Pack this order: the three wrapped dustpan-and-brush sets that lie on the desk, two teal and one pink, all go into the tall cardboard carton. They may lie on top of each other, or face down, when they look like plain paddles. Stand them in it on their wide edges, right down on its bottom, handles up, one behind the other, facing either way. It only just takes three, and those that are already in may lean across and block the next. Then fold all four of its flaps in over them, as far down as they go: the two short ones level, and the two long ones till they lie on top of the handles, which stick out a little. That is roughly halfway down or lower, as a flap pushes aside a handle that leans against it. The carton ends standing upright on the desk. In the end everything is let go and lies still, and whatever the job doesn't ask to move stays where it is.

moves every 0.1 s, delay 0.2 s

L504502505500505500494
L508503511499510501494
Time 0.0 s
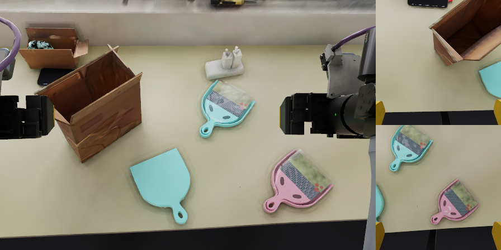C563 R560626323500589545600499500093 L431625319499588547600498505094

L513506519498517501485
L519507526498523501488
L524505530500527501482
L526502531501528501488
L527501531502529501482
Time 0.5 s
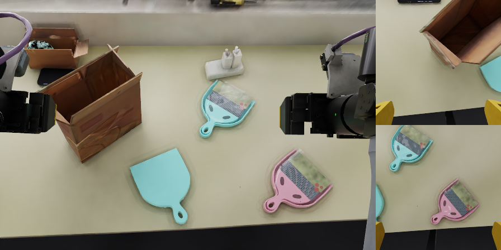C563 R560626323500589545600499500093 L433631325505591541600499490071

L527501531502529500488
L527504529502529500482
L528505528501529499488
L529506527501530499484
L528506525501529499490
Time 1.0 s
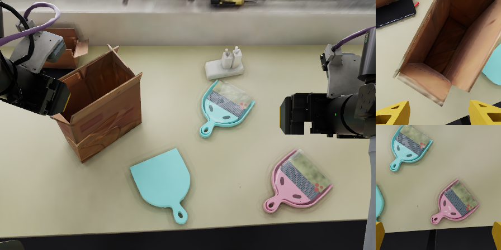C563 R560626323500589545600499500093 L440635338515593535592500460043

L523504514500522498495
L521504510499520498500
L520503507499518498500
L520503508499518498500
L519505505498516498500
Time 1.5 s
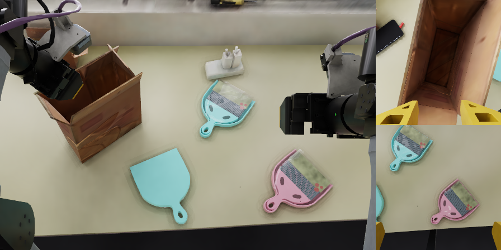C563 R560626323500589545600499500093 L446638347521593531579502439033

L517504503498513497500
L516502501498511497500
L515501501498510497500
L515501502498510497500
L515502501497509497500
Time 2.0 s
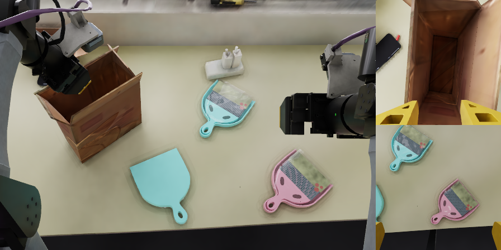C563 R560626323500589545600499500093 L449641351524593529572503430033

L514502499497508497500
L512501497497507496500
L510499495497506496500
L510498495498505496500
L509499495498504496500
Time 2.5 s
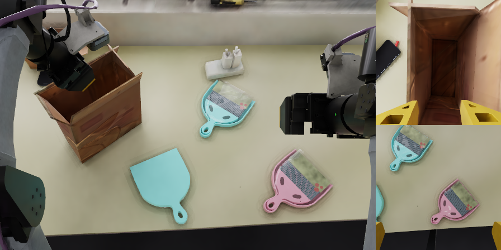C563 R560626323500589545600499500093 L450642353525593527568503427033

L509499494497504496500
L508499495498503497500
L506500496498502498500
L504501497
L502500499
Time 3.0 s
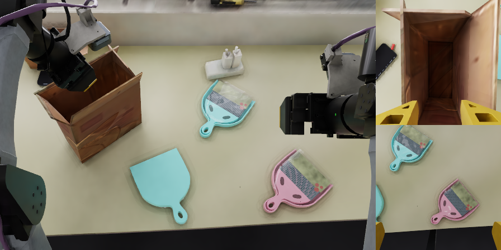C563 R560626323500589545600499500093 L452641352528592525566500425033

hold
hold
hold
hold
L497508500498500505500
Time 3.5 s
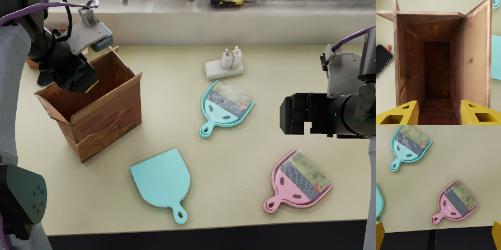C563 R560626323500589545600499500093 L453641352529593524565499424033

L496517500495499509500
L496525500493500511500
L494531499491499513500
L493526498492498511519
L491521497494498509519
L491516496495497507528
L491514496496497506519
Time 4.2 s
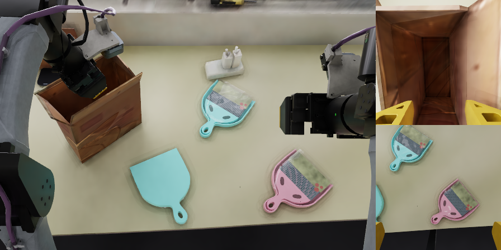C563 R560626323500589545600499500093 L455648353522596517563499422051

L492514497497497506526
L492515497497497505517
L492515498497497505516
L493513499499497505508
L493511499499497505500
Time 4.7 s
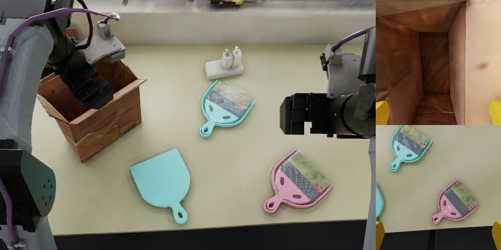C563 R560626323500589545600499500093 L455651352521597514563498422089

L493511499499497504500
L493507500501497504500
L493505500501497504500
L495492500503497500500
L496477499506497495500
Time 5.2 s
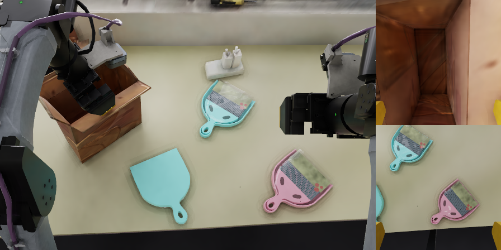C563 R560626323500589545600499500093 L455654351520597511562496422093

L498464497510500494500
L501452496513503494500
L506455485513509499495
L511462475512515504495
L517474466510519509492
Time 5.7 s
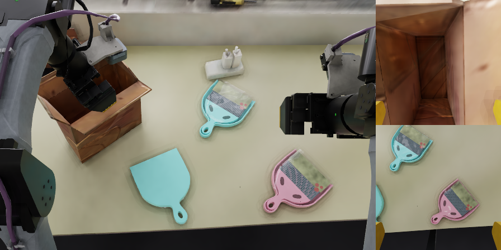C563 R560626323500589545600499500093 L456648352525595517560499420091

L521486462507522512495
L519495465506522514493
L514498469507521515495
L511500471508520516493
L511500472510520516495
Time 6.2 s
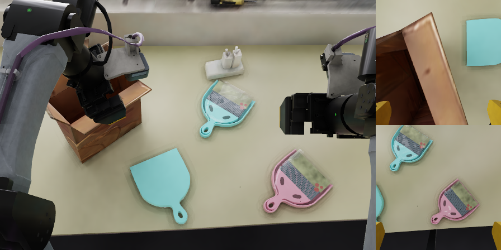C563 R560626323500589545600499500093 L468644339522596515534507406080

L510501476511521515493
L510502479512521515495
L509507482512520514493
L510510483511520514495
L509513483511520514492
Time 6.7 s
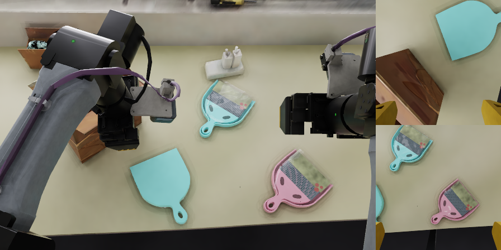C563 R560626323500589545600499500093 L478648327511599513502512401069

L510514485512521513494
L509516485512521513493
L509516487512521512495
L510517488512520512493
L510518488512520512495
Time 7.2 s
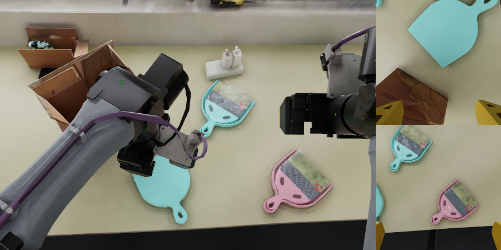C563 R560626323500589545600499500093 L487658316500599513469512406058

L510519488513521511493
L509519488512521511495
L509519488513521510495
L510519489513521510500
L510521488512521510500
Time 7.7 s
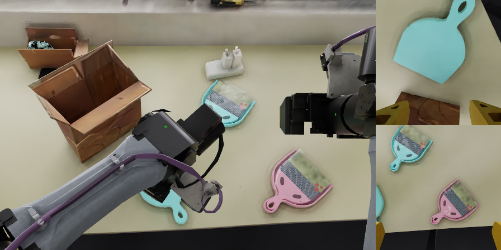C563 R560626323500589545600499500093 L495669307491598518440509420048

L509520490512520510500
L504514497510514507500
L502514499509512507500
L501515500509511507500
L501518497508511508500
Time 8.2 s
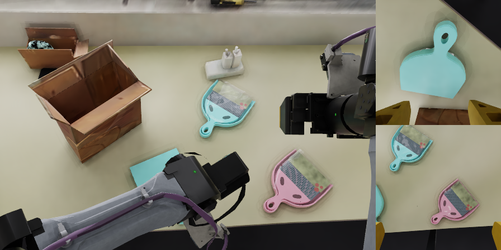C563 R560626323500589545600499500093 L501677299489596526422507438047

L500517497507510508500
L498513500507507507500
L497510502507506506500
L495509502507505506500
L494509502506504506500
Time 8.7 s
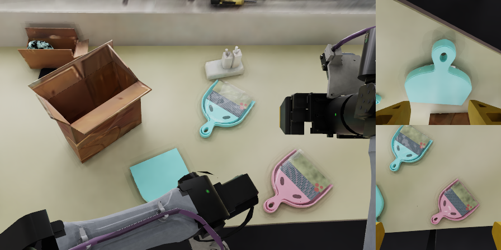C563 R560626323500589545600499500093 L504682295487595529414504450047

L493509502506504506500
L493509502506504506500
L492508502506503505500
L492505504506502505500
L491504506505501504500
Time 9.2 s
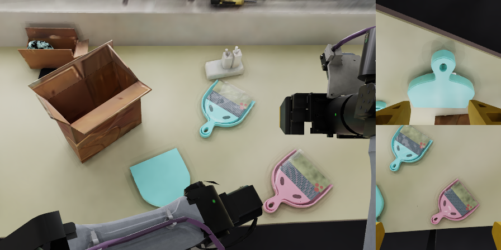C563 R560626323500589545600499500093 L505685293486594531411502455047

L491503507505500504500
L491502507505500504500
L491502507505500504500
L492502506505500503500
L494501505503500502500
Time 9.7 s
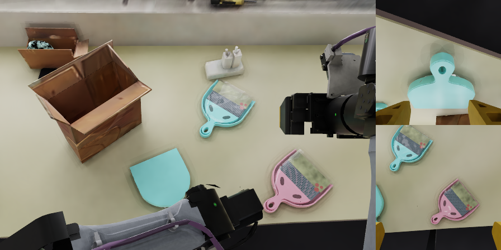C563 R560626323500589545600499500093 L504685293485593533410501456047

L497500503
L500498502
hold
hold
hold
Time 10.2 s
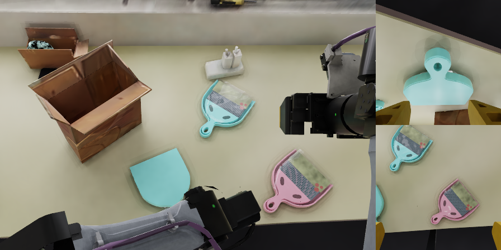C563 R560626323500589545600499500093 L503686294483592535410500456047

L503507501501500498500
L506515502
L504527502
L502535502
L500534501500500500500
L502528501500500500500
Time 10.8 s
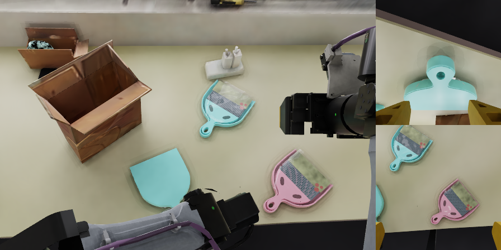C563 R560626323500589545600499500093 L503692294483592536410500456047

L504518502
L503512502
L501507501
L500505500
L500504500500500501460
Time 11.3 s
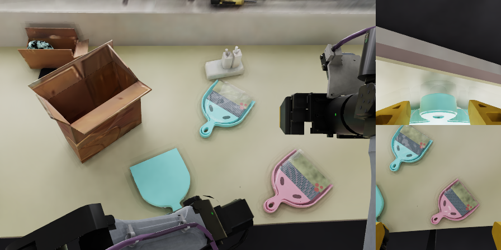C563 R560626323500589545600499500093 L503699294483592536410501456047

L499504500499500501460
L498504499499500502474
L499503499499500501474
L499503499499500501474
L497495498499500502490
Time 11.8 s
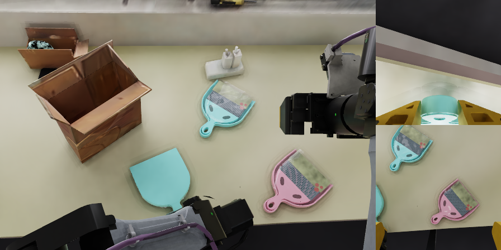C563 R560626323500589545600499500093 L503699295483592536410501456028

L494487497498499503490
L496473498500496500490
L498460500503492497490
L503448503507487490490
L505439505511482485490
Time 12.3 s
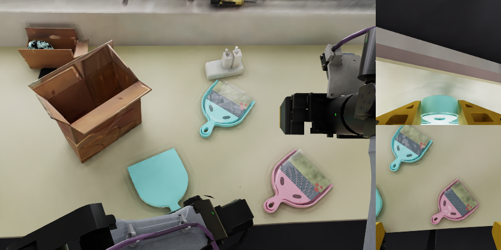C563 R560626323500589545600499500093 L502697294480592535411498455028

L503436506513479483490
L501438505514478484490
L499440504514478484490
L497441504514478484490
L496440506515477482490
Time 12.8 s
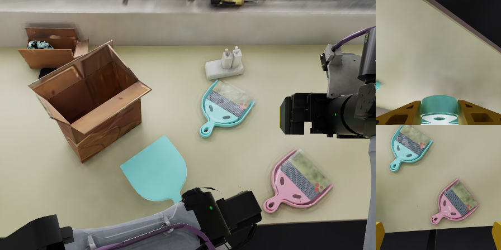C563 R560626323500589545600499500093 L504680296487589543423518439028

L496439507515477481490
L494439508515478481490
L493440509515478481490
L491441510515478480490
L490442511515478480490
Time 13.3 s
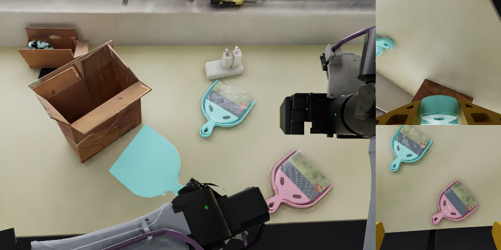C563 R560626323500589545600499500093 L504664299490584553444539427028

L488443512515478479490
L487443514515477479490
L484444516515477478490
L482444518515477478490
L479446520515476478490
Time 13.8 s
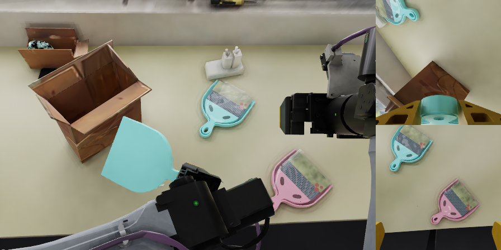C563 R560626323500589545600499500093 L503650303491578562470558424028

L479446520515476478490
L478447519515477477490
L477447519515477477490
L476447519516477477490
L476447519516477476490
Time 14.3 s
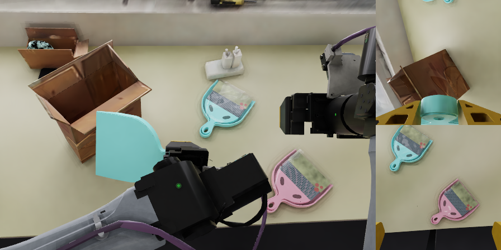C563 R560626323500589545600499500093 L499639310488571569500570428028

L475448519516477476490
L473448519516477476490
L473448518517477476490
L473449518517477477490
L473451517517477477490
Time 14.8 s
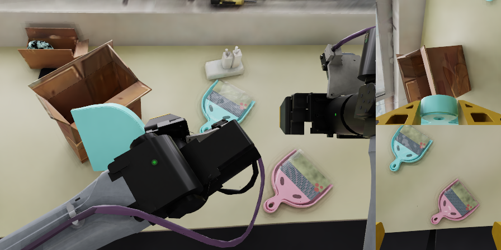C563 R560626323500589545600499500093 L492628318483565574531575442028

L472452517517477477490
L473455517517477477490
L474458517517477478490
L475460518516477478490
L475462519516477479490
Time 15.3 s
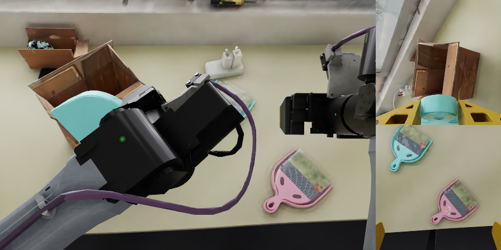C563 R560626323500589545600499500093 L484616324477558578559572464028

L475465519516477479490
L475465518516477479490
L475466517517477479490
L474467517517477479490
L473470517517478479490
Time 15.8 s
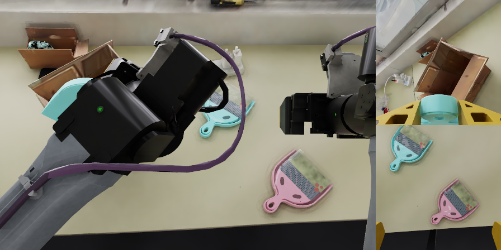C563 R560626323500589545600499500093 L477608332468553579578561491028

L473470517517478479490
L474472517518478479490
L475472517519478479490
L474475517519477479490
L474475518519477479490
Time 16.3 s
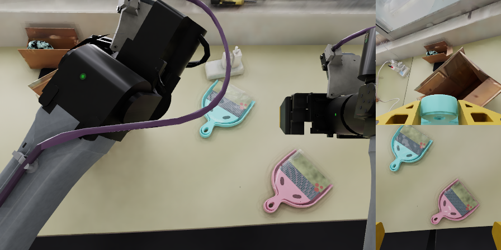C563 R560626323500589545600499500093 L469604340459550576587545518028

L473476518520477479490
L473479516519478480490
L479481509516483485490
L481480508516485486490
L483481506515487487490
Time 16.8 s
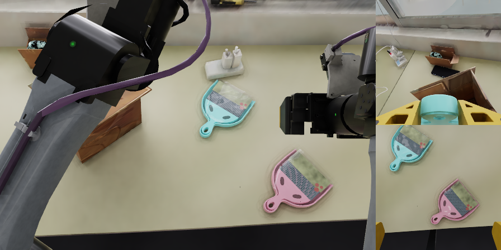C563 R560626323500589545600499500093 L461602348449548572586525544028

L482480507515487488490
L484481507514488489490
L486481506514489490490
L487482505513490491490
L486481504512491492490
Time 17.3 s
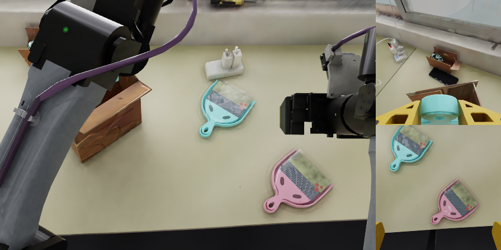C563 R560626323500589545600499500093 L457602351446548569582513555028

L486481504512491492490
L488481502512492493490
L491482500510494494490
L493482499510495495490
L493482499509495496490
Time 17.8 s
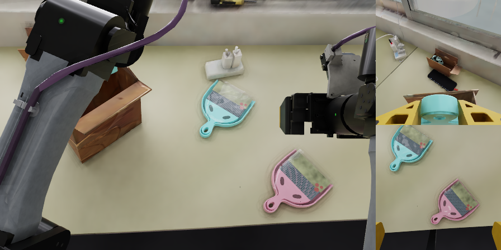C563 R560626323500589545600499500093 L454602353444547568579507561028

L493483498508496496490
L493483498508496497490
L493486497507496498490
L495489498505497498490
L497490498505498498490
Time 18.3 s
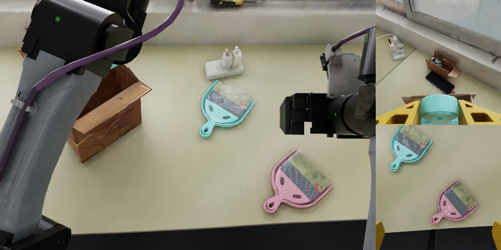C563 R560626323500589545600499500093 L453600353443546568578503563028

L498492498503499499490
L499497499
L500498499
L500498499
L500498499
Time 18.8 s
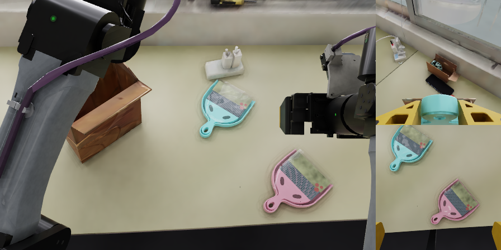C563 R560626323500589545600499500093 L452598353442544569576500564028

L500498499
L500498499
L500498499
L500498499
L500498499
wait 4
L501509501502500499490
L502519503504500497490
L502534503503500497490
L502540505503500497490
L503544507502500497490
L503530507503500497490
L502530508503500496490
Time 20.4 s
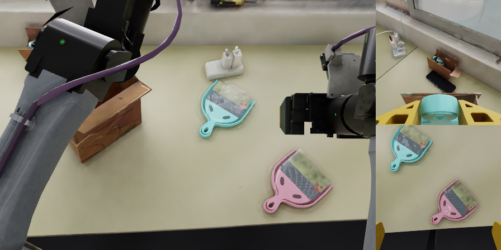C563 R560626323500589545600499500093 L452610351442544568576501564028

L501533508502500495490
L499543507500500495490
L501534507500501495490
L502536508499502494490
L501538509499502494490
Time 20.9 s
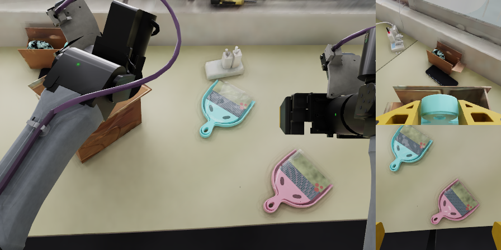C563 R560626323500589545600499500093 L451623353441545567575502566028

L499546509497502494490
L498551510495502494490
L498551511495503493490
L500543511496503494490
L501544512495503495490
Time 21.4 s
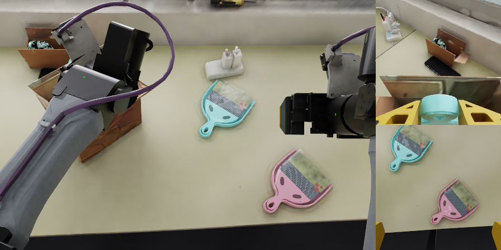C563 R560626323500589545600499500093 L448636355442549565575500566028

L502543513495503495490
L502543512494503496490
L502545510493503497490
L503543508493503498490
L503540507493503499490
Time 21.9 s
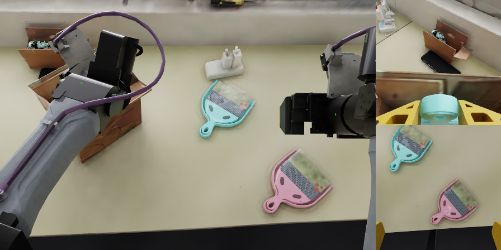C563 R560626323500589545600499500093 L446644357445552565574496567028

L503538506493503499490
L503534505493503499490
L503534503493503500490
L503534502493503500490
L503536500492503500490
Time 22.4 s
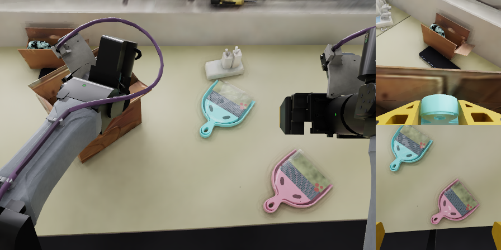C563 R560626323501589545600499500093 L445649359445553565574495567028

L503537500492503500490
L503534500492503500490
L503531501493503500490
L503529501493503500490
L503528501493503500490
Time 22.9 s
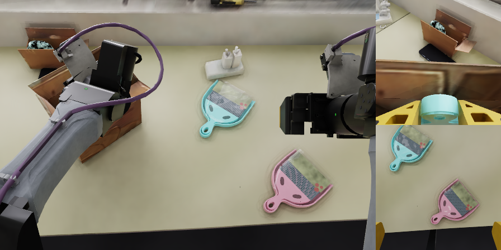C563 R560626323501589545600499500093 L445652358445554564574496567028

L503528500493503500490
L503528500493503500490
L503524500493502500490
L502514500496502500490
L501504500
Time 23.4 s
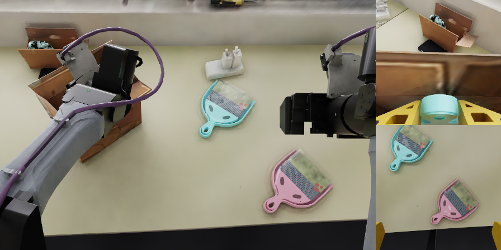C563 R560626323501589545600499500093 L446658358446557562575499566028

hold
L500497500
L500497499
L500497499
L500497499
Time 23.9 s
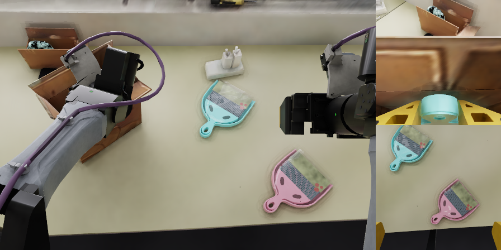C563 R560626323501589545600499500093 L446659359447558562576500565028

L500497499
L500497499
L500497499
L500497499
L500497499
R498503503499495497500 L500498499501500500518
R496506506499490494500 L499498499501500500518
R492513509497484491495 L500497499501500500516
R489518513496479489495 L500498499
R488522515495477488493
R489522516496476487500
R489521516496475486494 L502493495499499501500
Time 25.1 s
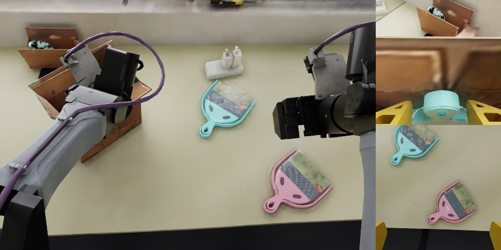C563 R556630324499591542598493518087 L446659358447558562576500565044

R489521516497475486500 L503487489497499501500
R489521517497475485495 L506477487496503501500
R489522516497475485500 L510466488497507500500
R489521516497475485494 L507464492497514499495
R490522516496475486500 L503469494495520499495
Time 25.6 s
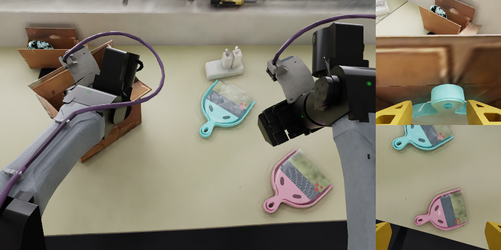C563 R551638329500593537586482547079 L446655356448559562577501564044

R489522515496475486494 L499479495492525499492
R489523515496475486500 L494486495490527500494
R488523514496474485495 L494493494489530501492
R488523514496474485500 L496497492489532501494
R488523514496475485494 L498501490489533500492
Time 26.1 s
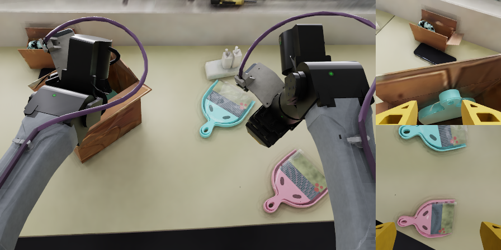C563 R545646333503594533565473571070 L443642354464560571590501544032

R488524513496475486500 L499503488490533500495
R488524513496475486494 L500504487491534499493
R489524512496475486500 L501504486491535499495
R488524513496474485495 L501503485492535499492
R488525512496474485500 L503502484493535498494
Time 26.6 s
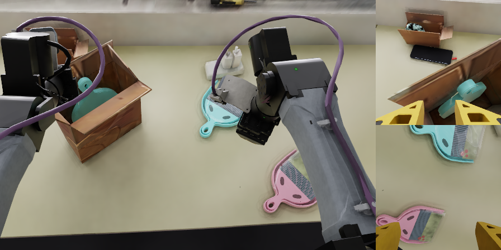C563 R540654337507595530536469588061 L436639349486566574599505514021

R488525512495474485494 L504497484496535497492
R488526512495475485500 L504491484498536496495
R488525512495475485494 L504489484500536496495
R488526511495474485500 L504491484500536496500
R488525510495474485495 L505498483498536495500
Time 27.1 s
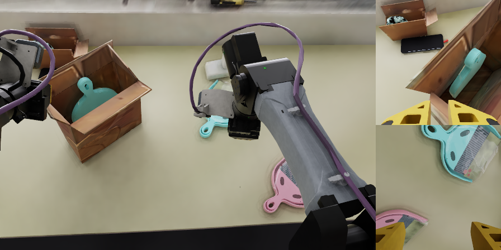C563 R534663342512595529503470595053 L429640343509571570598505482009

R488526509495474485500 L504503482497536494500
R488526509495474485500 L504506481497535493493
R488526509495474485500 L504505479498534492493
R488526509495474484500 L505504478499534491500
R488527509495474484500 L504503477499533490500
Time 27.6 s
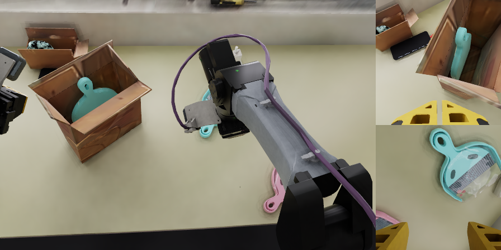C563 R529671345516594530470476592049 L424639336531573561586506450000

R488527509494474484500 L504502481500528489500
R489526508494476484500 L504501485500523488500
R493520505496482487500 L508499489500516488500
R493516504497483489500 L511497493499510488500
R494513504497485490500 L513496496499506488500
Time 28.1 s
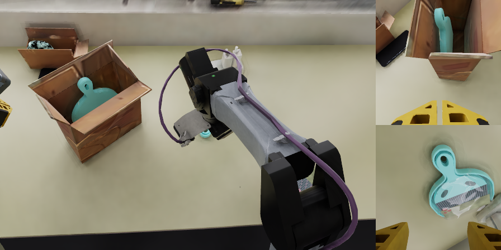C563 R523680349521593531442487581049 L419641331547573550568507427000

R495516502496486489500 L512496499498503488500
R495518501495487490500 L510496500498502488500
R497513500496490492500 L509497501498501488500
R498511499497492493500 L509498500498501489500
R498511499497492493500 L507498499498500491500
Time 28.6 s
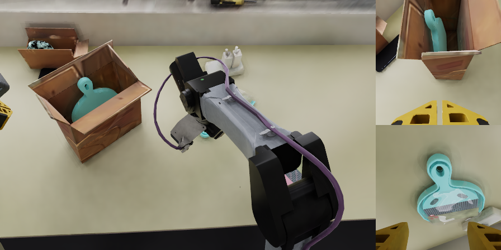C563 R521683351523592533430492571049 L420640330551571548565505424000

R496513498496492492500 L505497499499500494500
R496516498495492492500 L503497499
R498513497496494493500
R499509498497495494500
R500505498498497495500
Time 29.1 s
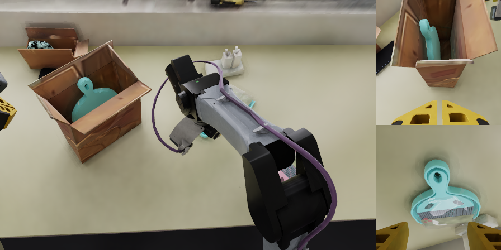C563 R520686351524592533425496566049 L423640330557567547565499424000

R500505497498497495500
R500505497498498496500
R500505497498498496500
R501505497498498496500
R502504497498499497500
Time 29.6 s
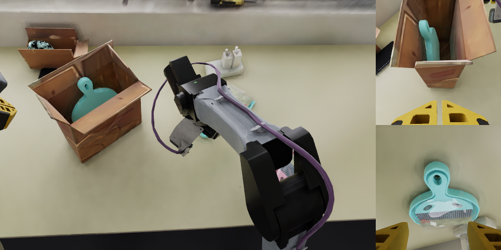C563 R519686351525591533424497565049 L423640330557567547565498424000

R502502498
hold
hold
hold
hold
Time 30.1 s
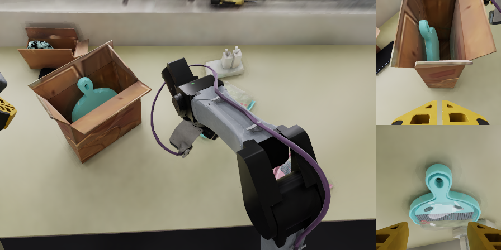C563 R519687351527591533423499564049 L423640330557567547565498424000

R499507501501500500500
R497514504503500501500
R497527503
R496536501502499500500
R497534501
R497527502502499500500
R497516504503500501500
R498510504503500501500
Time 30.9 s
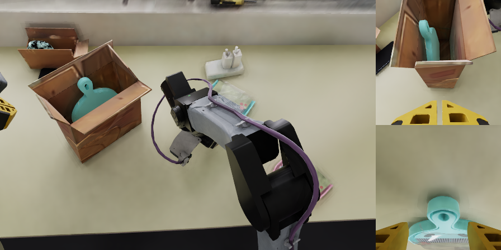C563 R519699349528591531422502563049 L423640330557567547565498424000

R498506503
R499504501
R499503500501500500460
R500503499501500500460
R500504499501500500472
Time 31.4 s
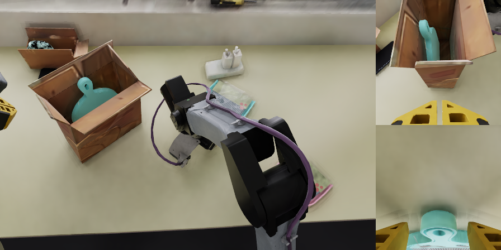C563 R519701351527590533422500563028 L423640330557567547565498424000

R500503499501500500474
R500503499500500501474
R500503499500501501474
R501496497499501501490
R501488495498501501490
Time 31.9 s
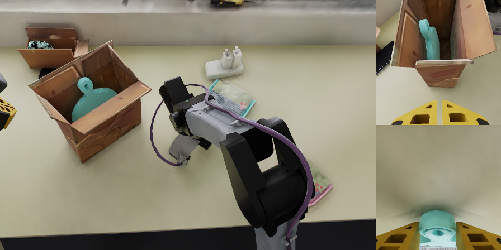C563 R519701351528590534422501563027 L422640330557567547565499424000

R497475493498504506490
R492462492498507510490
R484448490499512516490
R478436491501515521490
R474430492503517525490
R472430489503518526490
R471433486501519526490
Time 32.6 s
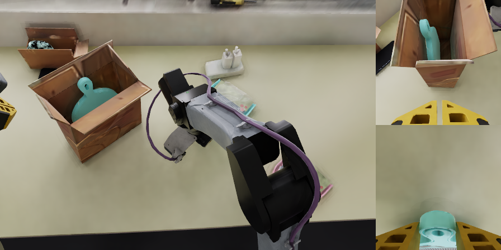C563 R515691349520593530431492571027 L422640330557567547565499424000

R470435485500519526490
R470434485500519527490
R470432484501519527490
R471430484501519528490
R470428484501519528490
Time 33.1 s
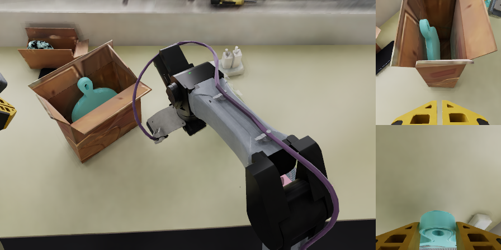C563 R505674347502596529452475584027 L422640330557567547565499424000

R470428485501518528490
R471428484501518528490
R471428484501518529490
R471427483501518529490
R471425484501518530490
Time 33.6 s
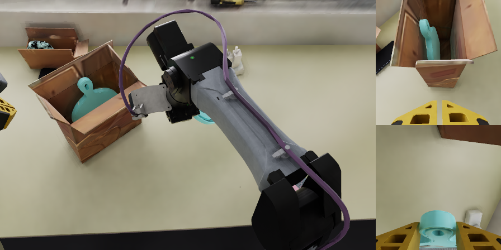C563 R496657346484594531479466592027 L422640330557567547565499424000

R471424485501518530490
R473424485501518530490
R474424484501518530490
R474424484501518530490
R474424484502517530490
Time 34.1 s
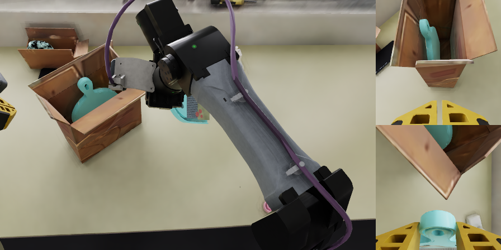C563 R485639345468587537510464593027 L422640330557567547565499424000

R475424486502517531490
R475426487502517531490
R476426489502517532490
R475427492502516532490
R474431497503516532490
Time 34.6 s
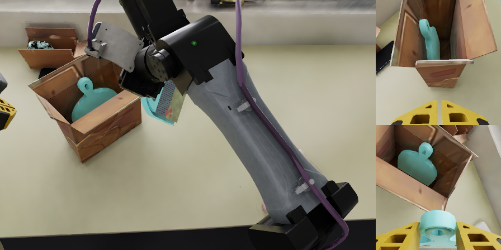C563 R476622343455577546539471587027 L422640330557567547565499424000

R472434502503517532490
R469444509503517531490
R468449515503518531490
R472456518504517529490
R478458518505515526490
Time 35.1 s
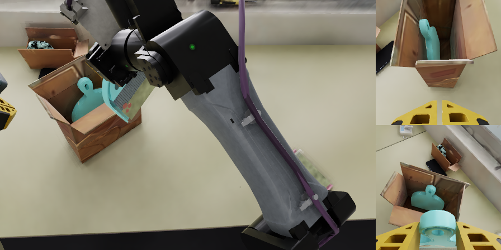C563 R465607342444564553561488578027 L422640330557567547565499424000

R483458516506513524490
R486460515507511521490
R489462511507508518490
R490464509507506516490
R490466508507505514490
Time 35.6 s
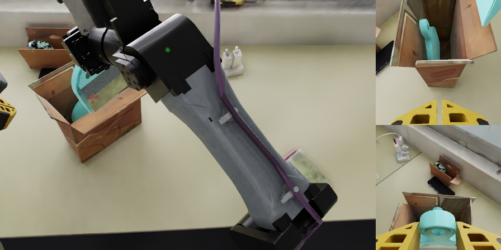C563 R459605347443556560573500568027 L422640330557567547565499424000

R489468508507504514490
R489468508507504514490
R489467507507504514490
R492467506507504512490
R493468505507503511490
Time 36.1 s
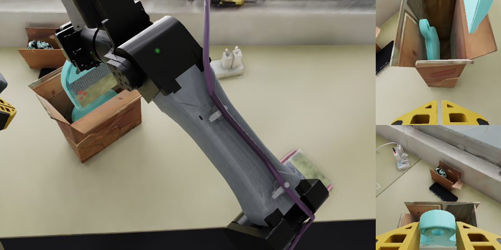C563 R456605349443553562576505565027 L422640330557567547565499424000

R496467504508502510490
R498465502508501510490
R498464502508501510490
R498465502508501510490
R498468501508501509490
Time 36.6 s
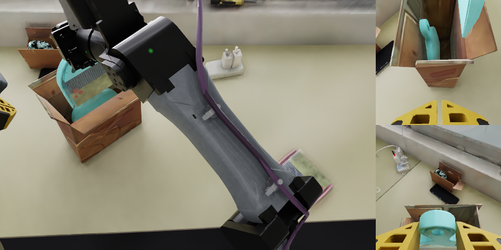C563 R455605349443553563577507564027 L422640330557567547565499424000

R499477501506500506490
R501485499503500504490
R502489497
R502493497
R502495497
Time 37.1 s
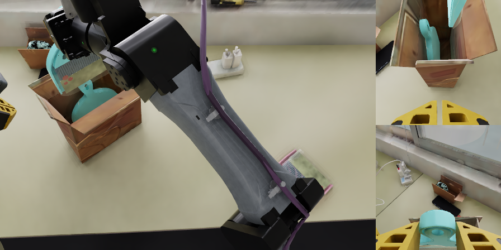C563 R454598351440544566577509563027 L422640330557567547565499424000

R502496497
R502496497
R502496497
R502496497
R502496497
R502496497
R502497497
R501498498
hold
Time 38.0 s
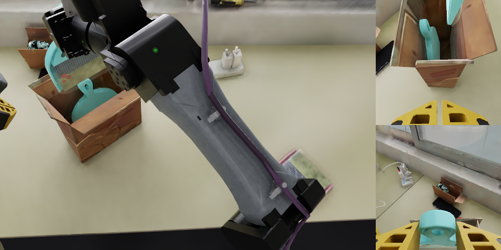C563 R454597350440543567577509563027 L422640330557567547565499424000

R500502499
R499504500
R500504500
R500504500
R500504500
R500504500
R500504500
R500504500
R499509501501500500490
R497515502502500502490
R497527502502500502490
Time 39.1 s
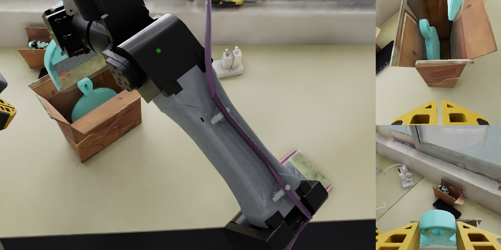C563 R455597350440543567577509563027 L422640330557567547565499424000

R495529504504500504490
R494528505504500504490
R493527506505500505490
R491526507505500505490
R492528507504500504490
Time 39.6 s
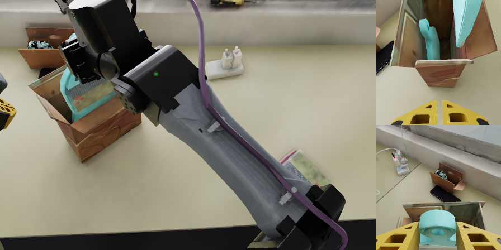C563 R456615349442549565577509563027 L422640330557567547565499424000

R491529508503500504490
R491530508502500503490
R491530508502500503490
R490533510501500502490
R489539511499500501490
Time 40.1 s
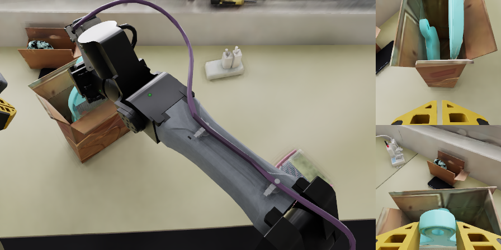C563 R455630350442550564577509563027 L422640330557567547565499424000

R489538511498500500490
R488544514497500498490
R488550515496500497490
R489549513495500497490
R491546511496500497490
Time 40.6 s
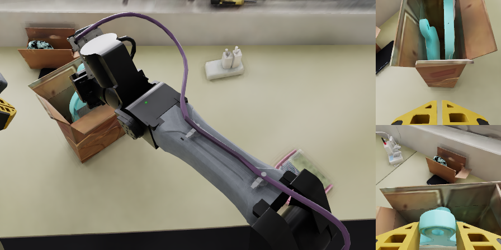C563 R453638352442550564577509563027 L422640330557567547565499424000

R492540510497500498490
R493537509
R493536509
R495536507497500498490
R496536506497500498490
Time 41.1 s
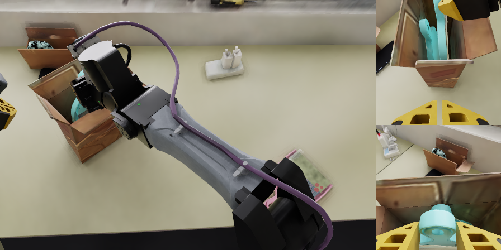C563 R451645353443552563578509563027 L422640330557567547565499424000

R497536505497500498490
R497537505497500498490
R497534505497500498490
R497531505497500498490
R497528505497500498490
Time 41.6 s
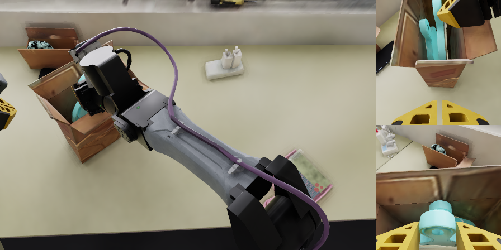C563 R451648354443553563578509562027 L422640330557567547565499424000

R497527505497500499490
R497528505497500498490
R497528505497500498490
R498526504497500498490
R500516502
R500503502
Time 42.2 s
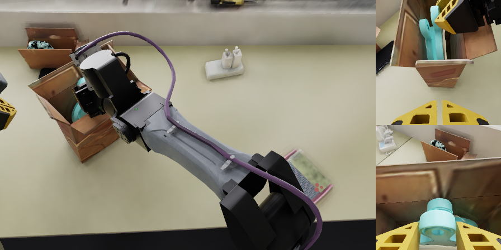C563 R450655354445556562578508562027 L422640330557567547565499424000

hold
hold
hold
hold
hold
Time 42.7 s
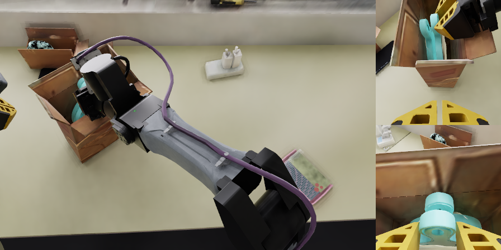C563 R450655354444556561577509563027 L422640330557567547565499424000

R499500500500500500518
R500500500500500500518
R500500500500500500516
hold
hold
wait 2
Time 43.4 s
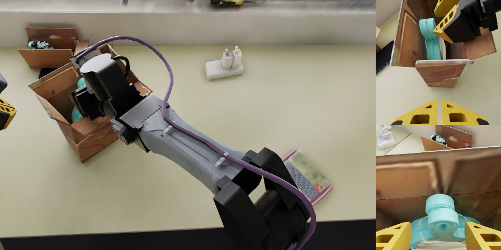C563 R450655354444555562577509563043 L422640330557567547565499424000

hold
R504495495
R508489490498500498500
R516480482498497495500
R525472474498495492500
R536470467499491487500
R543470465500488484500
R540479470500488485500
R542490470499487483500
R544499467498486481500
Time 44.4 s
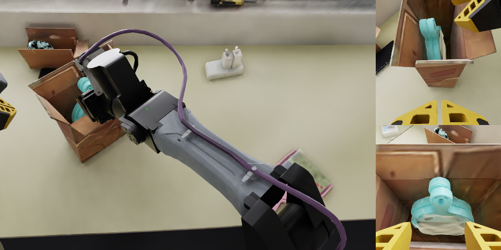C563 R459647347445561557573501569043 L422640330557567547565499424000

R539501468498487482500
R541498468499486482500
R543498467500485482500
R538499471500487484500
R540503470499486483500
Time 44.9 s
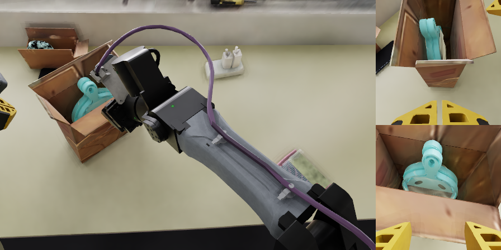C563 R471649340451572549562489578043 L422640330557567547565499424000

R541506469499485482500
R536506471499487484500
R539508471499486483500
R540508470499485482500
R536508473499487484500
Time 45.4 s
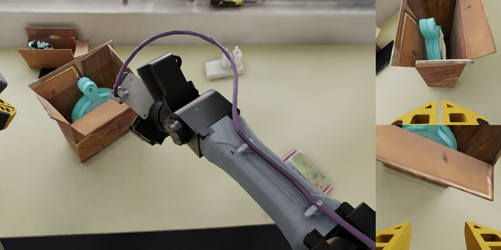C563 R483652335458580543548479585043 L422640330557567547565499424000

R538509472498486483500
R540511472499485482500
R537509474499488484500
R540511473498487482500
R542511473499486480500
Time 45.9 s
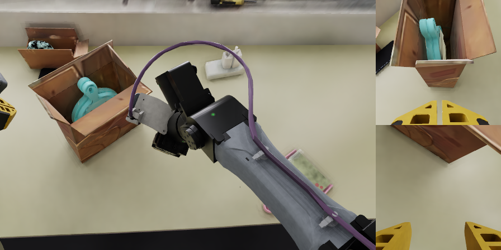C563 R495658329467587536530473592044 L422640330557567547565499424000

R539509476499488483500
R543511475499488481500
R545512475499486479500
R540510476499488481500
R542511475498487480500
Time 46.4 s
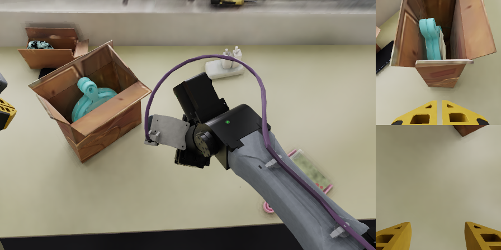C563 R505664324476592532512470595044 L422640330557567547565499424000

R545512474498486479500
R541510476498489481500
R543511474497488480500
R545512474497486478500
R540509476497488481500
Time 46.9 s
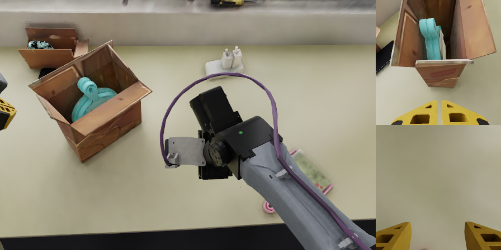C563 R517670319489595530493470595044 L422640330557567547565499424000

R542509476497487480500
R544510475497486478500
R539508477497489481500
R541509477497487479500
R544509477497486478500
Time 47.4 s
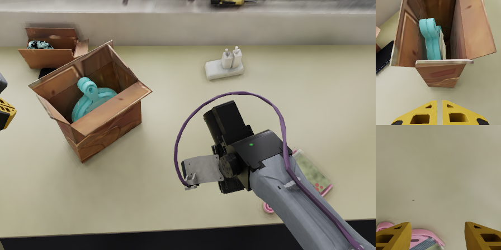C563 R529677314503596528475474593044 L422640330557567547565499424000

R538507479497488481500
R539506481497487480500
R539506483498486479500
R535505483498488481500
R534504483498489482500
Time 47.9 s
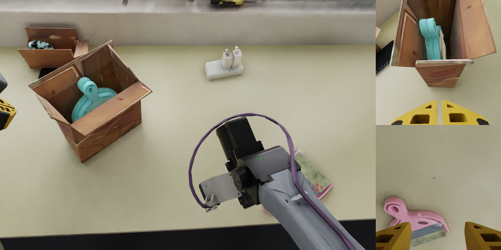C563 R541682309517595526458483589044 L422640330557567547565499424000

R531501487499489483500
R531503485498490483500
R528502486498491484500
R524500487498492486500
R522499488498494488500
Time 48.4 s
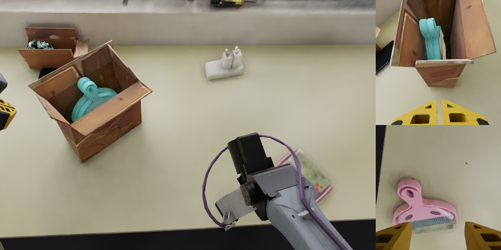C563 R549686305528592528446491584044 L422640330557567547565499424000

R520498488498496489500
R518499488498497490500
R517500487498497490500
R517500487498497491500
R516498488498498491500
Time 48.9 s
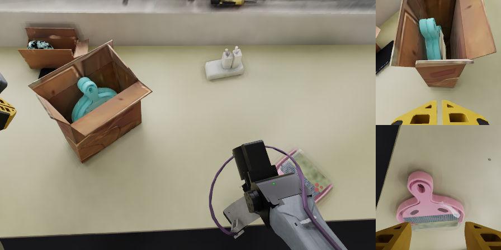C563 R553688303533590529441495581044 L422640330557567547565499424000

R514496490498498492500
R512496491498499493500
R511496490498499494500
R511496490498499494500
R511496490498500494500
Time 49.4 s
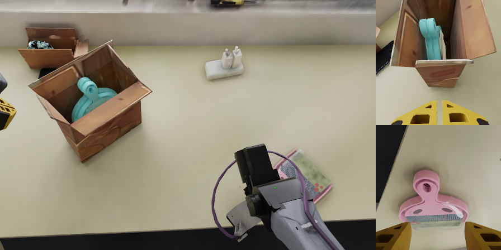C563 R555688303534589529440497580044 L422640330557567547565499424000

R509497491498500495500
R507499492497500496500
R505501491496500497500
R503501493497500499500
R501501495
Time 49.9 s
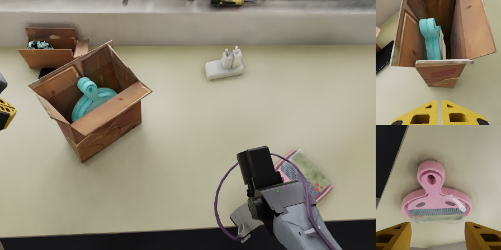C563 R557687302538587530439499580044 L422640330557567547565499424000

R500501497
hold
hold
hold
hold
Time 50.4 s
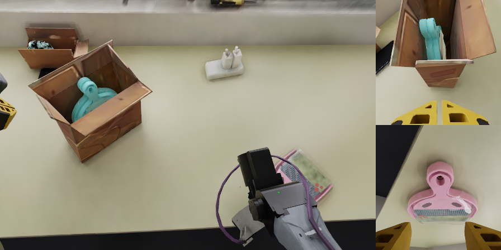C563 R558687301539588529440501580044 L422640330557567547565499424000

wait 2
R498507504502500501500
R497515508504499501500
R497526509505499501500
R496532512506499501500
R496529512505499501500
R496523513506499501500
R496514515506499501500
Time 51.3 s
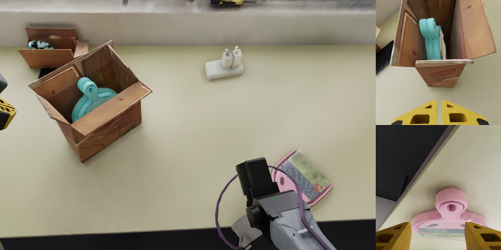C563 R559698297540588525440504580044 L422640330557567547565499424000

R496514508503499501500
R495513503
R495511501
R495511499498498502460
R494509499498498503460
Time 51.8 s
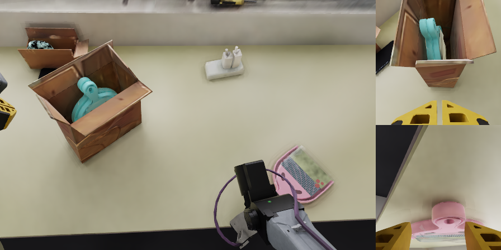C563 R559699302541585532440498580044 L422640330557567547565499424000

R493503504501498503477
R493503504501498503477
R494503504501499503477
R495496500499499502490
R495489496497500502490
R488476500499503507490
R481464505501506511490
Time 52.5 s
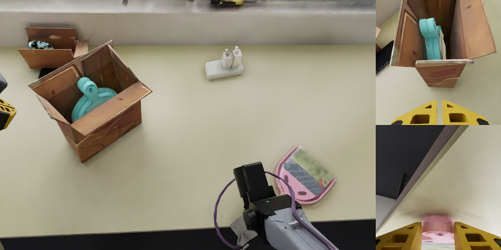C563 R559701300541586529440502580024 L422640330557567547565499424000

R472455511503511515490
R466453514503514518490
R462453512502517520490
R461455510501518520490
R461456508499519521490
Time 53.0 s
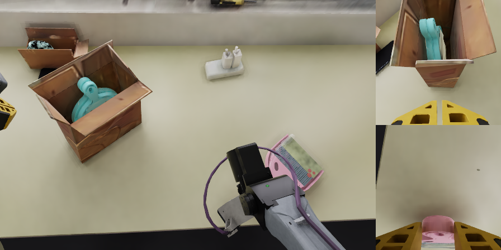C563 R546686307525592532447486583024 L422640330557567547565499424000

R460456507499520521490
R460454508499520521490
R458453508500520521490
R459452509500520522490
R459452509500520522490
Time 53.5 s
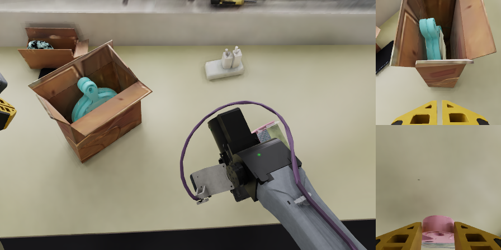C563 R529669314505595531468472591024 L422640330557567547565499424000

R459451510499520522490
R458450511499520523490
R458450512500520523490
R458449512500519523490
R457449512500519523490
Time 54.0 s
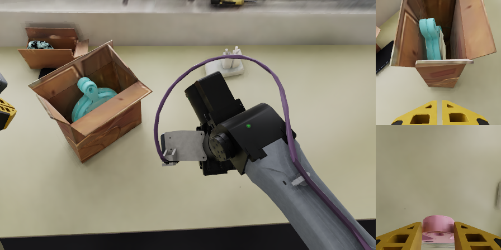C563 R511651320485593534496465594024 L422640330557567547565499424000

R457448514500519524490
R458448514500519524490
R459448515500519524490
R459448516501519524490
R459448516501519525490
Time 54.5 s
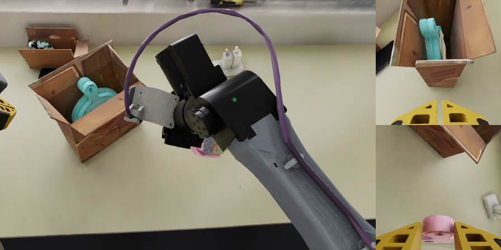C563 R493633326468586540523466591024 L422640330557567547565499424000

R460448517501519525490
R460447519501519526490
R461448521502518526490
R462449522502518526490
R463451525503519527490
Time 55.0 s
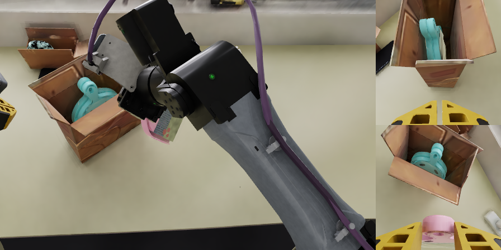C563 R476616332454575548548476584024 L422640330557567547565499424000

R464451529504519527490
R470457530505518525490
R476460531506517522490
R483465528507515519490
R486466524507514517490
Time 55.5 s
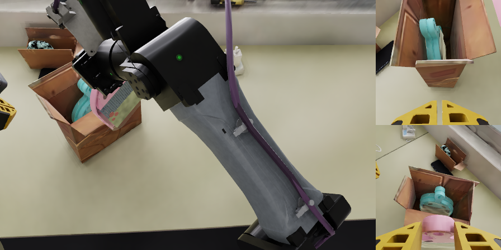C563 R462607339445564553565492576024 L422640330557567547565499424000

R491469519508511514490
R492470518508510513490
R493472518508509511490
R493473519508508511490
R492474519508508511490
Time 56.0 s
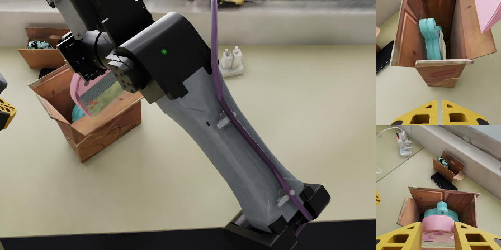C563 R459604343444559558572499570024 L422640330557567547565499424000

R494476517508507510490
R493473518509508510490
R495472516509507510490
R496473514509507509490
R498475511508506508490
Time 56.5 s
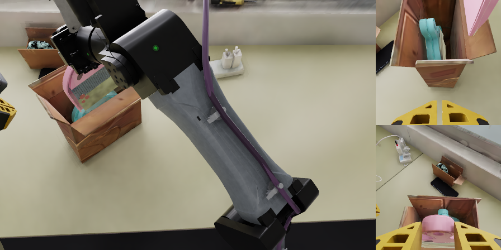C563 R456604346443557560574502568024 L422640330557567547565499424000

R499475510508505507490
R499476510508505507490
R499476510508505507490
R499479509507504506490
R499483506506503505490
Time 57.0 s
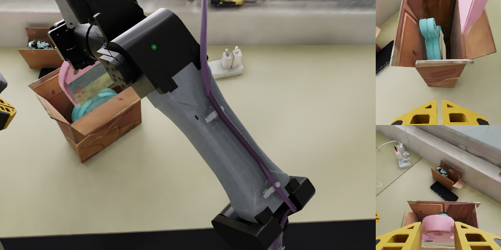C563 R456602347443554562575503566024 L422640330557567547565499424000

R499489504504502503490
R499496502
R500500500
hold
R500502499
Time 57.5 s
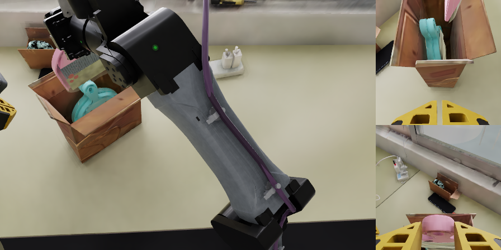C563 R455597349443548567577503564024 L422640330557567547565499424000

R500502499
R500502499
R500502499
R500502499
R500502499
R500502499
R500502499
R500501498498499502490
R500501497497498504490
R501501496496497506490
R504496494496497509490
R506495494498497509490
R506493494501498510490
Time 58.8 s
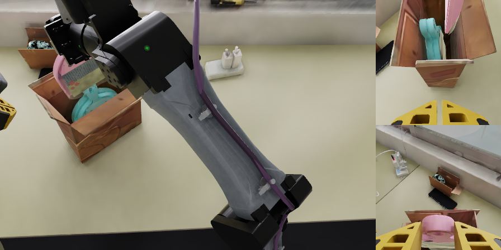C563 R453605350444553563577506563024 L422640330557567547565499424000

R506500498503498509490
R504509502503499508490
R502506504503499507490
R502507504503499507490
R503507503504499507490
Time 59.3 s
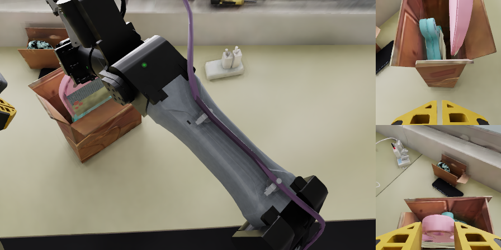C563 R453619349443556560577509564024 L422640330557567547565499424000

R504510502503499507490
R504511502502499506490
R503511504503499506490
R503509503503499506490
R504512503502499505490
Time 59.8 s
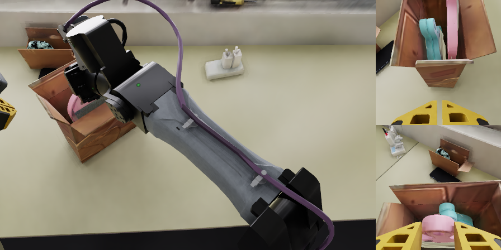C563 R452635349444559559577509563024 L422640330557567547565499424000

R503511504501499505490
R503503504502499505490
R502505505501499505490
R502507505500499504490
R502509505500499504490
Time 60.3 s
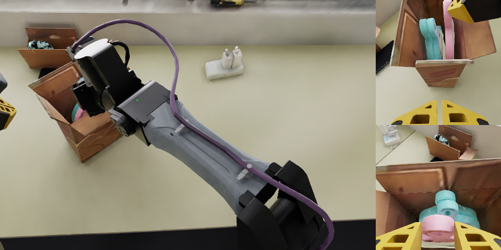C563 R452645350445560558577509563024 L422640330557567547565499424000

R502511505499499503490
R502513505
R502513505
R502515505
R502512504
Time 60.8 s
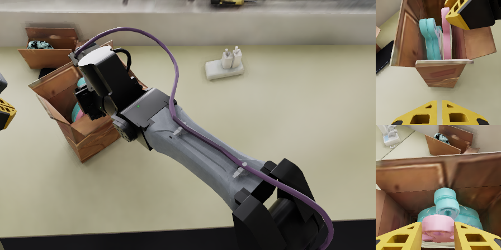C563 R452649350444558559577510563024 L422640330557567547565499424000

R502512504
R503513504497499501490
R503515503497499500490
R504517503496499500490
R504515503497499500490
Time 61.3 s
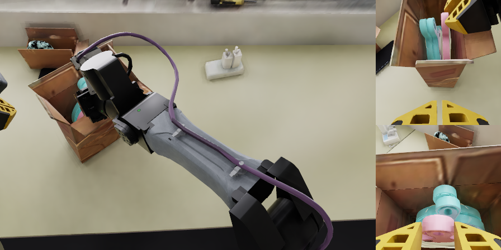C563 R452651350444558559577510564024 L422640330557567547565499424000

R504513503497499501490
R503510503
R503508503
R503507503
R503508503497499501490
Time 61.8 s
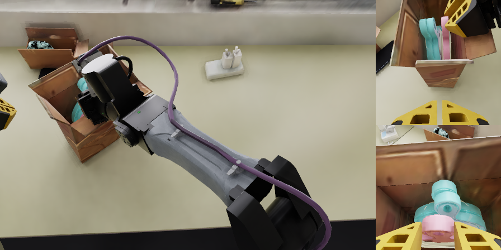C563 R452653350444559559577510563024 L422640330557567547565499424000

R503508503
R502506501
R500503499
R499501498
hold
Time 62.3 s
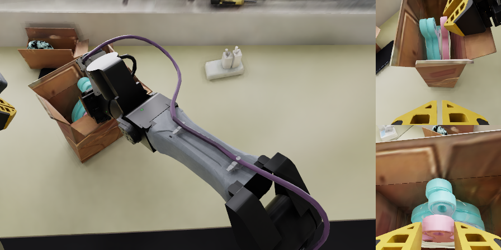C563 R453655351443559557576512564024 L422640330557567547565499424000

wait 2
R500501499500500499521
R500501499500500499521
R500501499500500499518
R501502499
R502502499
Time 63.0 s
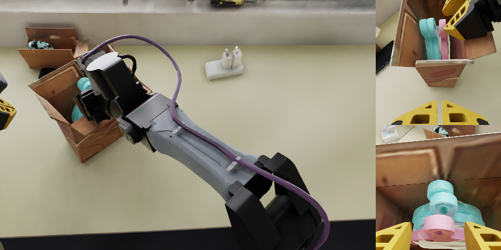C563 R453654351442559557576512564043 L422640330557567547565499424000

R502502500
R502502500
R502502500
R505497496499501498500
R508491492498500498500
R513477486502501500500
R518463481506501502500
R526460471512502505484
R531458467518503507484
R523461475519503508491
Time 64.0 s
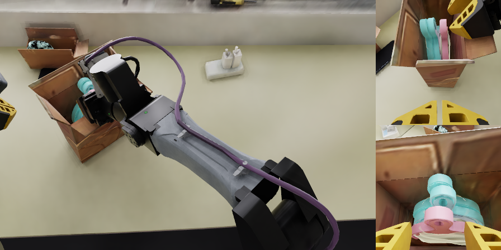C563 R457653347443559557576512564036 L422640330557567547565499424000

R518464479523502510486
R517469480525502512487
R515473484522502510493
R510473489522501512492
R507472495524501514492
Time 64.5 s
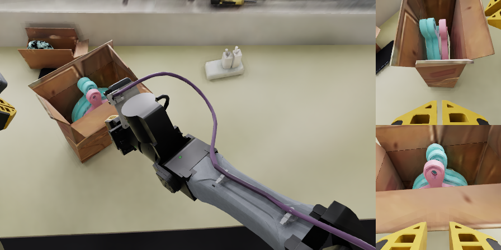C563 R469656334442550565577507564015 L422640330557567547565499424000

R507482496524501513490
R505484500524501513500
R498481508524501513500
R495483513522501512500
R495484513517502509500
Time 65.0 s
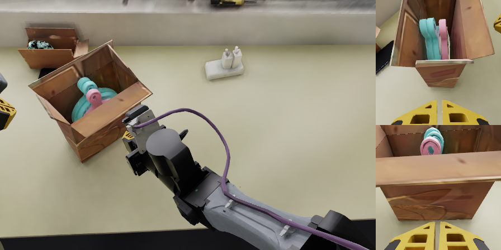C563 R473661331438534571576504565000 L422640330557567547565499424000

R496482514514502508500
R495478515513502507500
R495482515510502505500
R495485514509502504500
R496480513508502504500
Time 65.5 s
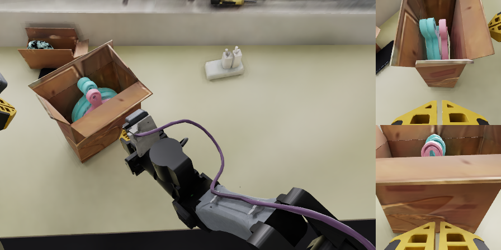C563 R470665334436526572575502566000 L422640330557567547565499424000

R495475515509502505500
R494472516509502506500
R492472518509502506500
R492473517509502505500
R494474515508502505500
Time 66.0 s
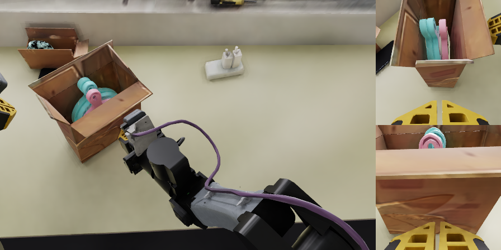C563 R469667336436526573575502566000 L422640330557567547565499424000

R496474512508502505500
R498475511508502504500
R498475510508502504500
R498475510508502504500
R498475510508502504500
R499478509507502504500
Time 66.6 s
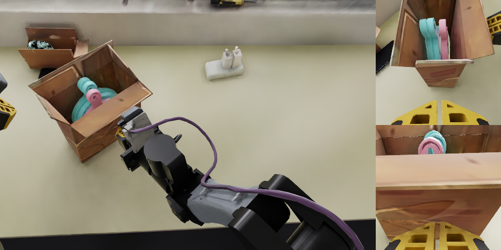C563 R468666337436524573575501566000 L422640330557567547565499424000

R501486506505502503500
R501493503
R501498501
hold
hold
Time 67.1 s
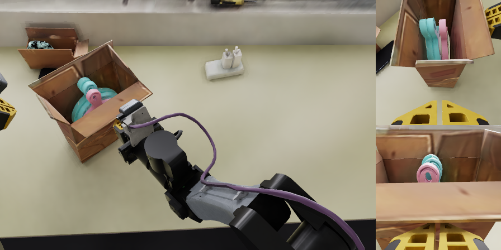C563 R467660339436517575576500564000 L422640330557567547565499424000

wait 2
L505510508501499501500
L510521516503499502500
L519529518502499501500
L527526519502500502500
L520512516504500503500
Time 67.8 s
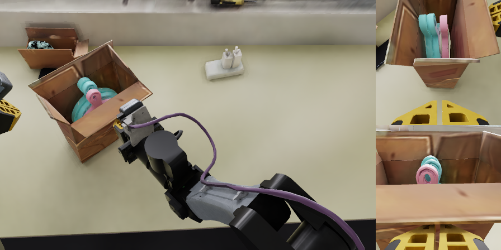C563 R467660339437517575577500564000 L425647332558567545565495424000

L515499517505499504500
L512492518505498504500
L515491519504499504500
L516491520504499504500
L515494521505498504500
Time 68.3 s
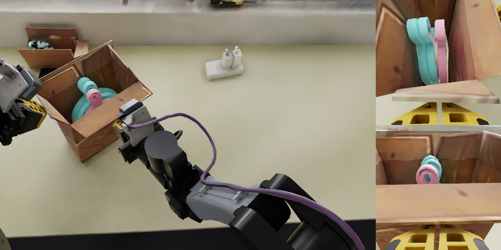C563 R467660339437517575577500564000 L433651338559567544564494423000

L515496523505498504500
L513502521505499503500
L512508518505499503500
L508512513503499503500
L506514509502499503500
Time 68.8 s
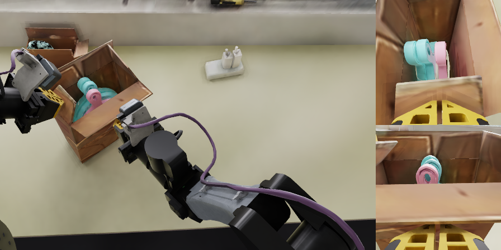C563 R467660339437517575577500564000 L440652343559567545563496423000

L505501508501499503500
L504493507499498503500
L513482517496498506500
L521473528495498509500
L528475533493499509500
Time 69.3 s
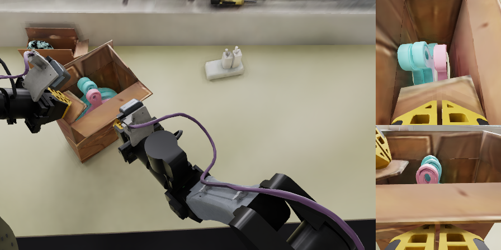C563 R467660339437517575577500564000 L442653345558569544564496423000

L530486529490497509500
L526496524488496508500
L527498523488495509500
L528497524490495510500
L529497523491495510500
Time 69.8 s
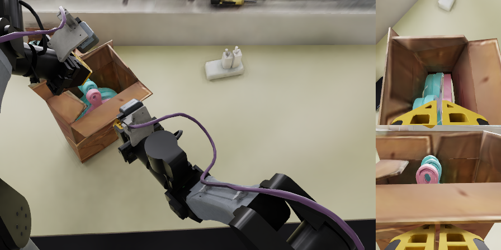C563 R467660339437517575577500564000 L455643358552576538562497422000

L530502522492496510500
L530507522493496511500
L525511520493496510500
L517519513493496511500
L508525507493497512500
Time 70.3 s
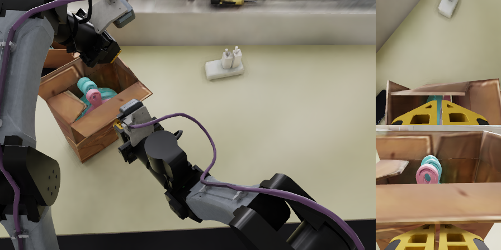C563 R467660339437517575577500564000 L469640369545583534562498422000

L496526498493497512500
L490521495494498512500
L485517492495498511500
L482515489495499511500
L481516487495499511500
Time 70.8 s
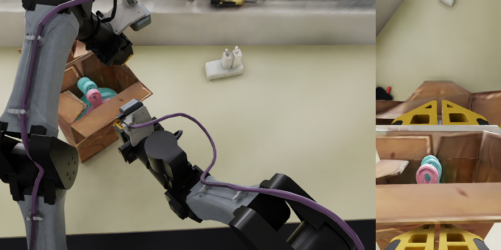C563 R467660339437517575577500564000 L470646369536589527564497423000

L481513486496500512500
L482509487498500512500
L483504489500500512500
L486502492501501510500
L490501496501501509500
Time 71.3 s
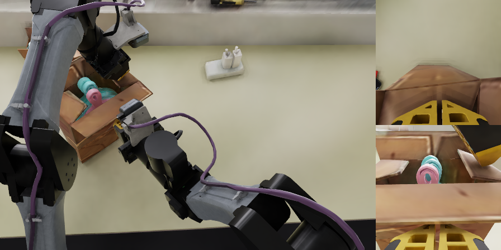C563 R467660339437517575577500564000 L467656364528595516565494424000

L493491498503501504500
L494482499505500500500
L489475500506494496500
L484467501506489493500
L478464502505482490500
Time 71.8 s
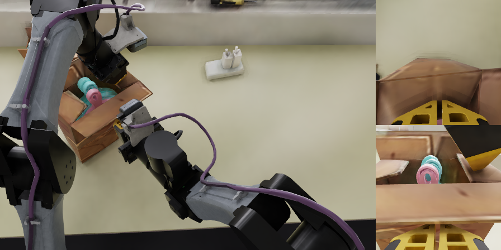C563 R467660339437517575577500564000 L465656363526595516565494424000

L476464503504479488500
L478465504503477487500
L479466504502476487500
L480466504502476487500
L480467504502475487500
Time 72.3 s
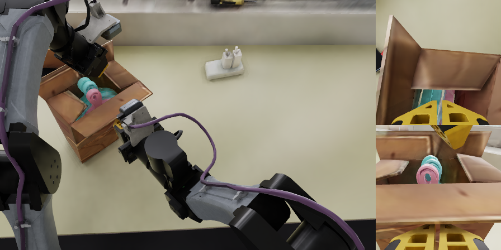C563 R467660339437517575577500564000 L455650364532592523581486443000

L479469504501475487500
L478471504501475487500
L477473506501476487500
L477479507500476487500
L477484508498476487500
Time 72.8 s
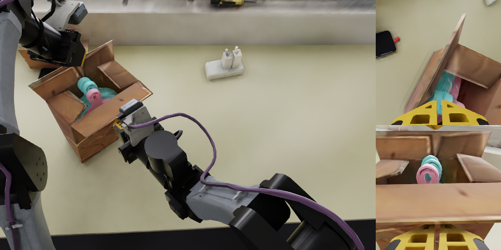C563 R467660339437517575577500564000 L444645365537588530592472472000

L477491509497476487500
L478499510494477487500
L479509510492478487500
L486510510494484490500
L489516508493487491500
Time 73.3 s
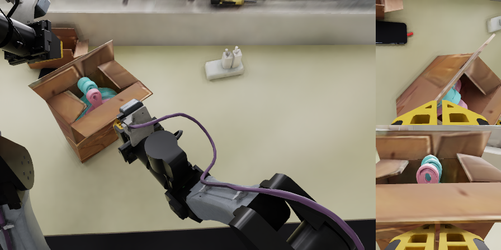C563 R467660339437517575577500564000 L434642366539584537591458502000

L492518508493488492500
L492521508493489492500
L492522508493490493500
L493520508495492495500
L494518508497494496500
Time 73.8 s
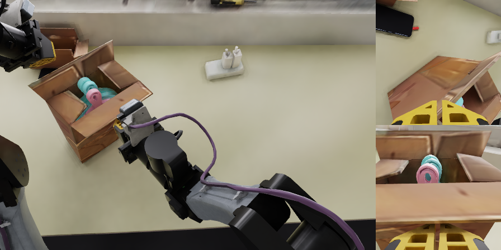C563 R467660339437517575577500564000 L431646365541584535585451519000

L495517507497495496500
L494515507498495497500
L494513508498495497500
L495513507499496497500
L496510508500497498500
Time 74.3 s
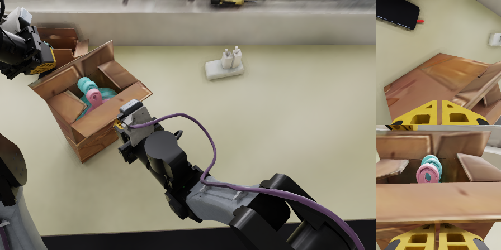C563 R467660339437517575577500564000 L430650365543585532581448527000

L496510508
L497506509
L497506509
L497506508
L497507507
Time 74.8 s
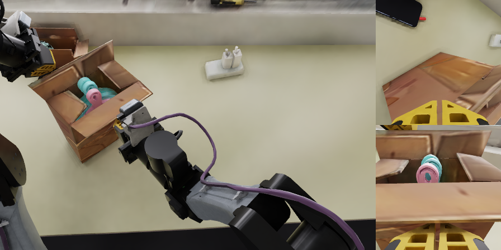C563 R467660339437517575577500564000 L430651365543584532580448530000

L498507505
L498505503
L499503501
L500500500
hold
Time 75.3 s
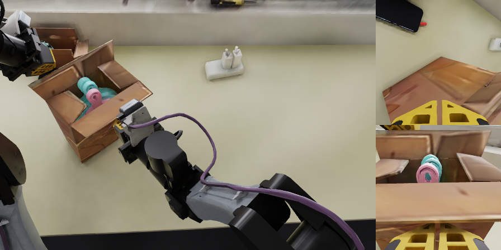C563 R467660339437517575577500564000 L429653367543584533580447530000

hold
R499499501
R498498503
R498493503
R498488503
R498482503499500500500
R497474504499500500500
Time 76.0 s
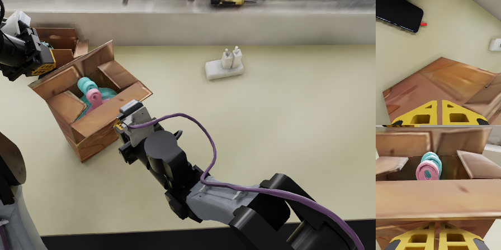C563 R467662339437520575577500564000 L429653367543584533579447530000

R496465506500500500500 L501500499
R496457506500500501500 L501500498
R496457506500500501500 L502500497
R496462506499501500500 L503501496
R496466506498501500500 L504500495
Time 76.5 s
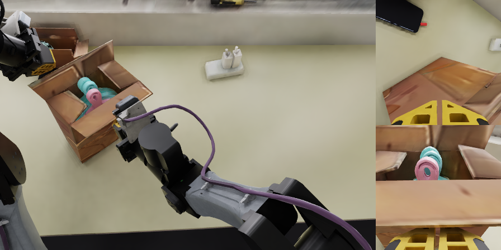C563 R466659340438527574577499564000 L429653366543584533579447530000

R496465507498500500500 L505495495
R495463507499500501500 L506489494503500501500
R495462508499500501500 L507484493504500502500
R495462508 L510478489505500502500
R494463509500500502500 L511472487507500502500
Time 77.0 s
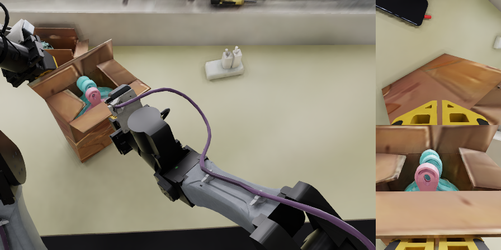C563 R465657342441537572577499564000 L430658365545585529578447534000

R494467509 L513470485507501503500
R492469511500500502500 L515470484507501503500
R491474511 L517474485506502502500
R489476513501500503500 L517479484505502502500
R489480514500500503500 L516483486505501502500
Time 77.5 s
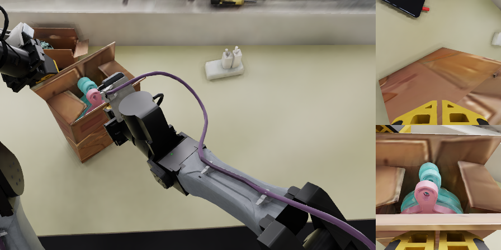C563 R463652344442541571577498564000 L433655360545584530578447534000

R489483514 L516485486505501502500
R490485513499500502500 L515484487506501503500
R491487512 L514483488506501503500
R491488511499500501500 L513484488506501503500
R491488511 L513486488505502503500
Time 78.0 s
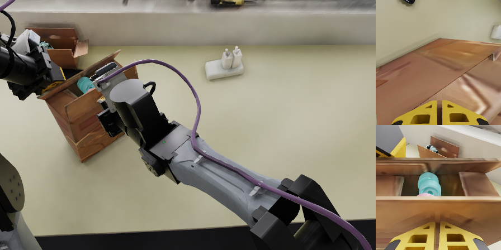C563 R460652348443544570577498564000 L437655355545584530577446534000

R491489511499500502500 L513489488505502503500
R492491510499500501500 L513491488504502503500
R492494510498500501500 L513493487503501503500
R493496509498499501500 L512494488503501503500
R494496508 L510494489503501503500
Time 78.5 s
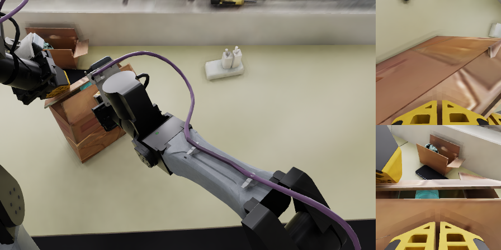C563 R458652350444546569577498564000 L439655353545583532578446532000

R495496506 L510495489502502502500
R498491502498500500500 L507489488499502502500
R501487498 L505484487497503502500
R507475491497500500517 L500474487499504499514
R512463484498500501517 L495467490502505497510
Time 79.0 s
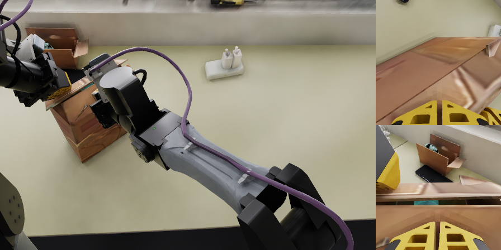C563 R458652351444548568577499564000 L439654353544583534578446532000

R519455474499500501540 L489471491505505494536
R522445469502500503540 L483479489506505491528
R522444468503500505531 L483485488506505490516
R522456470503500504540 L484484488508505490534
R518472474501500502535 L487483490510505490534
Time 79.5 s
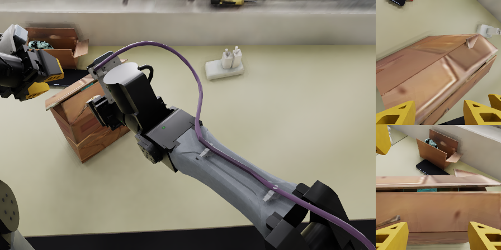C563 R464641345445549568577499564058 L433645350550578538574439529039

R514482478500500501518 L489482490510505491517
R511483481 L492484491509505492500
R508483485 L499488493507505495500
R505482488502499503500 L500489494506504496521
R503483491502499504500 L499490495505503497521
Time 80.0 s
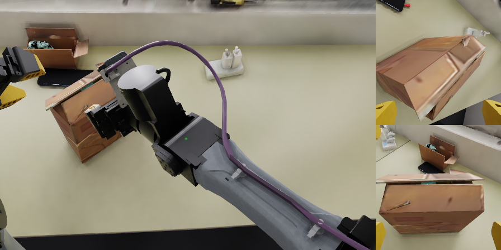C563 R470637339445550567577499563092 L426641347558569544567429523072

R501485492502499503500 L497491494504502497511
R501484492502500503500 L495491494504501498500
R501483493503500504500 L496491495504501498500
R501484493503500504500 L496491495505501498500
R499489495502499503500 L498492495504502498500
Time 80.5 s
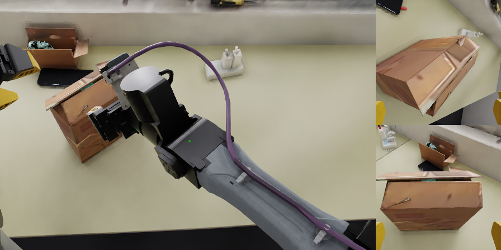C563 R471635338445549567577499563092 L424640346559565547565427520093

R498495498 L501493495503502499500
R497500500 L504494496502502499500
R498501501 L504495497502502499500
R498501501 L504495496502502499500
R498501501 L504495496502502500500
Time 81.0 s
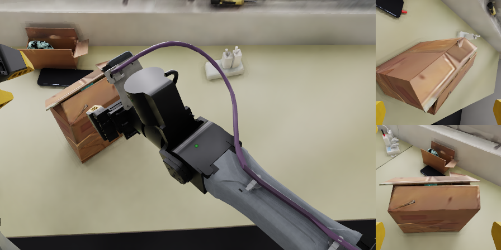C563 R471632336444547568577500564092 L422639346560564549564425520093

R498501501 L504496496
R499500502 L503496497
R499500502 L503496497
R499501502 L502497497
R499500502 L502497498
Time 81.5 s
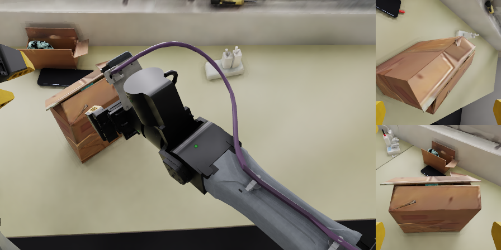C563 R471632336444547568577500564092 L423639346561563548564425518093

R499500502 L502497498
R499500502 L501497498
R499500502 L501497498
L501497499
L501498499
hold
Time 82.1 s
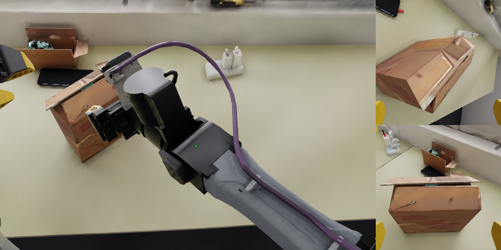C563 R471632336444547568577500564092 L423638345561563549564425517093

hold
hold
hold
hold
hold
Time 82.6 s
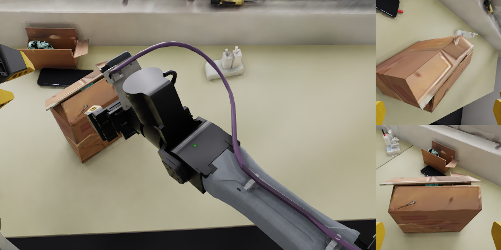C563 R470633337444547568577500564092 L423638345561563549564425517093

hold
hold
hold
hold
hold
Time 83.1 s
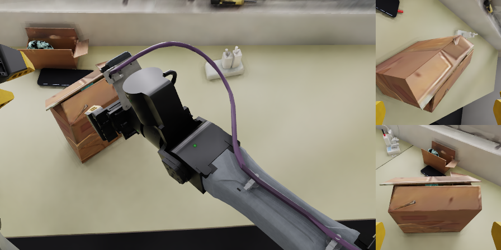C563 R470633337444547568577500564092 L423638345561563549564425517093

hold
hold
hold
hold
hold
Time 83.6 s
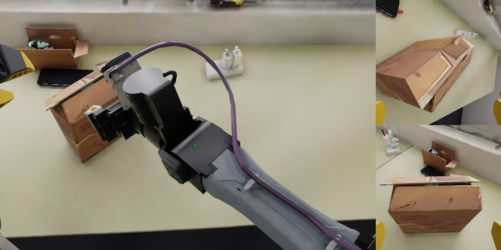C563 R470633337444547568577500564092 L423638345561563549564425517093

done
